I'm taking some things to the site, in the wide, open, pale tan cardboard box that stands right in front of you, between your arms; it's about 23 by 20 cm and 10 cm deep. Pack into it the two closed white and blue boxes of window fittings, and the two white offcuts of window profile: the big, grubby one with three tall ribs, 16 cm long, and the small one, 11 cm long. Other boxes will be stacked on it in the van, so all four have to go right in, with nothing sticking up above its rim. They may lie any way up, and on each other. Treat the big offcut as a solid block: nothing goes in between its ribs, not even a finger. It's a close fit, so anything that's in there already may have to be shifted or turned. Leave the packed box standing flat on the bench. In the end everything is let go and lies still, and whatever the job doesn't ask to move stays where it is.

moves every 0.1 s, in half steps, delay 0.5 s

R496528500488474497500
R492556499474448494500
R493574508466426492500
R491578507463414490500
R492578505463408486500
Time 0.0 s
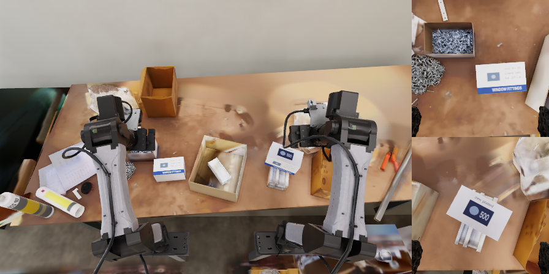C557 R582652350498587550600500504094 L446655348502589545600498501094

R490574505465406482500
R491570507467406478500
R499568510470408474500
R501566510472414472500
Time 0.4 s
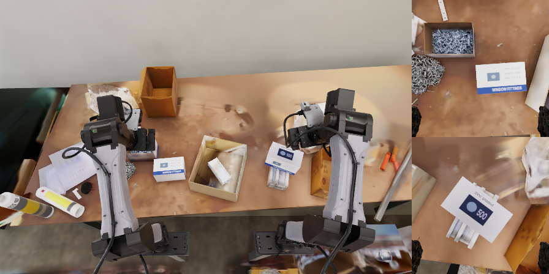C557 R583659352493592539597497524094 L446655348502589545600498501094

R505564510474418472500
R498554502479436479500
R492548497481454485500
R493530491487472491500
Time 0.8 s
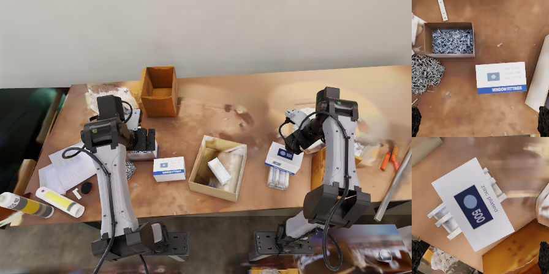C557 R584673357489598518578497562094 L446655348502589545600498501094

R497518492490484495500
R501510492492490499500
R499508490492494499500
R497508490492496501500
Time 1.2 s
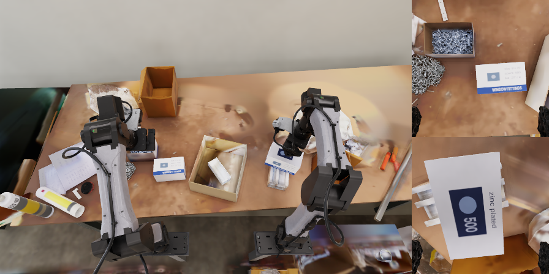C557 R584683360497600503551499586094 L446655348502589545600498501094

R497508490492496501500
R497508490492496501500
R497506490494498502500
R497502490
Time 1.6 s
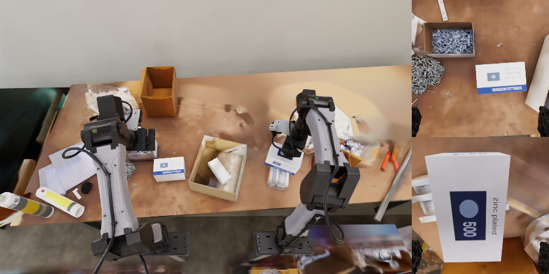C557 R584685360500600501544499590094 L446655348502589545600498501094

R497500490
R497500490
R497500490
R497500492
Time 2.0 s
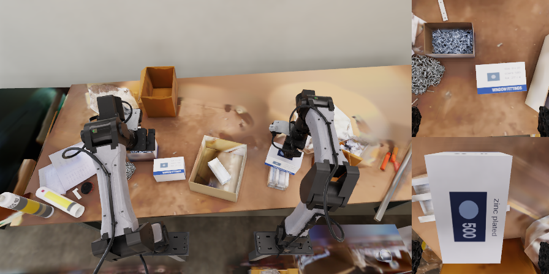C557 R584686360500600500543500590094 L446655348502589545600498501094

R498500494
R498498496
hold
hold
hold
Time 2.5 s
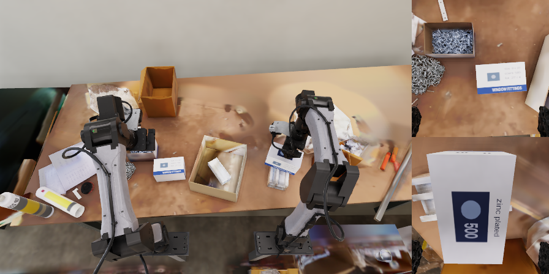C557 R584686360499600499543501590094 L446655348502589545600498501094

hold
R499520512510500499500
R501540522518502497500
R498558524518502497500
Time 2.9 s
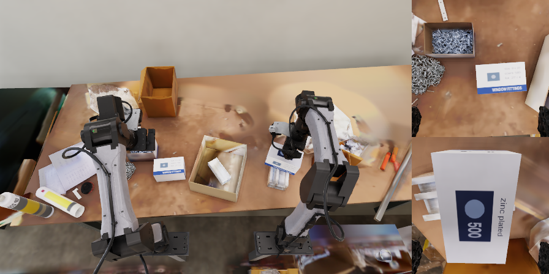C557 R584686359499600498543502590094 L446655348502589545600498501094

R500552534524502498500
R502538536522502497500
R502530530518504499500
R502512528514502499500
R503504522512500499500
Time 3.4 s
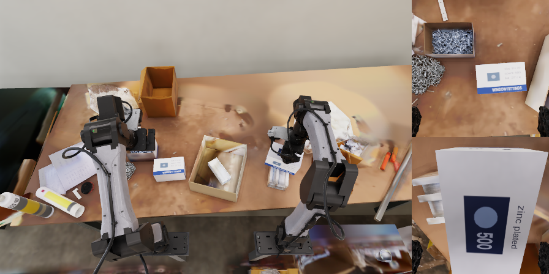C557 R583693356499600493542507590094 L446655348502589545600498501094

R502498524512500499500
R503498522510500499500
R503496522510500499487
R503496522512500499487
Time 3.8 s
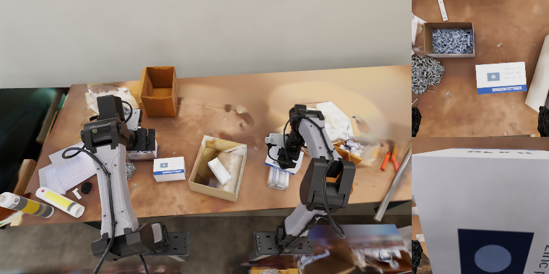C557 R583702355499600493542507590094 L446655348502589545600498501094

R503496520510500499492
R501496516508500499500
R501496514508500499500
R501496514508500499500
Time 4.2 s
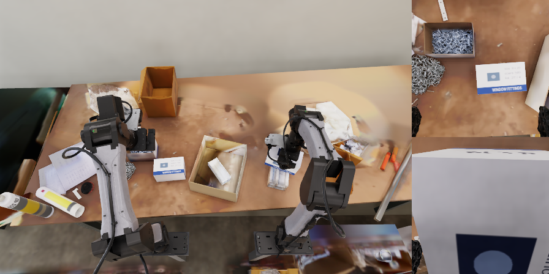C557 R583702356499600494542506591091 L446655348502589545600498501094

R501496512506502500460
R501496508504502500460
R500496506504502500460
R500496506504500500460
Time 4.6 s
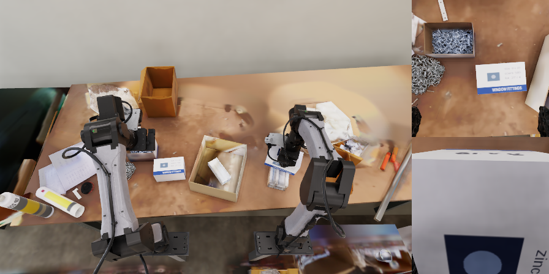C557 R583702357499600495542505591081 L446655348502589545600498501094

R502496506504500500460
R500498506504500500460
R496452502500530500490
R490406499498558500490
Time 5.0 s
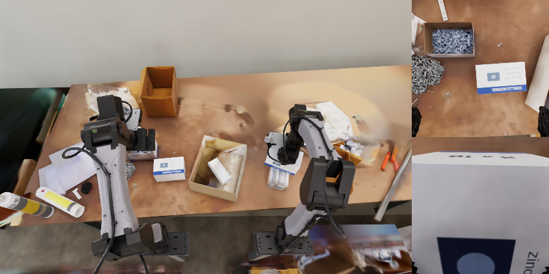C557 R583702358499600497542503591067 L446655348502589545600498501094

R476396530500588500490
R465408552500606500490
R454456561490612503490
R452490561484616505490
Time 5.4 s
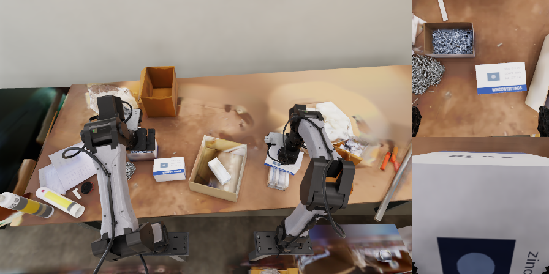C557 R583702358499600497543503590067 L446655348502589545600498501094

R454496563484616505490
R454488565490616503490
R455490573500610504490
R457498577506602504490
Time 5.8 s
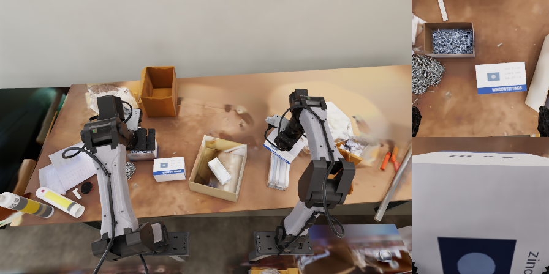C557 R579688367500600505572496569067 L446655348502589545600498501094

R468540566504572504490
R480574561502546504490
R491578540504522502490
R498570532508508503490
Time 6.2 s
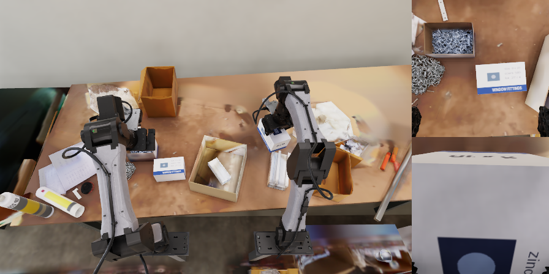C557 R571689382499600503597500525067 L446655348502589545600498501094

R499556522508504503490
R497536518510502503490
R497518516510502503490
R499510512508502503490
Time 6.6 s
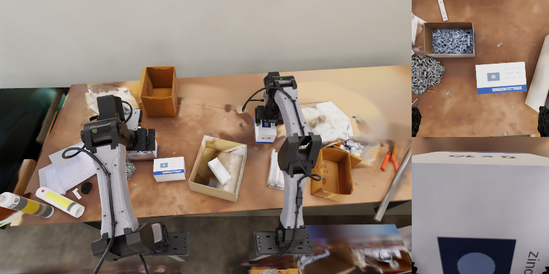C557 R565695392499600505600502493067 L446655348502589545600498501094

R502518502500500500490
R507536490492498497490
R507530490492498497490
R506522494494498498490
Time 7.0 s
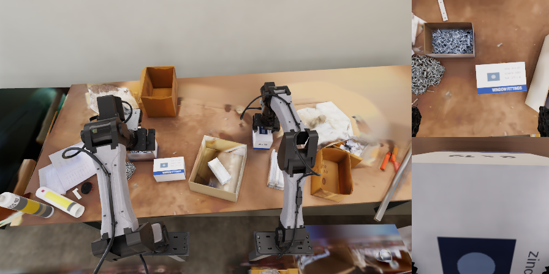C557 R565709392498600502600502491067 L446655348502589545600498501094

R506512498
R506508500
R506508498
R506508498
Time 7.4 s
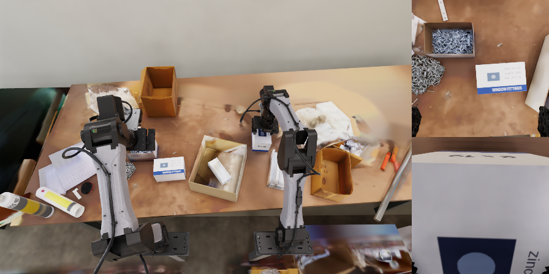C557 R565713391498600501600502491067 L446655348502589545600498501094

R504508498
R504508498
R504502498
R504498500
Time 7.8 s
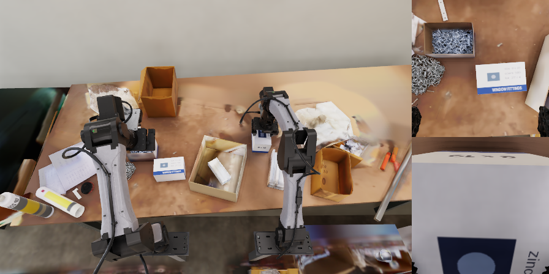C557 R565714391498600500600502491067 L446655348502589545600498501094

hold
R502498500498502498528 L520518507500480500500
R502498500498502498528 L541534515502462500500
R505462488496502498524 L577560515500452498492
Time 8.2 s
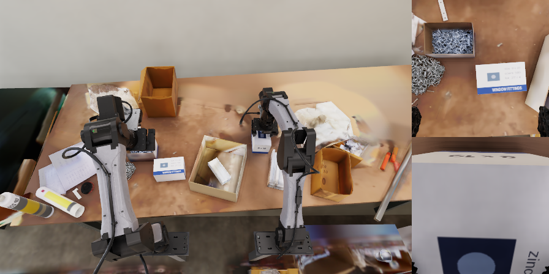C557 R565715391498600499600502492067 L446655348502589545600498501094

R510434471488504497500 L593566514500446496492
R529408454498510494500 L603578515498444496491
R546396441509518493500 L609588519494444496495
R558428412518524493500 L611596519490446495494
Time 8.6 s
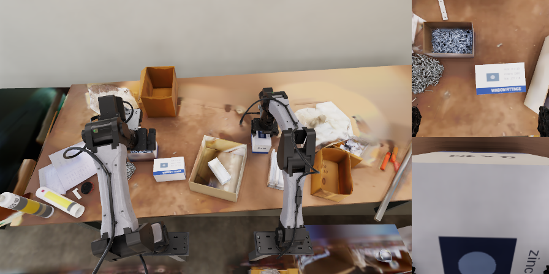C557 R565715391498600500600502492081 L448657349501590543600497504094

R565450402530528494500 L613600519490448493500
R561480390530526494500 L615588518495450492500
R557494397532524494500 L621578518497452490500
R552502409530522496500 L619582512493454491500
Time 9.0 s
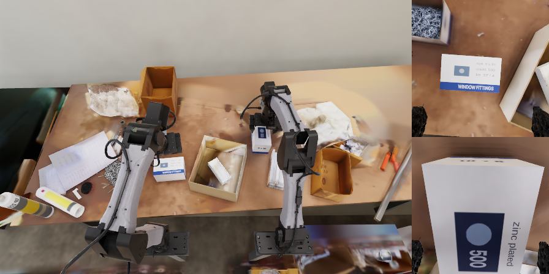C557 R565706391499600502600501492093 L467669349497593537598496517084

R550504411528522496500 L620586506489456491500
R538516436522516495500 L614578507491460491500
R527530458516512495500 L610570509491466491500
R505534484508504499500 L580562505492476495500
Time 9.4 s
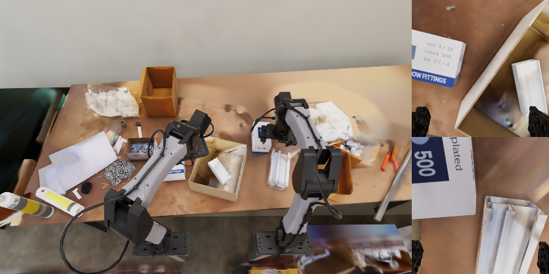C557 R574700369502600507598499481093 L489685351495596527594496534080

R490532495500498504500 L550560499492486499500
R490516505 L520536495496490502500
R494512506 L508516495498494500500
R496512504 L503506492
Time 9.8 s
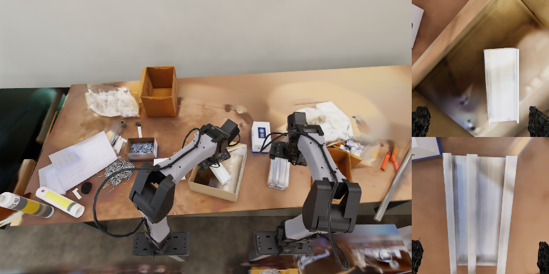C557 R580702352505599515596499473093 L508701352492598518588498548080

R496512504 L501506490
R496512504 L499506488496498504500
R496512504 L497506486494498504500
R496512502 L497506488494500504500
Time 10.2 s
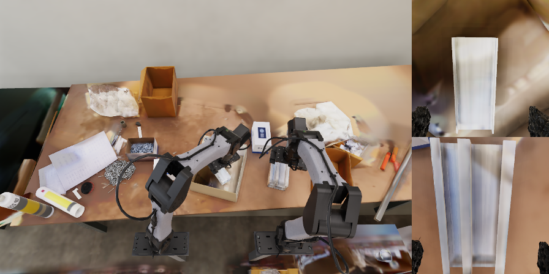C557 R581705350505599514596499472093 L516710353492598516584498554080

R494510500 L495506490494500504500
R496506500 L493506489496500506500
L493504491496500506500
L494502494
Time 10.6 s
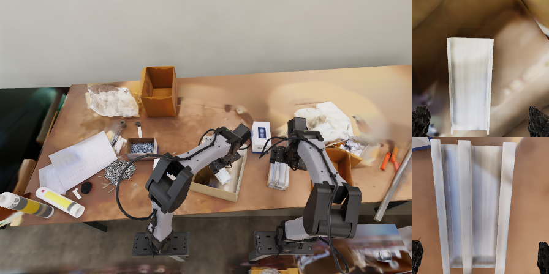C557 R581705351505599515596499472093 L517710353493598517583496555080

L494500496
hold
L500496502
L500496504
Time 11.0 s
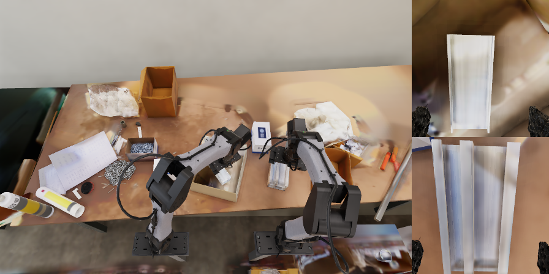C557 R580706351504599515596500472093 L517710353493599515583497555080

L502496504
L502496504
L502496504
L502496504
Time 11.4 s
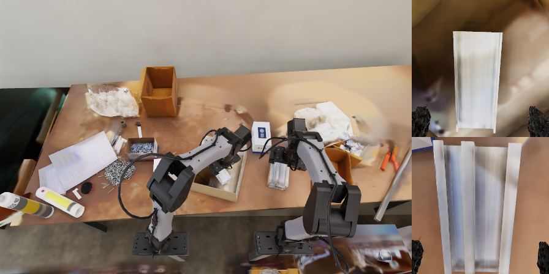C557 R580706351504599515596501473093 L516711352491599513583500555080

L502496504
L502498504
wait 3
R501526512504502498500 L499526514504500496500
R502550526510502499500 L498552528506502494500
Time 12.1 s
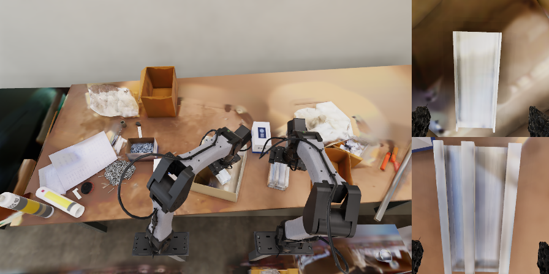C557 R580706351504599515596501473093 L516710352491599514583500555080

R502568524510502499500 L494574526506502496500
R502566526510502499500 L489588517
R502546524510502499500 L485574513502502500500
R501534522508502499500 L483556513502502500500
R501514516506502498500 L493534510
R499504510504500498500 L498522500500502500500
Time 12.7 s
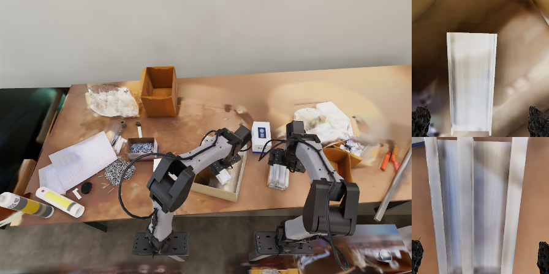C557 R580712350504599514596500472093 L517713352493599515583498555080

R499498510 L496516498
R499496508 L496516498
R499496508504500498490 L494514500500502500475
R499496508504500498490 L494514500500502500475
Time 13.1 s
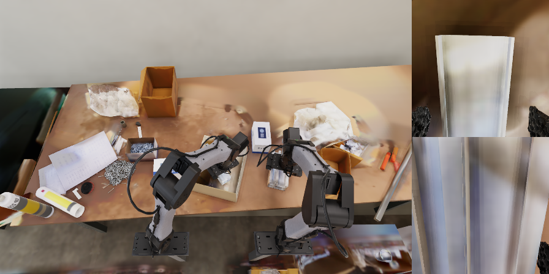C557 R581721351504599514596500472093 L516723352492599514584499555080

R499496508504500498494 L494514500500502500487
R499496508 L494514500
R500498506 L494512500
R500498504 L496508500
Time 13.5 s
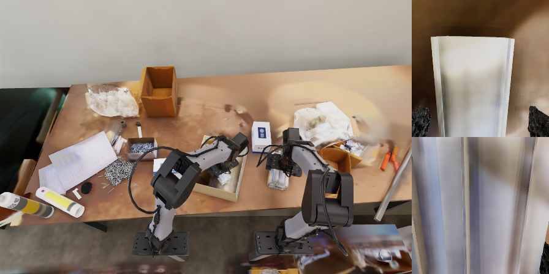C557 R581721351504599514596500472091 L516723352492599514584499555074

R500498502502502500460 L500504502500502500460
R502498500500502500460 L500502502500500500460
R502498500500502500460 L498502500500500502460
R502498500500500500460 L498502500500500500460
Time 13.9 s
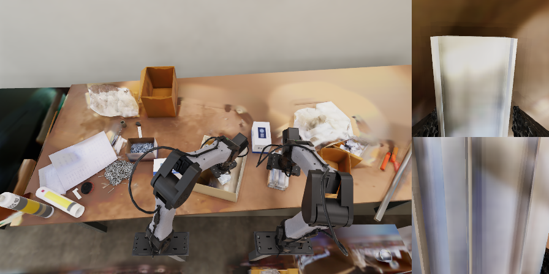C557 R580721351504599515596500473084 L516724352492599514584499555055

R502498500500500500460 L498502500500500500460
L488454495496532504490
L480406493493564508490
R501450484494500500490 L475364488491590507490
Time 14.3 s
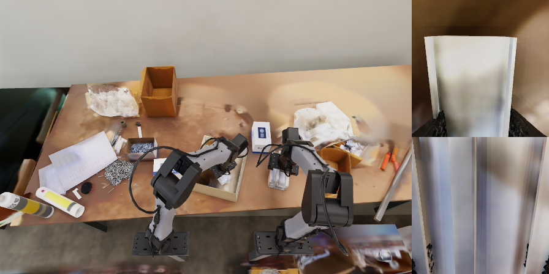C557 R580721352504599516596501473072 L516725352492599514584499554046

R502402468490502499490 L479324489492604501490
R504354466490500499490 L488306493496610494490
R506320470494498498490 L489312487497614492490
R475330480494476500490 L477342490496618494490
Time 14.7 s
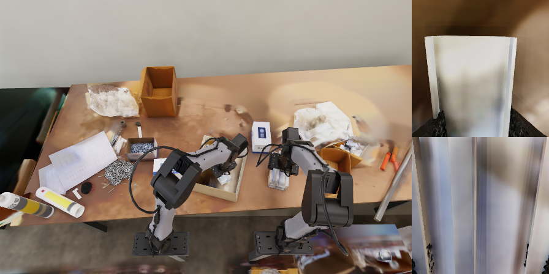C557 R580721352504599516596501472072 L515725352492599514588501548046

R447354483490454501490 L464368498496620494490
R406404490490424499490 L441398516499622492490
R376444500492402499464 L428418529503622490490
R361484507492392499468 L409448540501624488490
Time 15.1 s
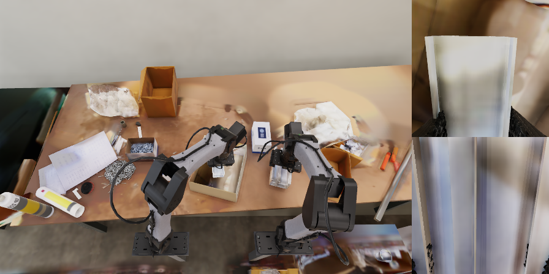C557 R580709352503599514596501472072 L513704353496599515600504503046

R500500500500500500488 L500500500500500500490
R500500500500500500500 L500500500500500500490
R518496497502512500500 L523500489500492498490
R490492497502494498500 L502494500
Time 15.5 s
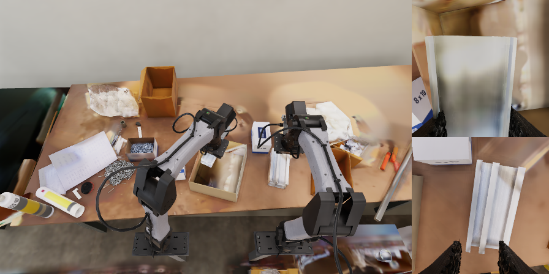C557 R572685356501598521600500494022 L505690358503599512587503451046

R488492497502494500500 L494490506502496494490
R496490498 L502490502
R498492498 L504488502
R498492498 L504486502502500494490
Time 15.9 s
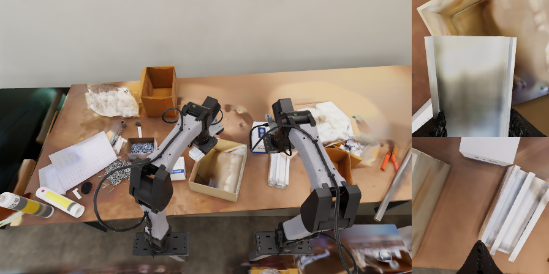C557 R565686356498598518599500512000 L498690360504600509575503434046

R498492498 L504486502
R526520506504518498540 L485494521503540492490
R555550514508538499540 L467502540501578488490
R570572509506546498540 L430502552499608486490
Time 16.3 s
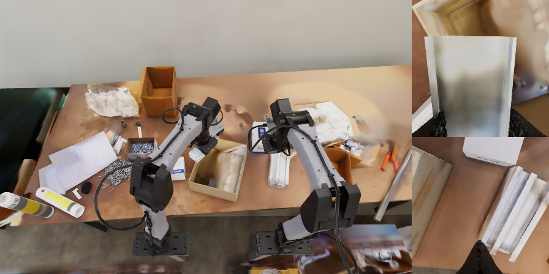C557 R564686356498598518599500514000 L498690360504600508576502435046

R578574507506550498540 L410502556497622484490
R569564511510546499540 L402492554499626484490
R566560508512546501528 L399484545499626484490
R562564502506542500512 L401486542501620484490
R558568496500538500505 L401492542501614486490
R528532500500520500500 L444516524497584488490
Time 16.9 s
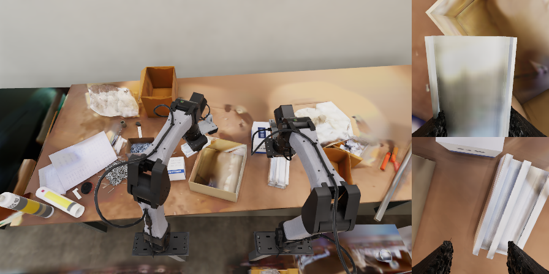C557 R569694355500599516600500501055 L488691367509599505554500416046

R502500502502504502500 L490536505491556489490
R494492504 L523530483487534489490
R498494504 L535514480489520489490
R500492506 L533506480491512491490
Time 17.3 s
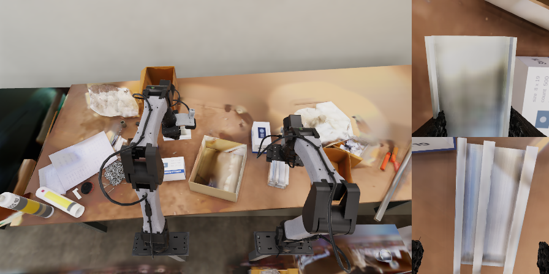C557 R578705353503599516598500480092 L467690381514599503504503400046

R500492506 L529504480489508491490
R500492506 L529504480489506491490
R500492506 L527504480489506491490
R500492506 L525504482490504493490
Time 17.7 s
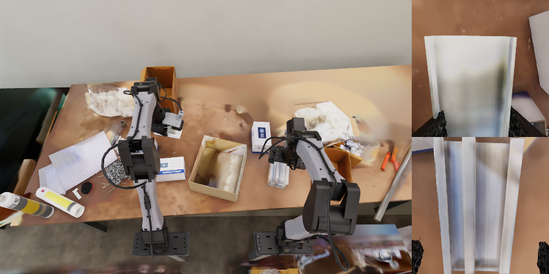C557 R580707352504599515597500476093 L458694386515599501479504402046

R500492506 L517502487492502495490
R500494506 L507500490
R500496502 L500500494
hold
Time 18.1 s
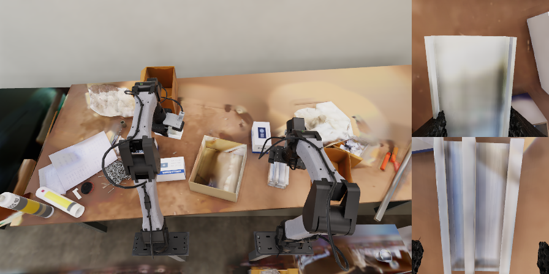C557 R580707352504599515597500476093 L460695386517599499476503403046

hold
L498498504
L498498504
L498498504
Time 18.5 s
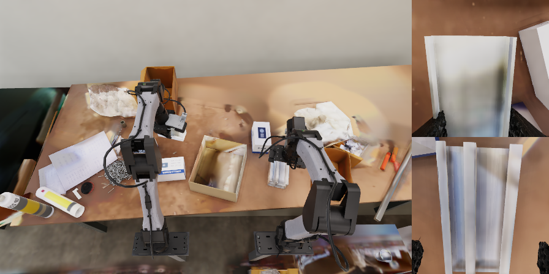C557 R580706353504599517597501476093 L462695384519598495474500403046

L498498504
hold
hold
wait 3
R503526520508502499500
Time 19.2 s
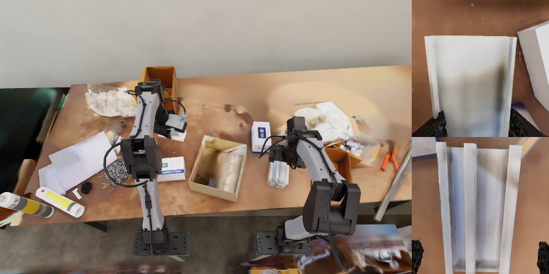C557 R580705353504598517597501476093 L463695383519598495474500403046

R505552542516504497500
R506578536512504497500
R505596522504506498500
R503592508498504500500
R502580498494504500500
R501556488492502499500
R497542478486500501500
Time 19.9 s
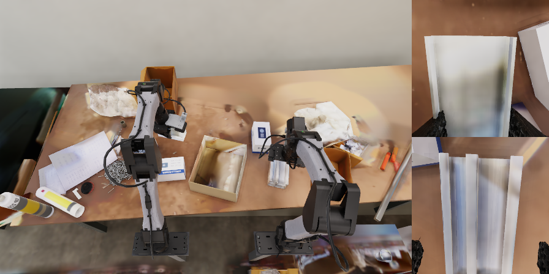C557 R580707355504598521597501476093 L463695384519598495474500403046

R498534476486500501500
R498534476486500501500
R498534476486500501490
R498534476486500501490
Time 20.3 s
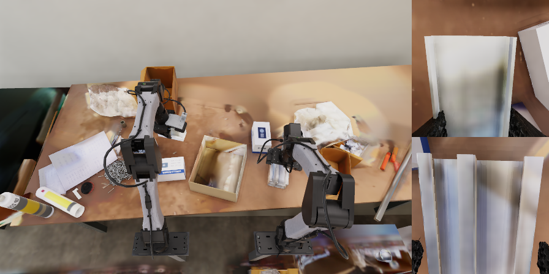C557 R581717357504598522597502475093 L463695384519598495474500403046

R498534476486500501494
R497530478488500501500
R499520484492500499500
R498508494
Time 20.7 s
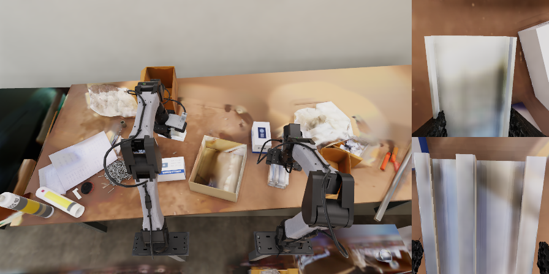C557 R581717357504598522597502475091 L463695384519598495474500403046

R500502500500500500460
R500502500500500500460
R500502500500500498460
R502502500500500498460
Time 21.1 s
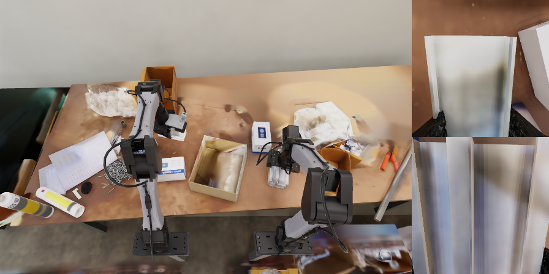C557 R580721354504598517597501475084 L463695384519598495474500403046

R502502498500500498460
R503454490498500498490
R503404482496500498490
R503354480496498498490
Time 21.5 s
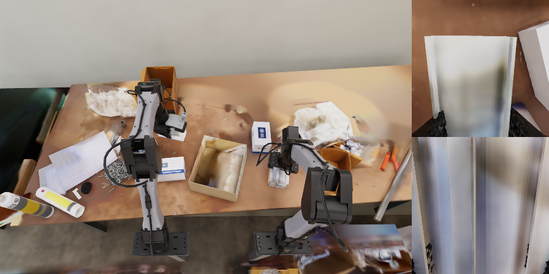C557 R580721354503599516597501475072 L463695384519598495474500403046

R505314482500498496490
R478308497506478496490
R450324495504458498490
R408380500502428498490
R381422510502406498490
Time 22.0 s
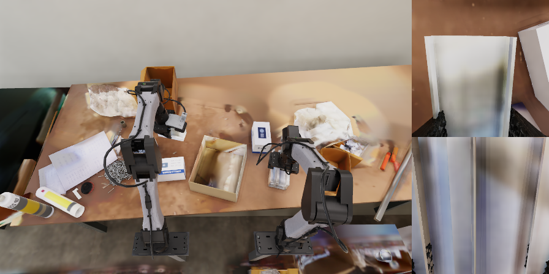C557 R580718352503599513597500475072 L463695384519598495474500403046

R367464515502398498490
R362480523504394500490
R364482521506396502490
R367476517506396502490
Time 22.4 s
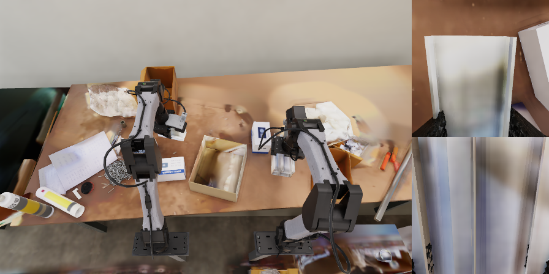C557 R575692357502598519599501486072 L463695384519598495474500403046

R369476509502396502490
R372482500498394502490
R360508497494394502490
R346528500490392503490
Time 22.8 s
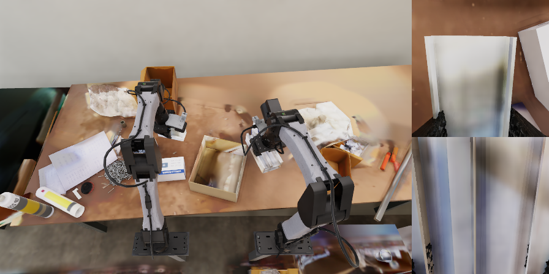C557 R555689359494599515593500536072 L463695384519598495474500403046

R389514509498424506490
R443490516505458508490
R489464513509484511490
R501454520511494511490
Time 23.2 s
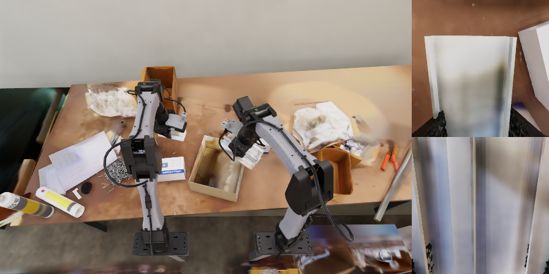C557 R534690361489599509562500578072 L463695384519598495474500403046

R499454518511496511490
R497454516511498511490
R497456514509498511490
R497456514509500511490
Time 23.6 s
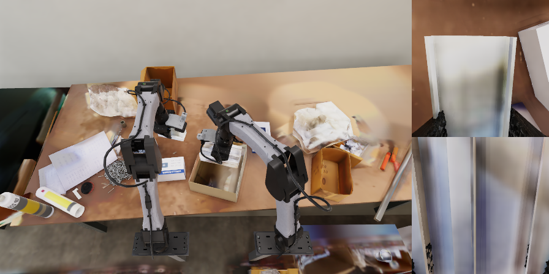C557 R517698361488599499529505596072 L463695384519598495474500403046

R497460512509500509490
R500470504506500506490
R500478496
R500484496
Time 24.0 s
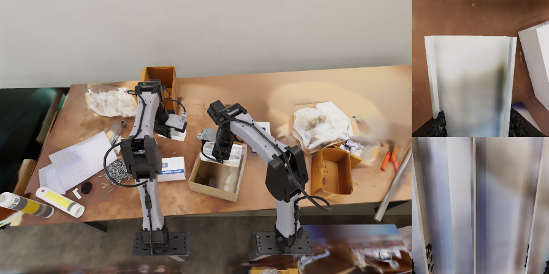C557 R517698362488599499528504596072 L463695384519598495474500403046

R502492496
hold
hold
hold
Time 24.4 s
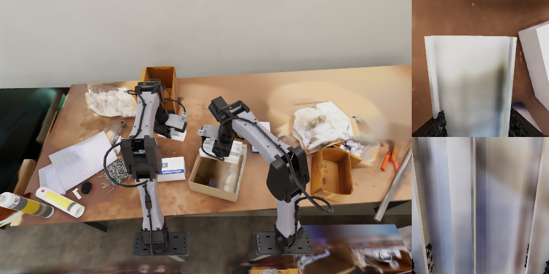C557 R517694364485599503527501596072 L462695384519598495474500403046

hold
hold
R501538508502504498490
R501572514506506498490
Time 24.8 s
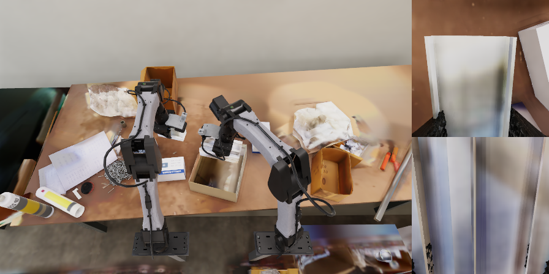C557 R517692364484599504527501596072 L462695384519598495474500403046

R501606512504506498490
R497618516504504498490
R493612522506504500490
R490612523506504502490
R493612516
R497614508500504498490
R498602504496504498490
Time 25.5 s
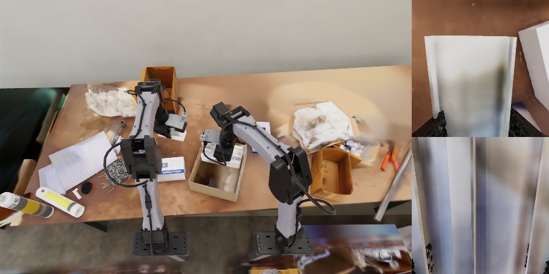C557 R518701361486599500527504596072 L462695384519598495474500403046

R500590500494504496490
R496554506498502500490
R493524510502500502490
R493520510502502502514
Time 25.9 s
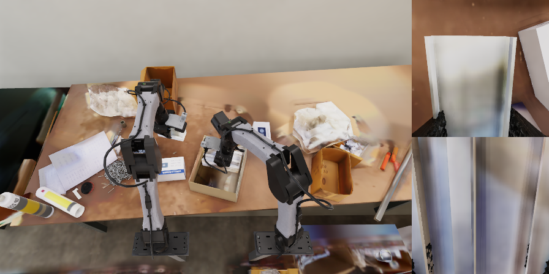C557 R519713361485599502528502596072 L462695384519598495474500403046

R495520508502502500514
R495520508502502500513
R495520508
R495520508
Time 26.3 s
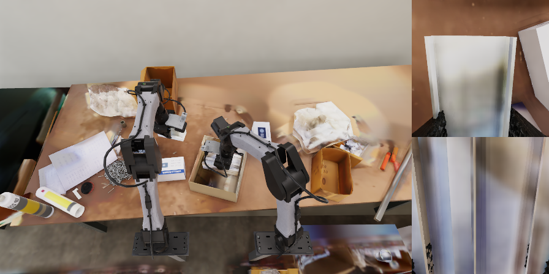C557 R519719362485599502528502596072 L462695384519598495474500403046

R495520508
R498522506
R500522500
R502522496
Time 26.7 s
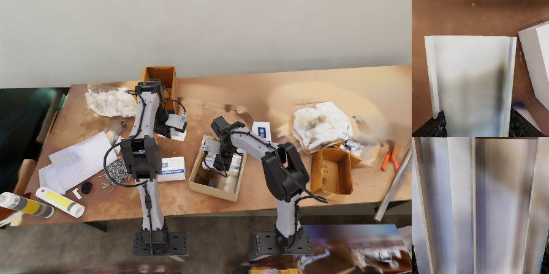C557 R518719362485599502528502596084 L462695384519598495474500403046

R505522492494502496500
R505520492494500496500
R505516492
R504508494
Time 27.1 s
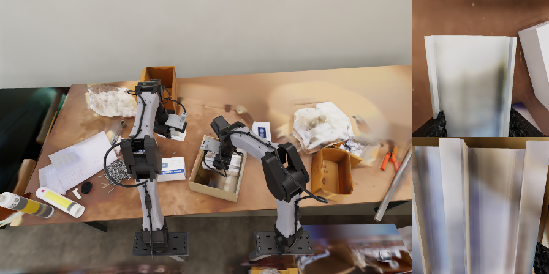C557 R517719363483598505528500596085 L462695384519598495474500403046

R502502496
hold
hold
hold
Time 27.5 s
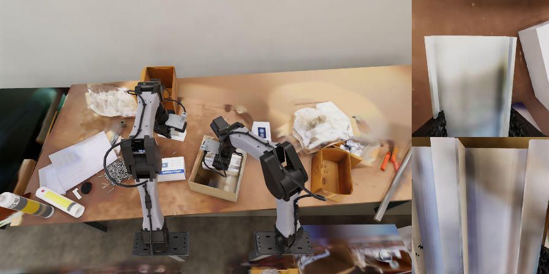C557 R517721363484599503528501596085 L462695384519598495474500403046

hold
R500476524528504498500
R499452548556508498500
R499430550574510497508
R485398551588506500508
R477390549594504502505
R481400543592504502500
R486414535584504501500
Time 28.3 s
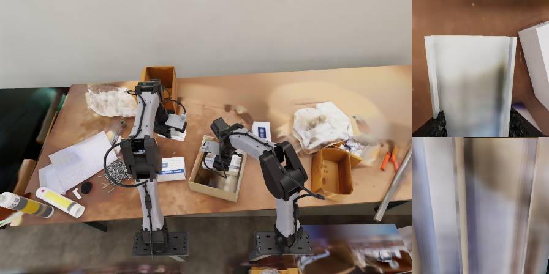C557 R519723363487599505529499596085 L462695384519598495474500403046

R488416529580504501500
R486422525568500502500
R487426519556498504500
R491436546538500506500
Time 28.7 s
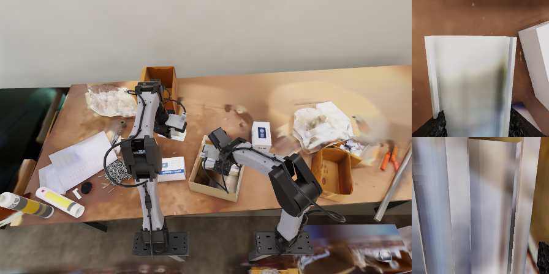C557 R519717363491593536526467591092 L462695384519598495474500403046

R497444570525502510500
R503446582521502511500
R504448586519504511500
R492448568517502511500
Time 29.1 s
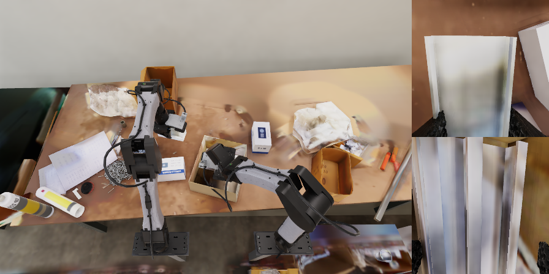C557 R519715361494580560522443579093 L462695384519598495474500403046

R479450547517500511500
R479466519510496505500
R480486499504492502500
R482484499504492502500
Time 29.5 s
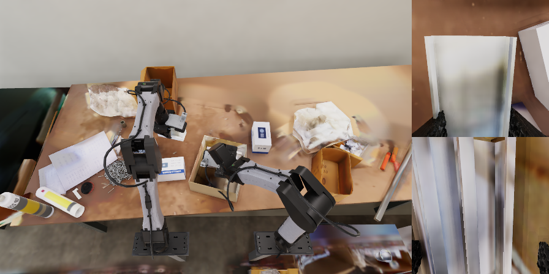C557 R522714366495577564522438575093 L462695384519598495474500403046

R486484501504494502500
R488484503504496502500
R488484503504496502500
R488484503504496502500
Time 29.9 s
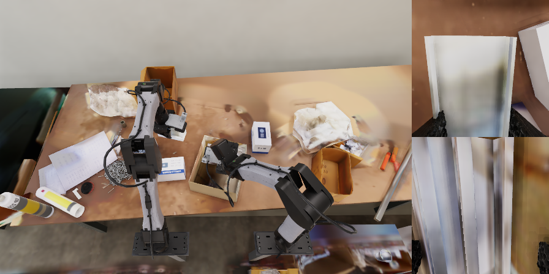C557 R522714368495576564523438575093 L462695384519598495474500403046

R488484503504496502500
R488484503
R490484503
R492484505
R494484506
R494484506
R494486506
R496486506
R496488504
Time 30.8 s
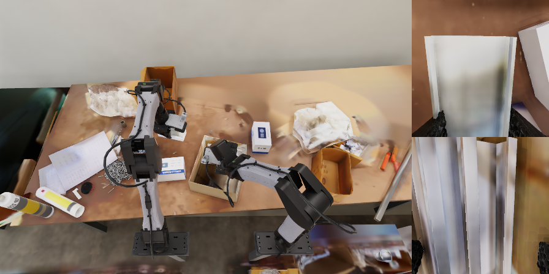C557 R522714368495576564521438575093 L462695384519598495474500403046

R498490502
R498492502
R500494502
hold
hold
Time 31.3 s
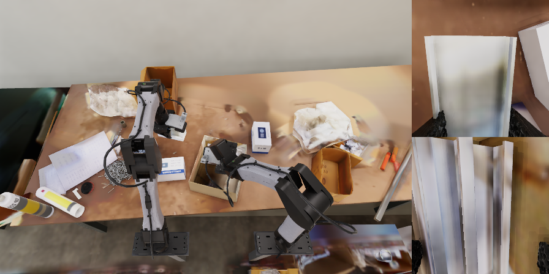C557 R521713369494576565521438575093 L462695384519598495474500403046

hold
R511464483496508498500
R520428465494516496500
R525406458482536495500
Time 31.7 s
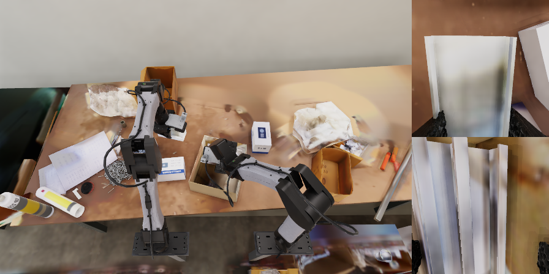C557 R521712369494575565522437575093 L462695384519598495474500403046

R535414454470554492500
R560452476458570497500
R585494492450578499500
R610544509444580498500 L527466488504498498490
R625566522442582502500 L554430475508494499490
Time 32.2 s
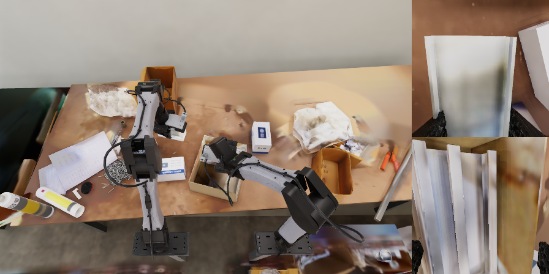C557 R520704367493576565524438575093 L462695384519598495474500403046

R625568522443580508500 L594442472506492500490
R617562520443578512500 L626456468506492504490
R609556519445578518500 L641472459504492504490
R607554517446578523500 L637492453502490504490
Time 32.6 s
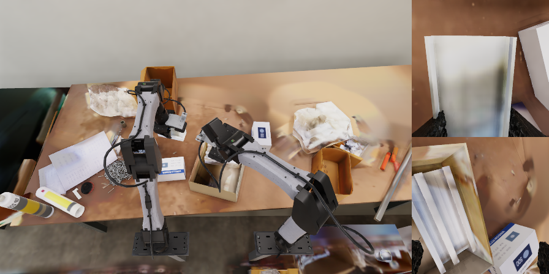C557 R521685369502581559549448570093 L463695384519598495475500403046

R604560511444576524500 L629506454500488502490
R600562503442574528500 L623510462500488502490
R584584507440572530500 L626514480506490498490
R571604511438570534500 L631526493508492497490
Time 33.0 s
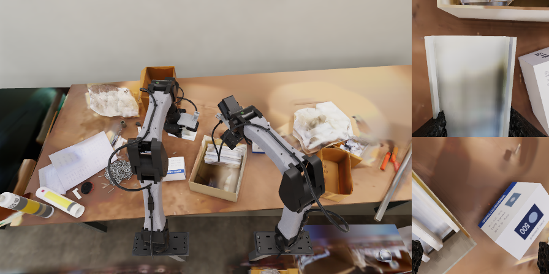C557 R538688378514591538578466552093 L478691381518598496474501403046

R554590504454556525500 L597524490506496496490
R545566491469542516500 L565518484502500500490
R524538471477526509500 L529506492
R510524475482514505500 L510502499
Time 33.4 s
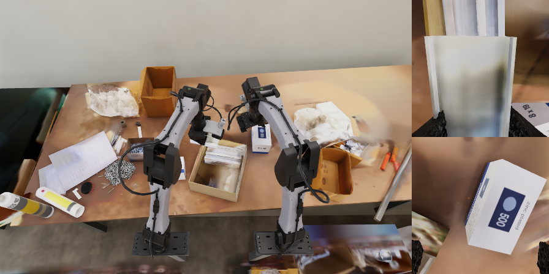C557 R554690389510598520596486522093 L500694373516598493474497403046

R502526474482508503500 L502502504
R504524474482506501500 L500502504
R504528472482506501500 L500502504
R506528472482506501500 L500502504
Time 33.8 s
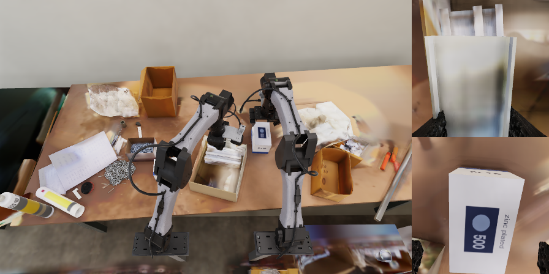C557 R565698395501600507600499497093 L516696369517598493472498404046

R504528476484504501500 L502502504
R501526480486502499500
R501526484488502499500
R501524490490502499500
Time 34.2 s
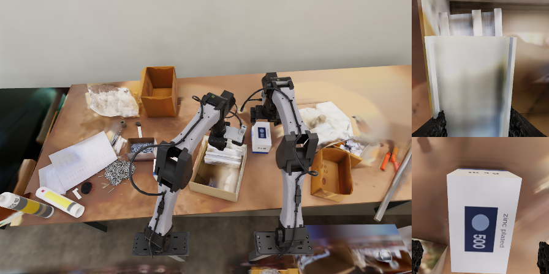C557 R565697395500600507600501494093 L517696369516598494473498404046

R503520492492500499500
R500512498
hold
hold
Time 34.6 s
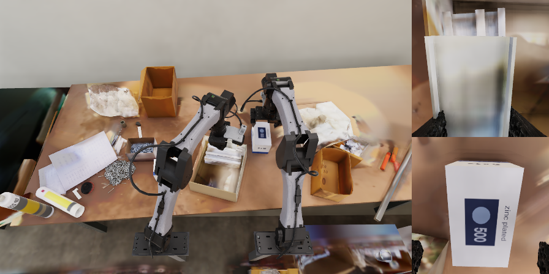C557 R565698393499600504600501493093 L517696369516598495474499404046

hold
L502532504502500498490
L505564510506500496490
L503578508506500496490
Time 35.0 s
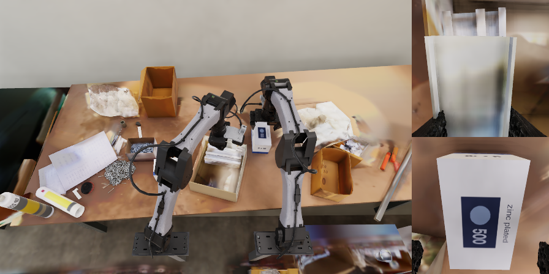C557 R565701392499600499600501492093 L517697369516599495474499404046

L507560512508500495490
L507534516511498493490
L505526510506500496490
L505512510506500496490
L509500513506500496490
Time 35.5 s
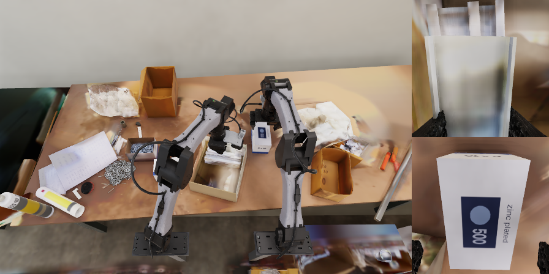C557 R565701392499600499600501492093 L516706368514599491474495404046

L509500513504502496490
L509500511504502496490
L507500512504502496490
L507500511504502496490
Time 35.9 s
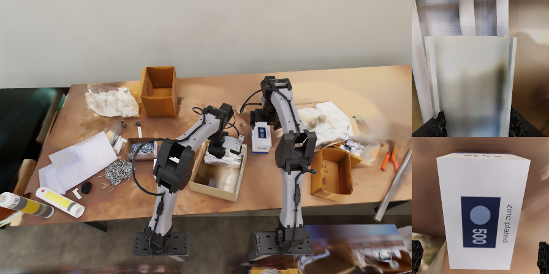C557 R565701392499600499600500492093 L516712367515599492474496404046

L507502511504502496490
L507500511504502496490
L507500511
L507502511
L504502504
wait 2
L500502498498502500514
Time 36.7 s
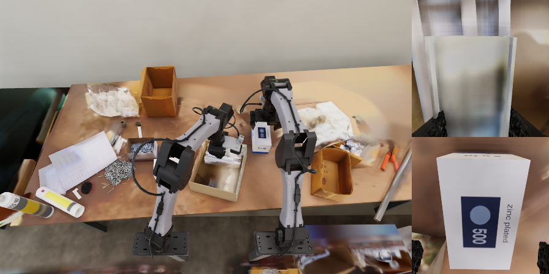C557 R565701392499600499600500492093 L516712368515599493474497403046

L500502498498502500513
L500502498498502500512
L498502496
L498502494
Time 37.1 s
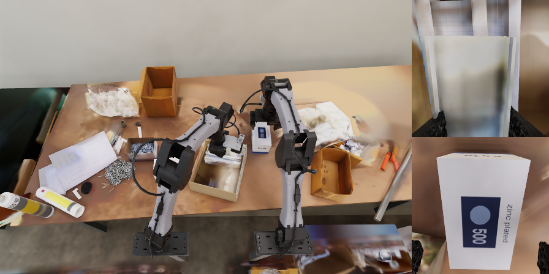C557 R565701392499600499600501492093 L517712369516599495474499403046

L498502494
L477464480492496505500
L458426467487494509500
L426406463489486511511
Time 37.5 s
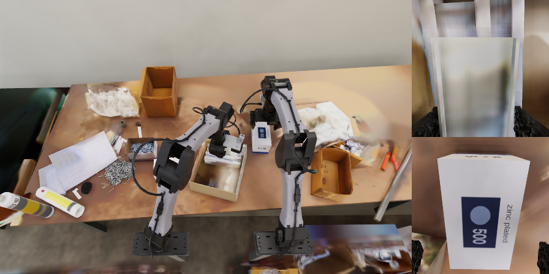C557 R565701392499600500600501492093 L517712370517598496473501404058

L398402461495482514511
L370424463503478514520
L356446467513476515514
L345474456511476519516
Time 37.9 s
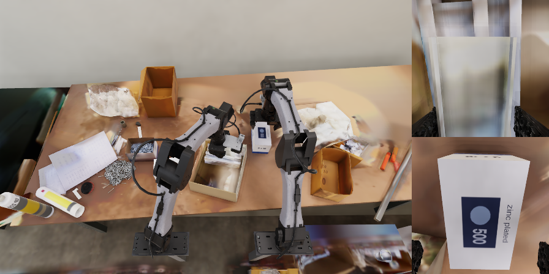C557 R565701392499600500600501492093 L517710369516599495473499404058

L344490458509478521510
L354492464509478521508
L358492467509480521500
L367492487517480521500
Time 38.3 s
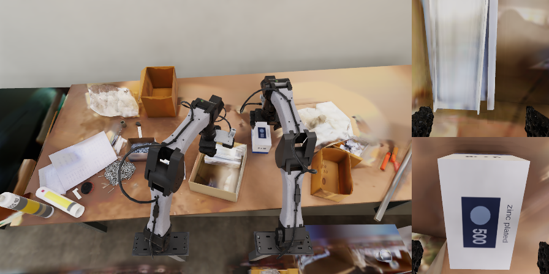C557 R565701392499600500600501492093 L504700366514599494482497402078

L371494506525480520500
L400506491515484517500
L428520467501488512500
L460514465495494510500
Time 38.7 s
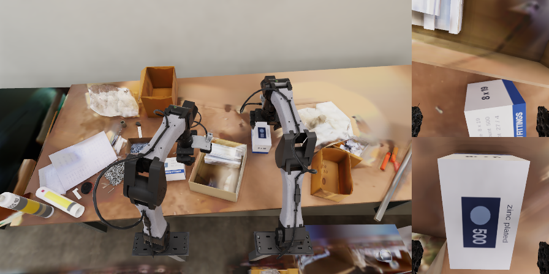C557 R565701392499600500600501492093 L481699359508600495496495400093

L477504476499498508500
L483490491503500508500
L485490491505500508500
L485490491505498508500
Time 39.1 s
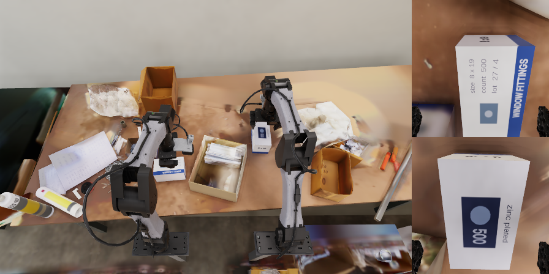C557 R565701392499600500600501492093 L464700356503600499508499400093

L485490491505498508500
L486490493504498506500
L490494497
L494500498
L496502498
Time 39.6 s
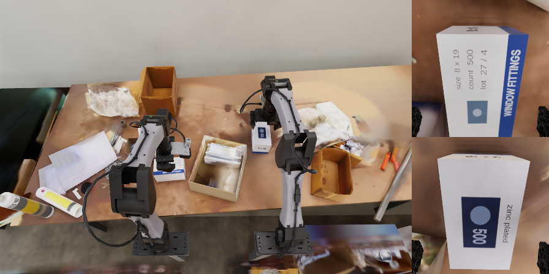C557 R565701392499600500600501492093 L462703354502600497509496401093

hold
hold
hold
hold
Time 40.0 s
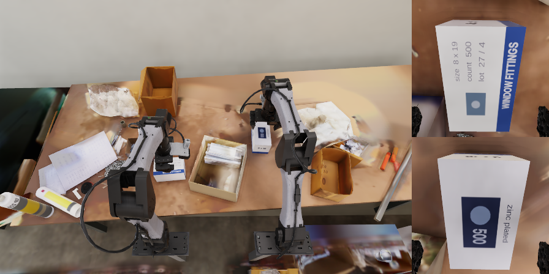C557 R565701392499600500600501492093 L460701353500600499510499400093

R499522516510502501500 L501536508502500500500
R498544534520502501500 L501570520
R498566528518502501500 L499588518
R496554528520500501500 L501588520
R496524528522500501500 L499574514502500500500
R496506524520500501500 L499558510500500500500
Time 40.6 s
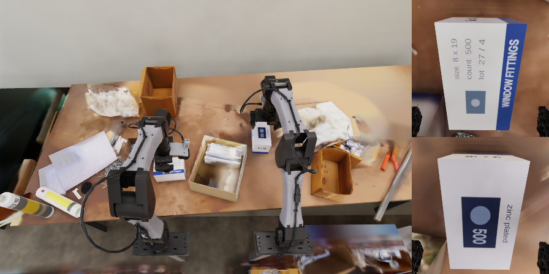C557 R565701392499600500600501492093 L460702353499600499510499401093

R499490514514502501500 L501528512
R504484504508502501500 L501508508504500500500
R504480504508502501500 L502502506
R502480504508502501500 L502502504
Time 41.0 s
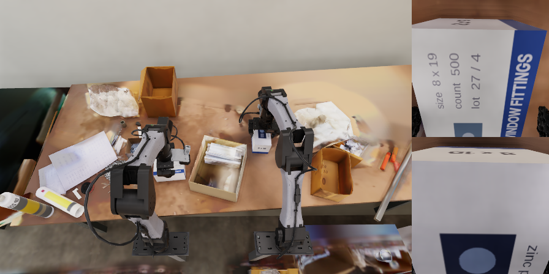C557 R565716391500600495600500492093 L460713352499600497510497401093

R500480504508502501488 L502500506502502500491
R500478504508502501488 L502500506502502500491
R500478504508502501493 L502500506502500500495
R500478504508502501500 L502500504
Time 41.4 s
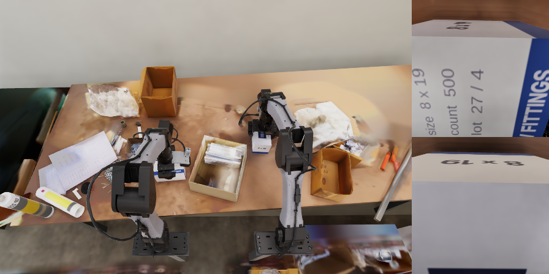C557 R565719391500600496600500492093 L460717352499600498510498401093

R500480504508500501500
R500482504508500501500
R500488504506500500460 L502500500500502500460
R500496506504500500460 L502500500500502500460
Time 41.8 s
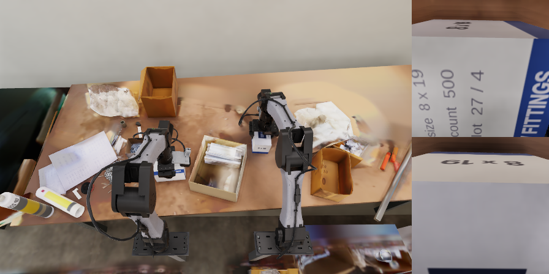C557 R565719391500600496600500492082 L460717352499600498510498401085

R500502504502500500460 L502500500498500500460
R500502504502500500460 L502500500498500498460
R500502504502500500460 L502500500498500498460
R498502502500500500460 L500500500500500500460
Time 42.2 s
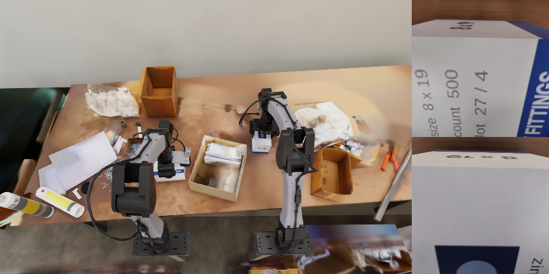C557 R565716391500600498600500492076 L460717353499600499510499401079

R501440490502502500490 L501450486494500500490
R501376478504504500490 L502398470488500499490
R500346446504508500490 L506350464486500499490
R496322412504512498490 L508318462488498497490
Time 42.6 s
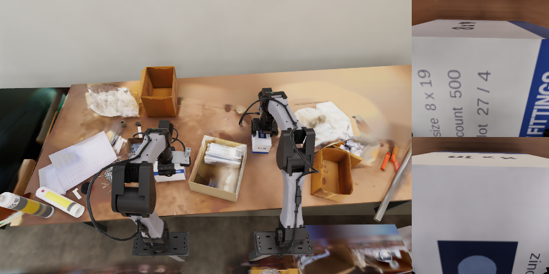C557 R565716391500600499600500492067 L460717353499600499510499401071

R496326379504512498490 L520318463492482497490
R495346359498514498490 L533330460490466497490
R496388373494510498490 L579366459496432496490
R497420400494508498490 L615398463502402494490
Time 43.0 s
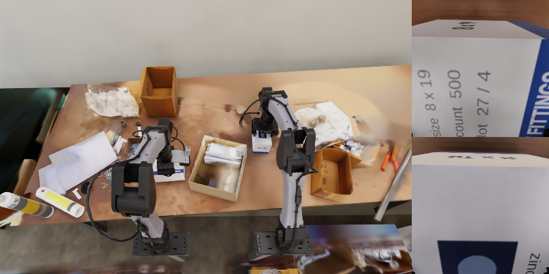C557 R565712390500600498600500492067 L459712352498600495510495401071

R506472446490508499490 L646452471505384492490
R511508481486508499490 L655482484506374494490
R510514495488506499490 L655496482503372492490
R506514496490504499490 L654500480501372488490
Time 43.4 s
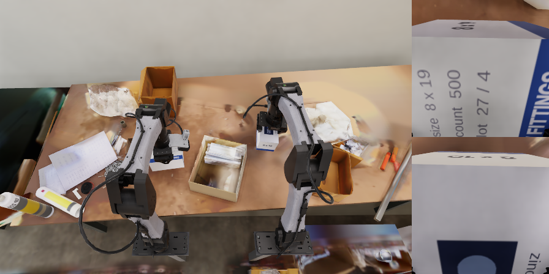C557 R565687377499600506599502486067 L462686354498600499519499402071

R506512494490504499490 L647522484498378496490
R506510494490504499490 L643542493496386504490
R506510494490504499490 L617520492500416498490
R504510494490504499490 L588486480505446492490
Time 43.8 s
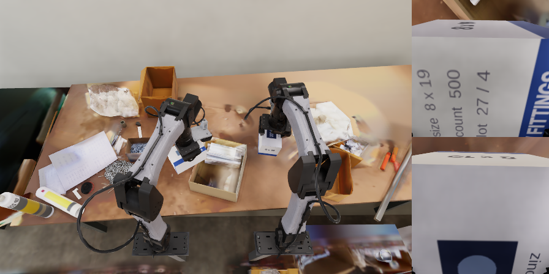C557 R564681370499600505599502484067 L486679350499600501558502419071

R504508494492504499490 L545460481509468489490
R502500496 L525452492509480487490
R500494498 L506464494507486490490
R500490500 L502468494505490492490
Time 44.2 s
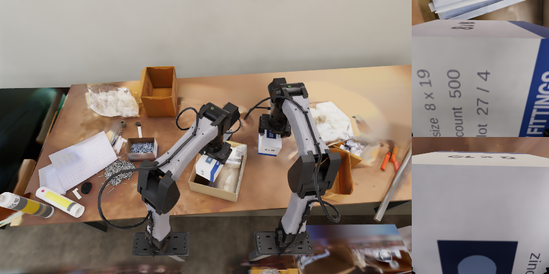C557 R564682370499600504599501484067 L510685346497600497590502456071

R500492502 L500468494505494492490
R500494502 L500468496505496492490
L500470496505498492490
L500472496504498494490
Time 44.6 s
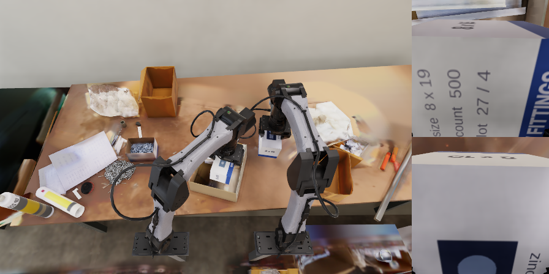C557 R565684369500600500598500482067 L518686344498600499596502471071

L500478496
L502490496
hold
L502506500
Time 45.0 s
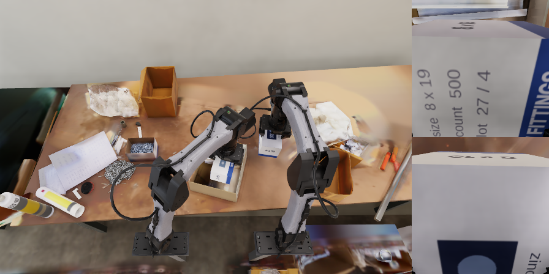C557 R565683369499600500598501482067 L518685344498600499596502473071

L502506500
L502506500
L502506500
L502506500
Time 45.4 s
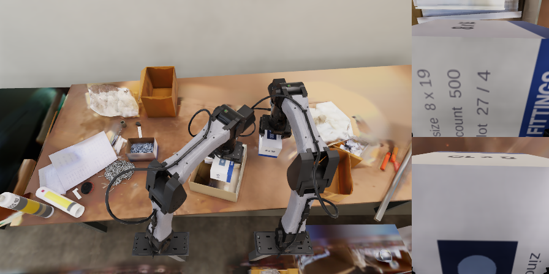C557 R565683369499600500598501482067 L518681344500600501597500475071

L502506500
L502506500
L502504500
L502504500
L502504500
L502504502
L502504500
L502504500
L502504502
L502504502
L500504502
L511534517505498490490
L520564531509494481490
L514576527509494483490
L513558523511496485490
L513532515513498485490
L512518501513500485490
L506518496513500487490
L504522496511498491490
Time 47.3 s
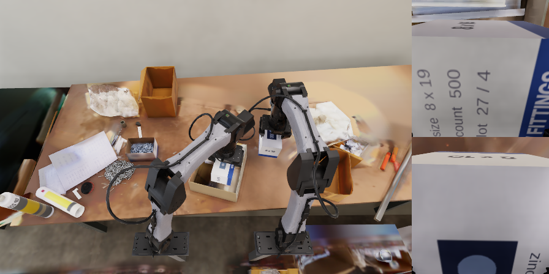C557 R565683369499600500598501482067 L519690343500600499597499474071

L506536504509498493490
L507548511506498496490
L508548531510498495490
L509546549514498493490
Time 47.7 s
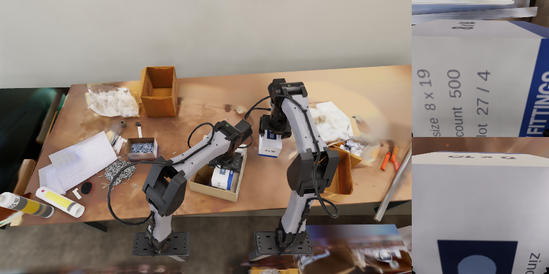C557 R565683369499600500598501482067 L519700343502600500597498474071

L507550551512498495490
L505558544508498497490
L498556536
L496548532506498500490
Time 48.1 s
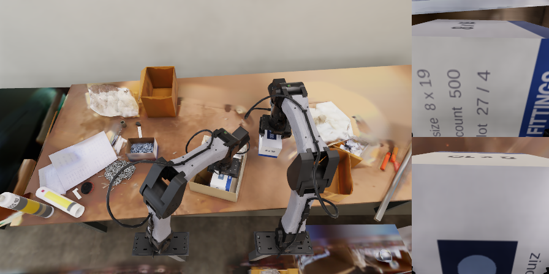C557 R565683369499600500598501482067 L518707341503600500597497474071

L497524514502500500490
L498508496496502504490
L498508496496502504517
L498508498498502504517
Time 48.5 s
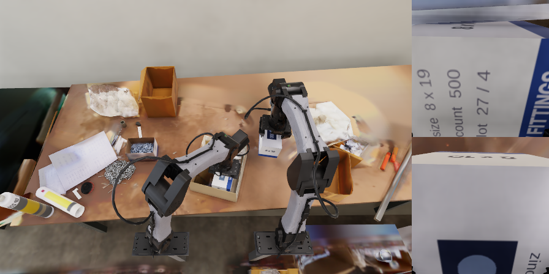C557 R565683369499600500598501482067 L519714343504600501597496475071

L496508504498500504515
L496508504
L496508504
L496510504
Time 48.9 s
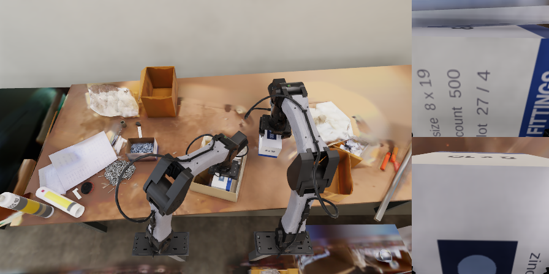C557 R565683369499600500598501482067 L519716343504600501597496475071

L494510502
L494510500
L494508498
L496504498
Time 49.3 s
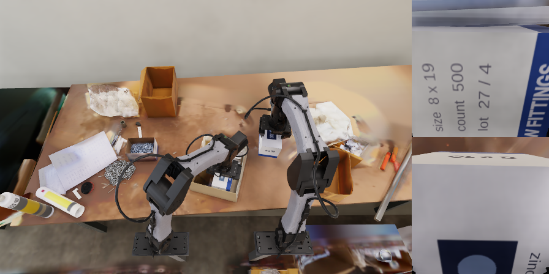C557 R565683369499600500598501482067 L519716343504600501597496475086

L496502498
hold
hold
L511488509502502476500
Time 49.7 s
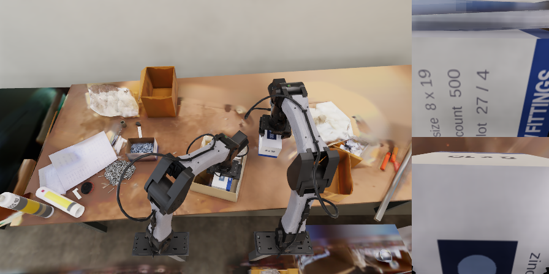C557 R565683369499600500598501482067 L519717343503600500597497475086

L527476518505504454500
L527460522508502434508
L525440522513500425508
L529432522519498419505
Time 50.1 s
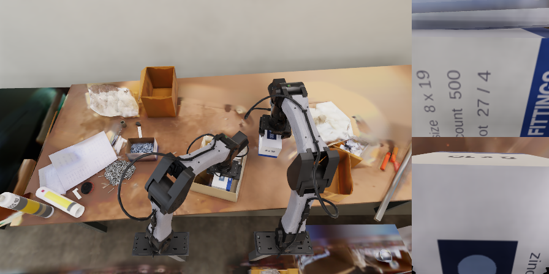C557 R565683369499600500598501482067 L519717343503600500597497475086

L533434522521496419500
L527444516521494425500
L521448515519492429500
L515454513516492441500
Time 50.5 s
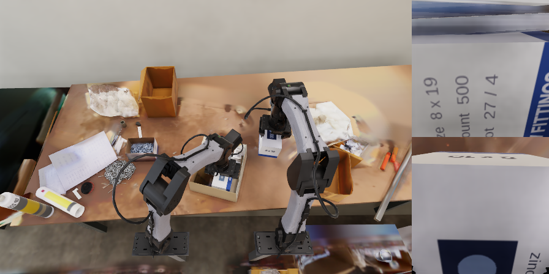C557 R565683369499600500598501482067 L519716344517598498595483476091

L511460513515490451500
L536466504512496465500
L558472496508502474500
L568470496509504481500
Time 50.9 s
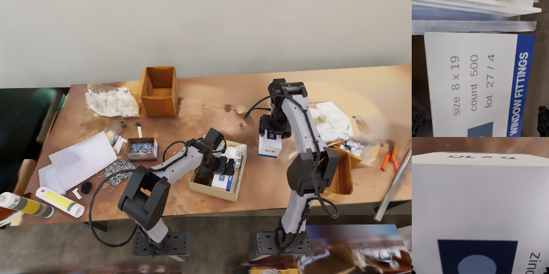C557 R565683369499600500598501482067 L518711344547588504587455479094

L568470496509504483500
L566470500507502482500
L564470504509502483500
L553470510509502483500
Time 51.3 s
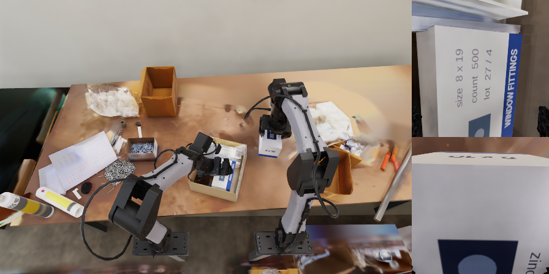C557 R565683369499600500598501482067 L518709344560580509580442482094

L543470511511502483500
L522478505507500486500
L504488500506496494500
L506488498506498494500
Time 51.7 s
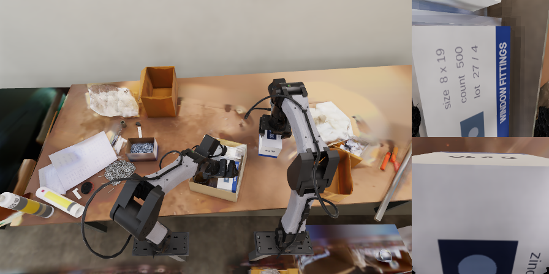C557 R565683369499600500598501482067 L524709341560579507579442481094

L506488498506498494500
L506486498506498494500
L506486498507498492500
L506486498507498492500
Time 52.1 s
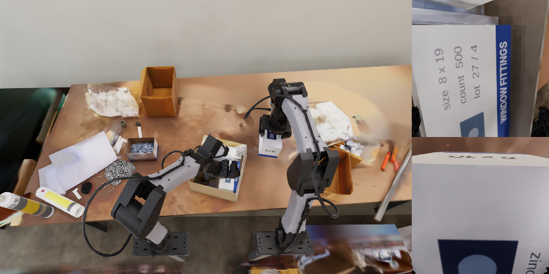C557 R565683369499600500598501482067 L525709341560580508580442481094

L506486498507498492500
L508486501507498492500
L508488505504498494500
L510492507504500494500
L508492507504500496500
L508492507504502496500
L508492507
L508492507
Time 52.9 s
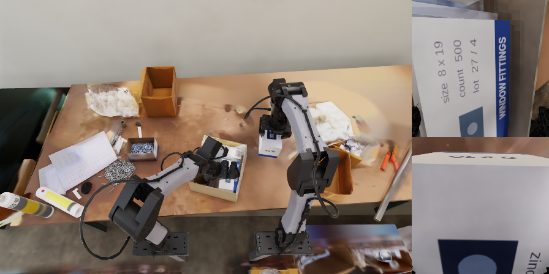C557 R565683369499600500598501482067 L524709340560580509579442482094

L508494507
L506494504
L506494504
L506494504
L504496502
L504496500
L504498500
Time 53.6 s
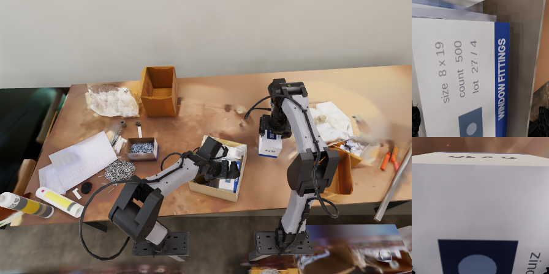C557 R565683369499600500598501482067 L525708340560579509579442482094

hold
hold
hold
hold
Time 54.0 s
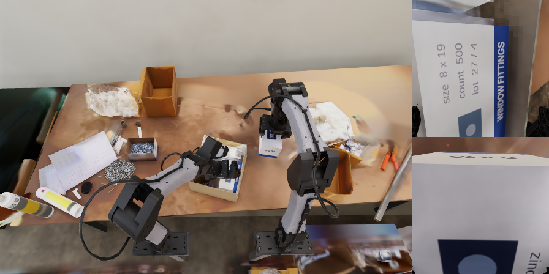C557 R565683369499600500598501482067 L525708341561579510579441481094

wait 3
L482466495494502502500
L462432492490504503500
R458502493502506500490 L455392489490506501500
R415506486506512502490 L447370483492508501500
R374506468504516502490 L396424463490508505500
R347506444502516504490 L351488444483510511500
R353500420494520500490 L316540436479506517500
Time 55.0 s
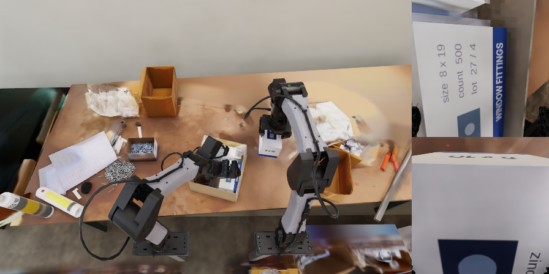C557 R565683369499600500598501482067 L525706341561578510578441480094

R368496405486522495490 L314556428477508515500
R374490408488524497490 L324556426477512517500
R375488412490526499490 L330550427477512515500
R381488424494526500490 L347542416473512508500
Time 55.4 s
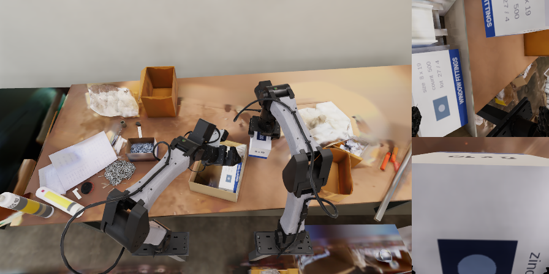C557 R552685368500600501598500480067 L521683345568572513572438470094

R384496432496526500490 L364534409468510502500
R407512448494516498490 L390526431468502498500
R429522459492506495490 L413516456474496494500
R466520476492504495490 L452508463478496495500
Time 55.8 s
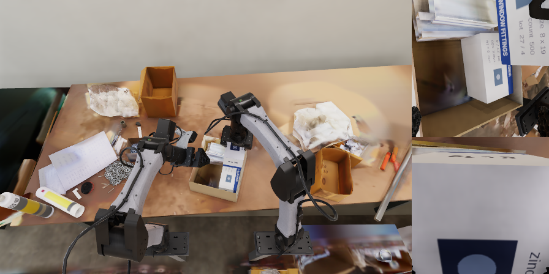C557 R527685358500600501598500478067 L492686345564575517576442471094

R489514485494504496490 L481506459476498492500
R507508490494504496490 L501506450474500492500
R507506492496504496490 L505506452472498492500
R507506492496504496490 L503506452472496492500
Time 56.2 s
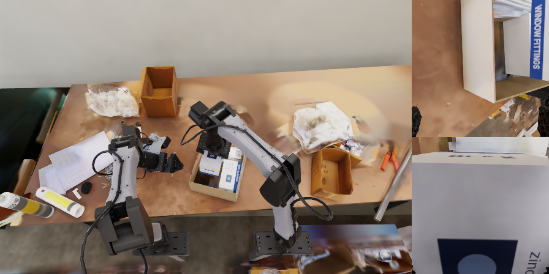C557 R506683349496600503596504474067 L468690342560578517579445473094

R507506492496504496490 L503506452470496492500
R507506492496502496490 L505506454472496492500
R509504493496502496490 L507504460476498492500
R509506493496500496490 L508502466480498495500
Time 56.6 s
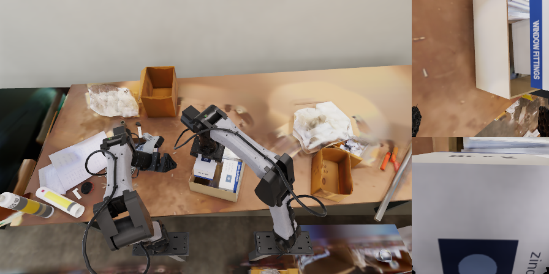C557 R502685347496600502597504474067 L464690343559578518579446471094

R509504493496500496490 L506502472484498497500
R507504492496500496490 L505502480488500497500
R506504494 L503504488492500499500
R506504496 L500504494
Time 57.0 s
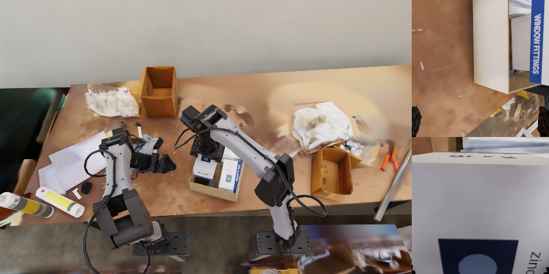C557 R502685347496600502596504473067 L463691341561578515579444475094

R504504498 L498504498
R502504498
R500504500
R500504500
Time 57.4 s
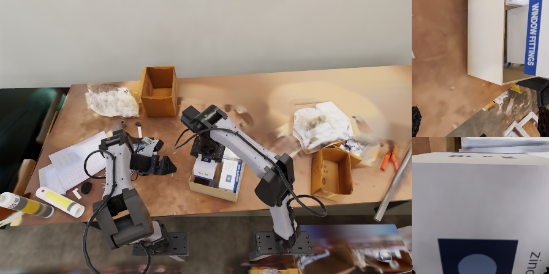C557 R502685347497600501596503472067 L464690338562577511577440479094

R498522506502498500490
R495540512508496503490
R495552510508498503490
R489544513514498507490
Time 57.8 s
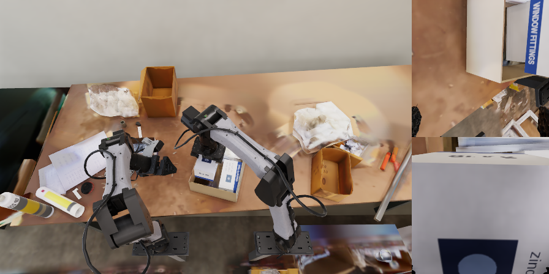C557 R503685346498600501596502472067 L465691337562577510577440479094

R479522515517500513490
R475510510519500515490
R475514508517500515490
R475510508517498515490
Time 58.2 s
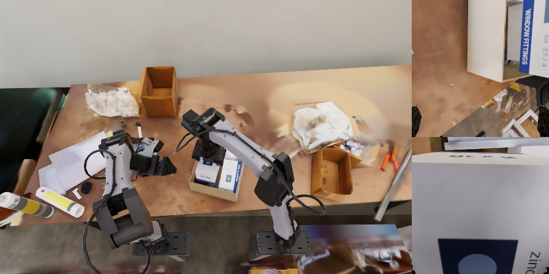C557 R504691345502600496596497472067 L464691337562578509578440479094

R475522512517498515490
R475532518515498515490
R479540519515498515490
R481542519513498513490
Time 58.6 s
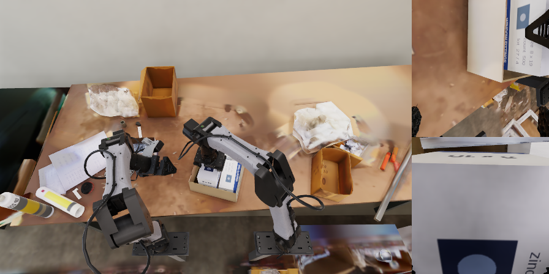C557 R505701344504600495596494472067 L464691337562578509578440479094

R483534513509498511490
R485522511507498509490
R485516509507500509490
R483508509507500509490
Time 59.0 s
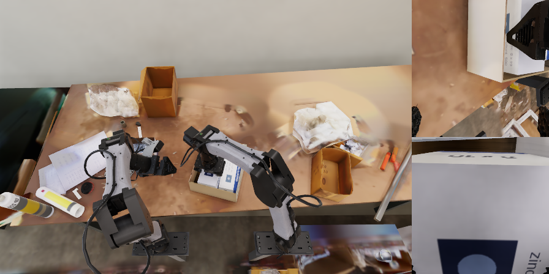C557 R505711343505600495596494473067 L464691337562578509578440479094

R483508509507500509490
R485508509505500508490
R485508509505498508490
R485508509505498508490
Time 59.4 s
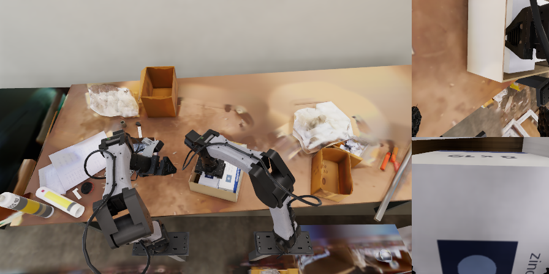C557 R505714343504600496596495473067 L464691337562578509578440479094

R485508509507498509490
R483508509507498509490
R485508509506498506490
R485506509504500506490
R485506509504500506490
R485506509504500506515
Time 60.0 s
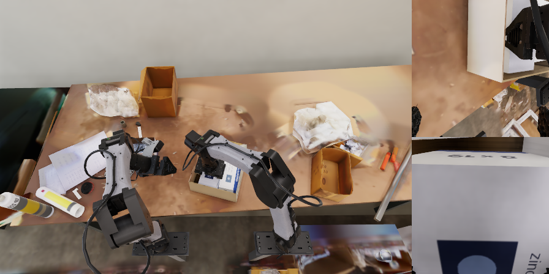C557 R505714343503600497596496472067 L464691337562578509578440480094

R485506509504500506515
R485506509504500506513
R494506506
R496506502
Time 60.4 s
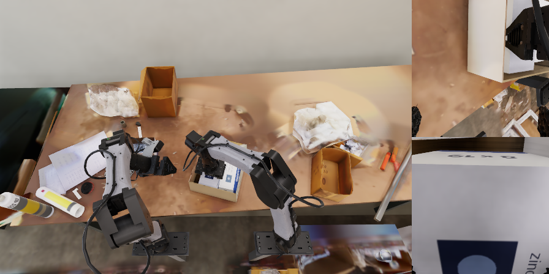C557 R505715343503600497596497472067 L464691337562578509578441479094

R498506502
R512458495500498496500
R529412490499498492500
R550372499505494492500
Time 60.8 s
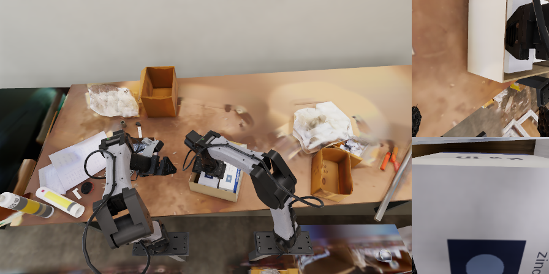C557 R504715343500600499596500472080 L464691337562578509578441479094

R574342509513490491500
R610354507519486491500
R644378501521484485500
R660408498523482483500
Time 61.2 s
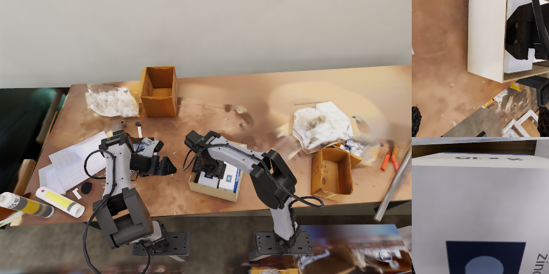C557 R504714344500600499596500472080 L464691337562578509578441479094

R661432496523480483500
R651444492521476485500
R641444493521476487500
R633452497521476487500
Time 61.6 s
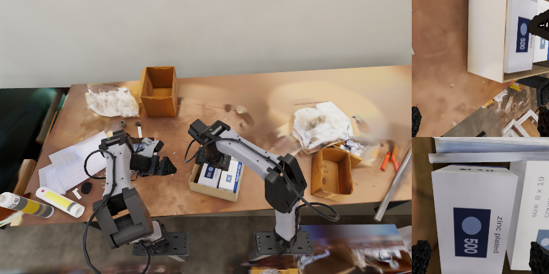C557 R510697347498600507597504475080 L464691337562578509578441479094

R626460500519478487500
R608460501519488489500
R588452500517496491500
R554458500514496493500
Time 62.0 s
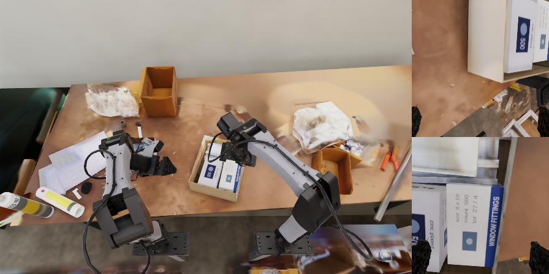C557 R533688347500598517598503480080 L464691337562578509578441479094

R530468496510494495500
R516476495506494494500
R514480495504496494500
R514480495504498496500
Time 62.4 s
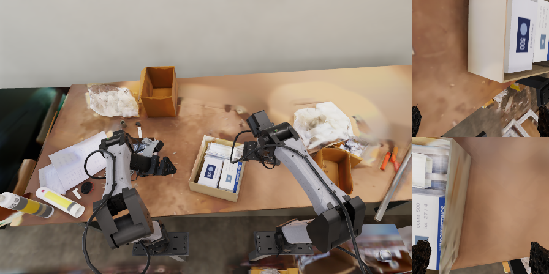C557 R551684347502597525599503484080 L464691337562578509578441479094

R514480495504498496500
R512480495504498496500
R508482495
R504488494
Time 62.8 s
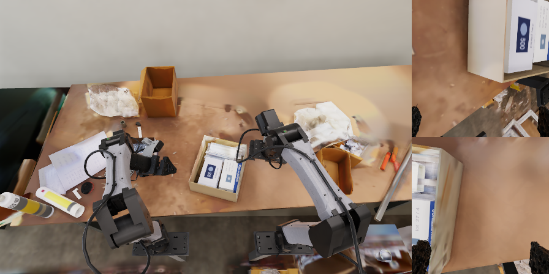C557 R555682348502596528599502485080 L464691337562578509578441479094

R502492498
R502496498
R500498496
hold
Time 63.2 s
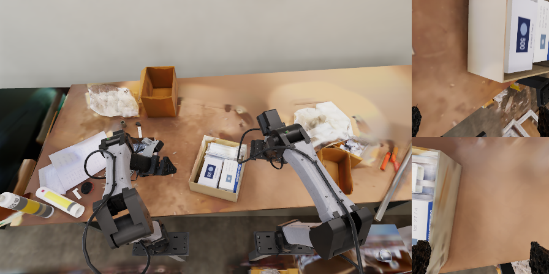C557 R556680348503595530599502486080 L464691337562578509578441479094

hold
hold
hold
hold
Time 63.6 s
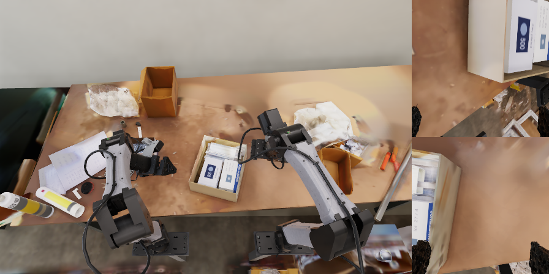C557 R556679348503595531599501487080 L464691337562578509578441479094

hold
hold
hold
hold
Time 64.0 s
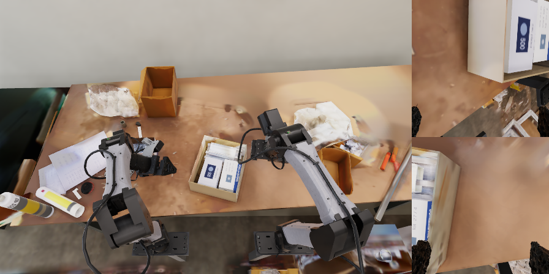C557 R556679347503595530599501487080 L464691337562578509578441479094

hold
hold
hold
hold
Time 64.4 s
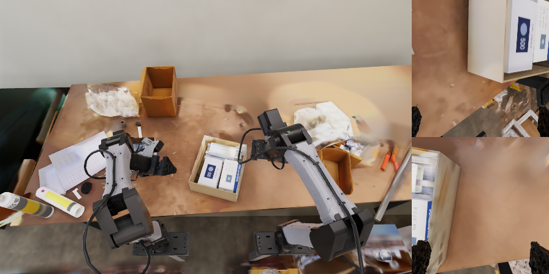C557 R556679347503595530599501487080 L464691337562578509578441479094

hold
hold
hold
hold
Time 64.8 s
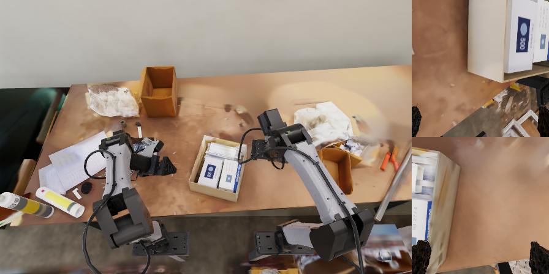C557 R556679347503595530599501487080 L464691337562578509578441479094

done
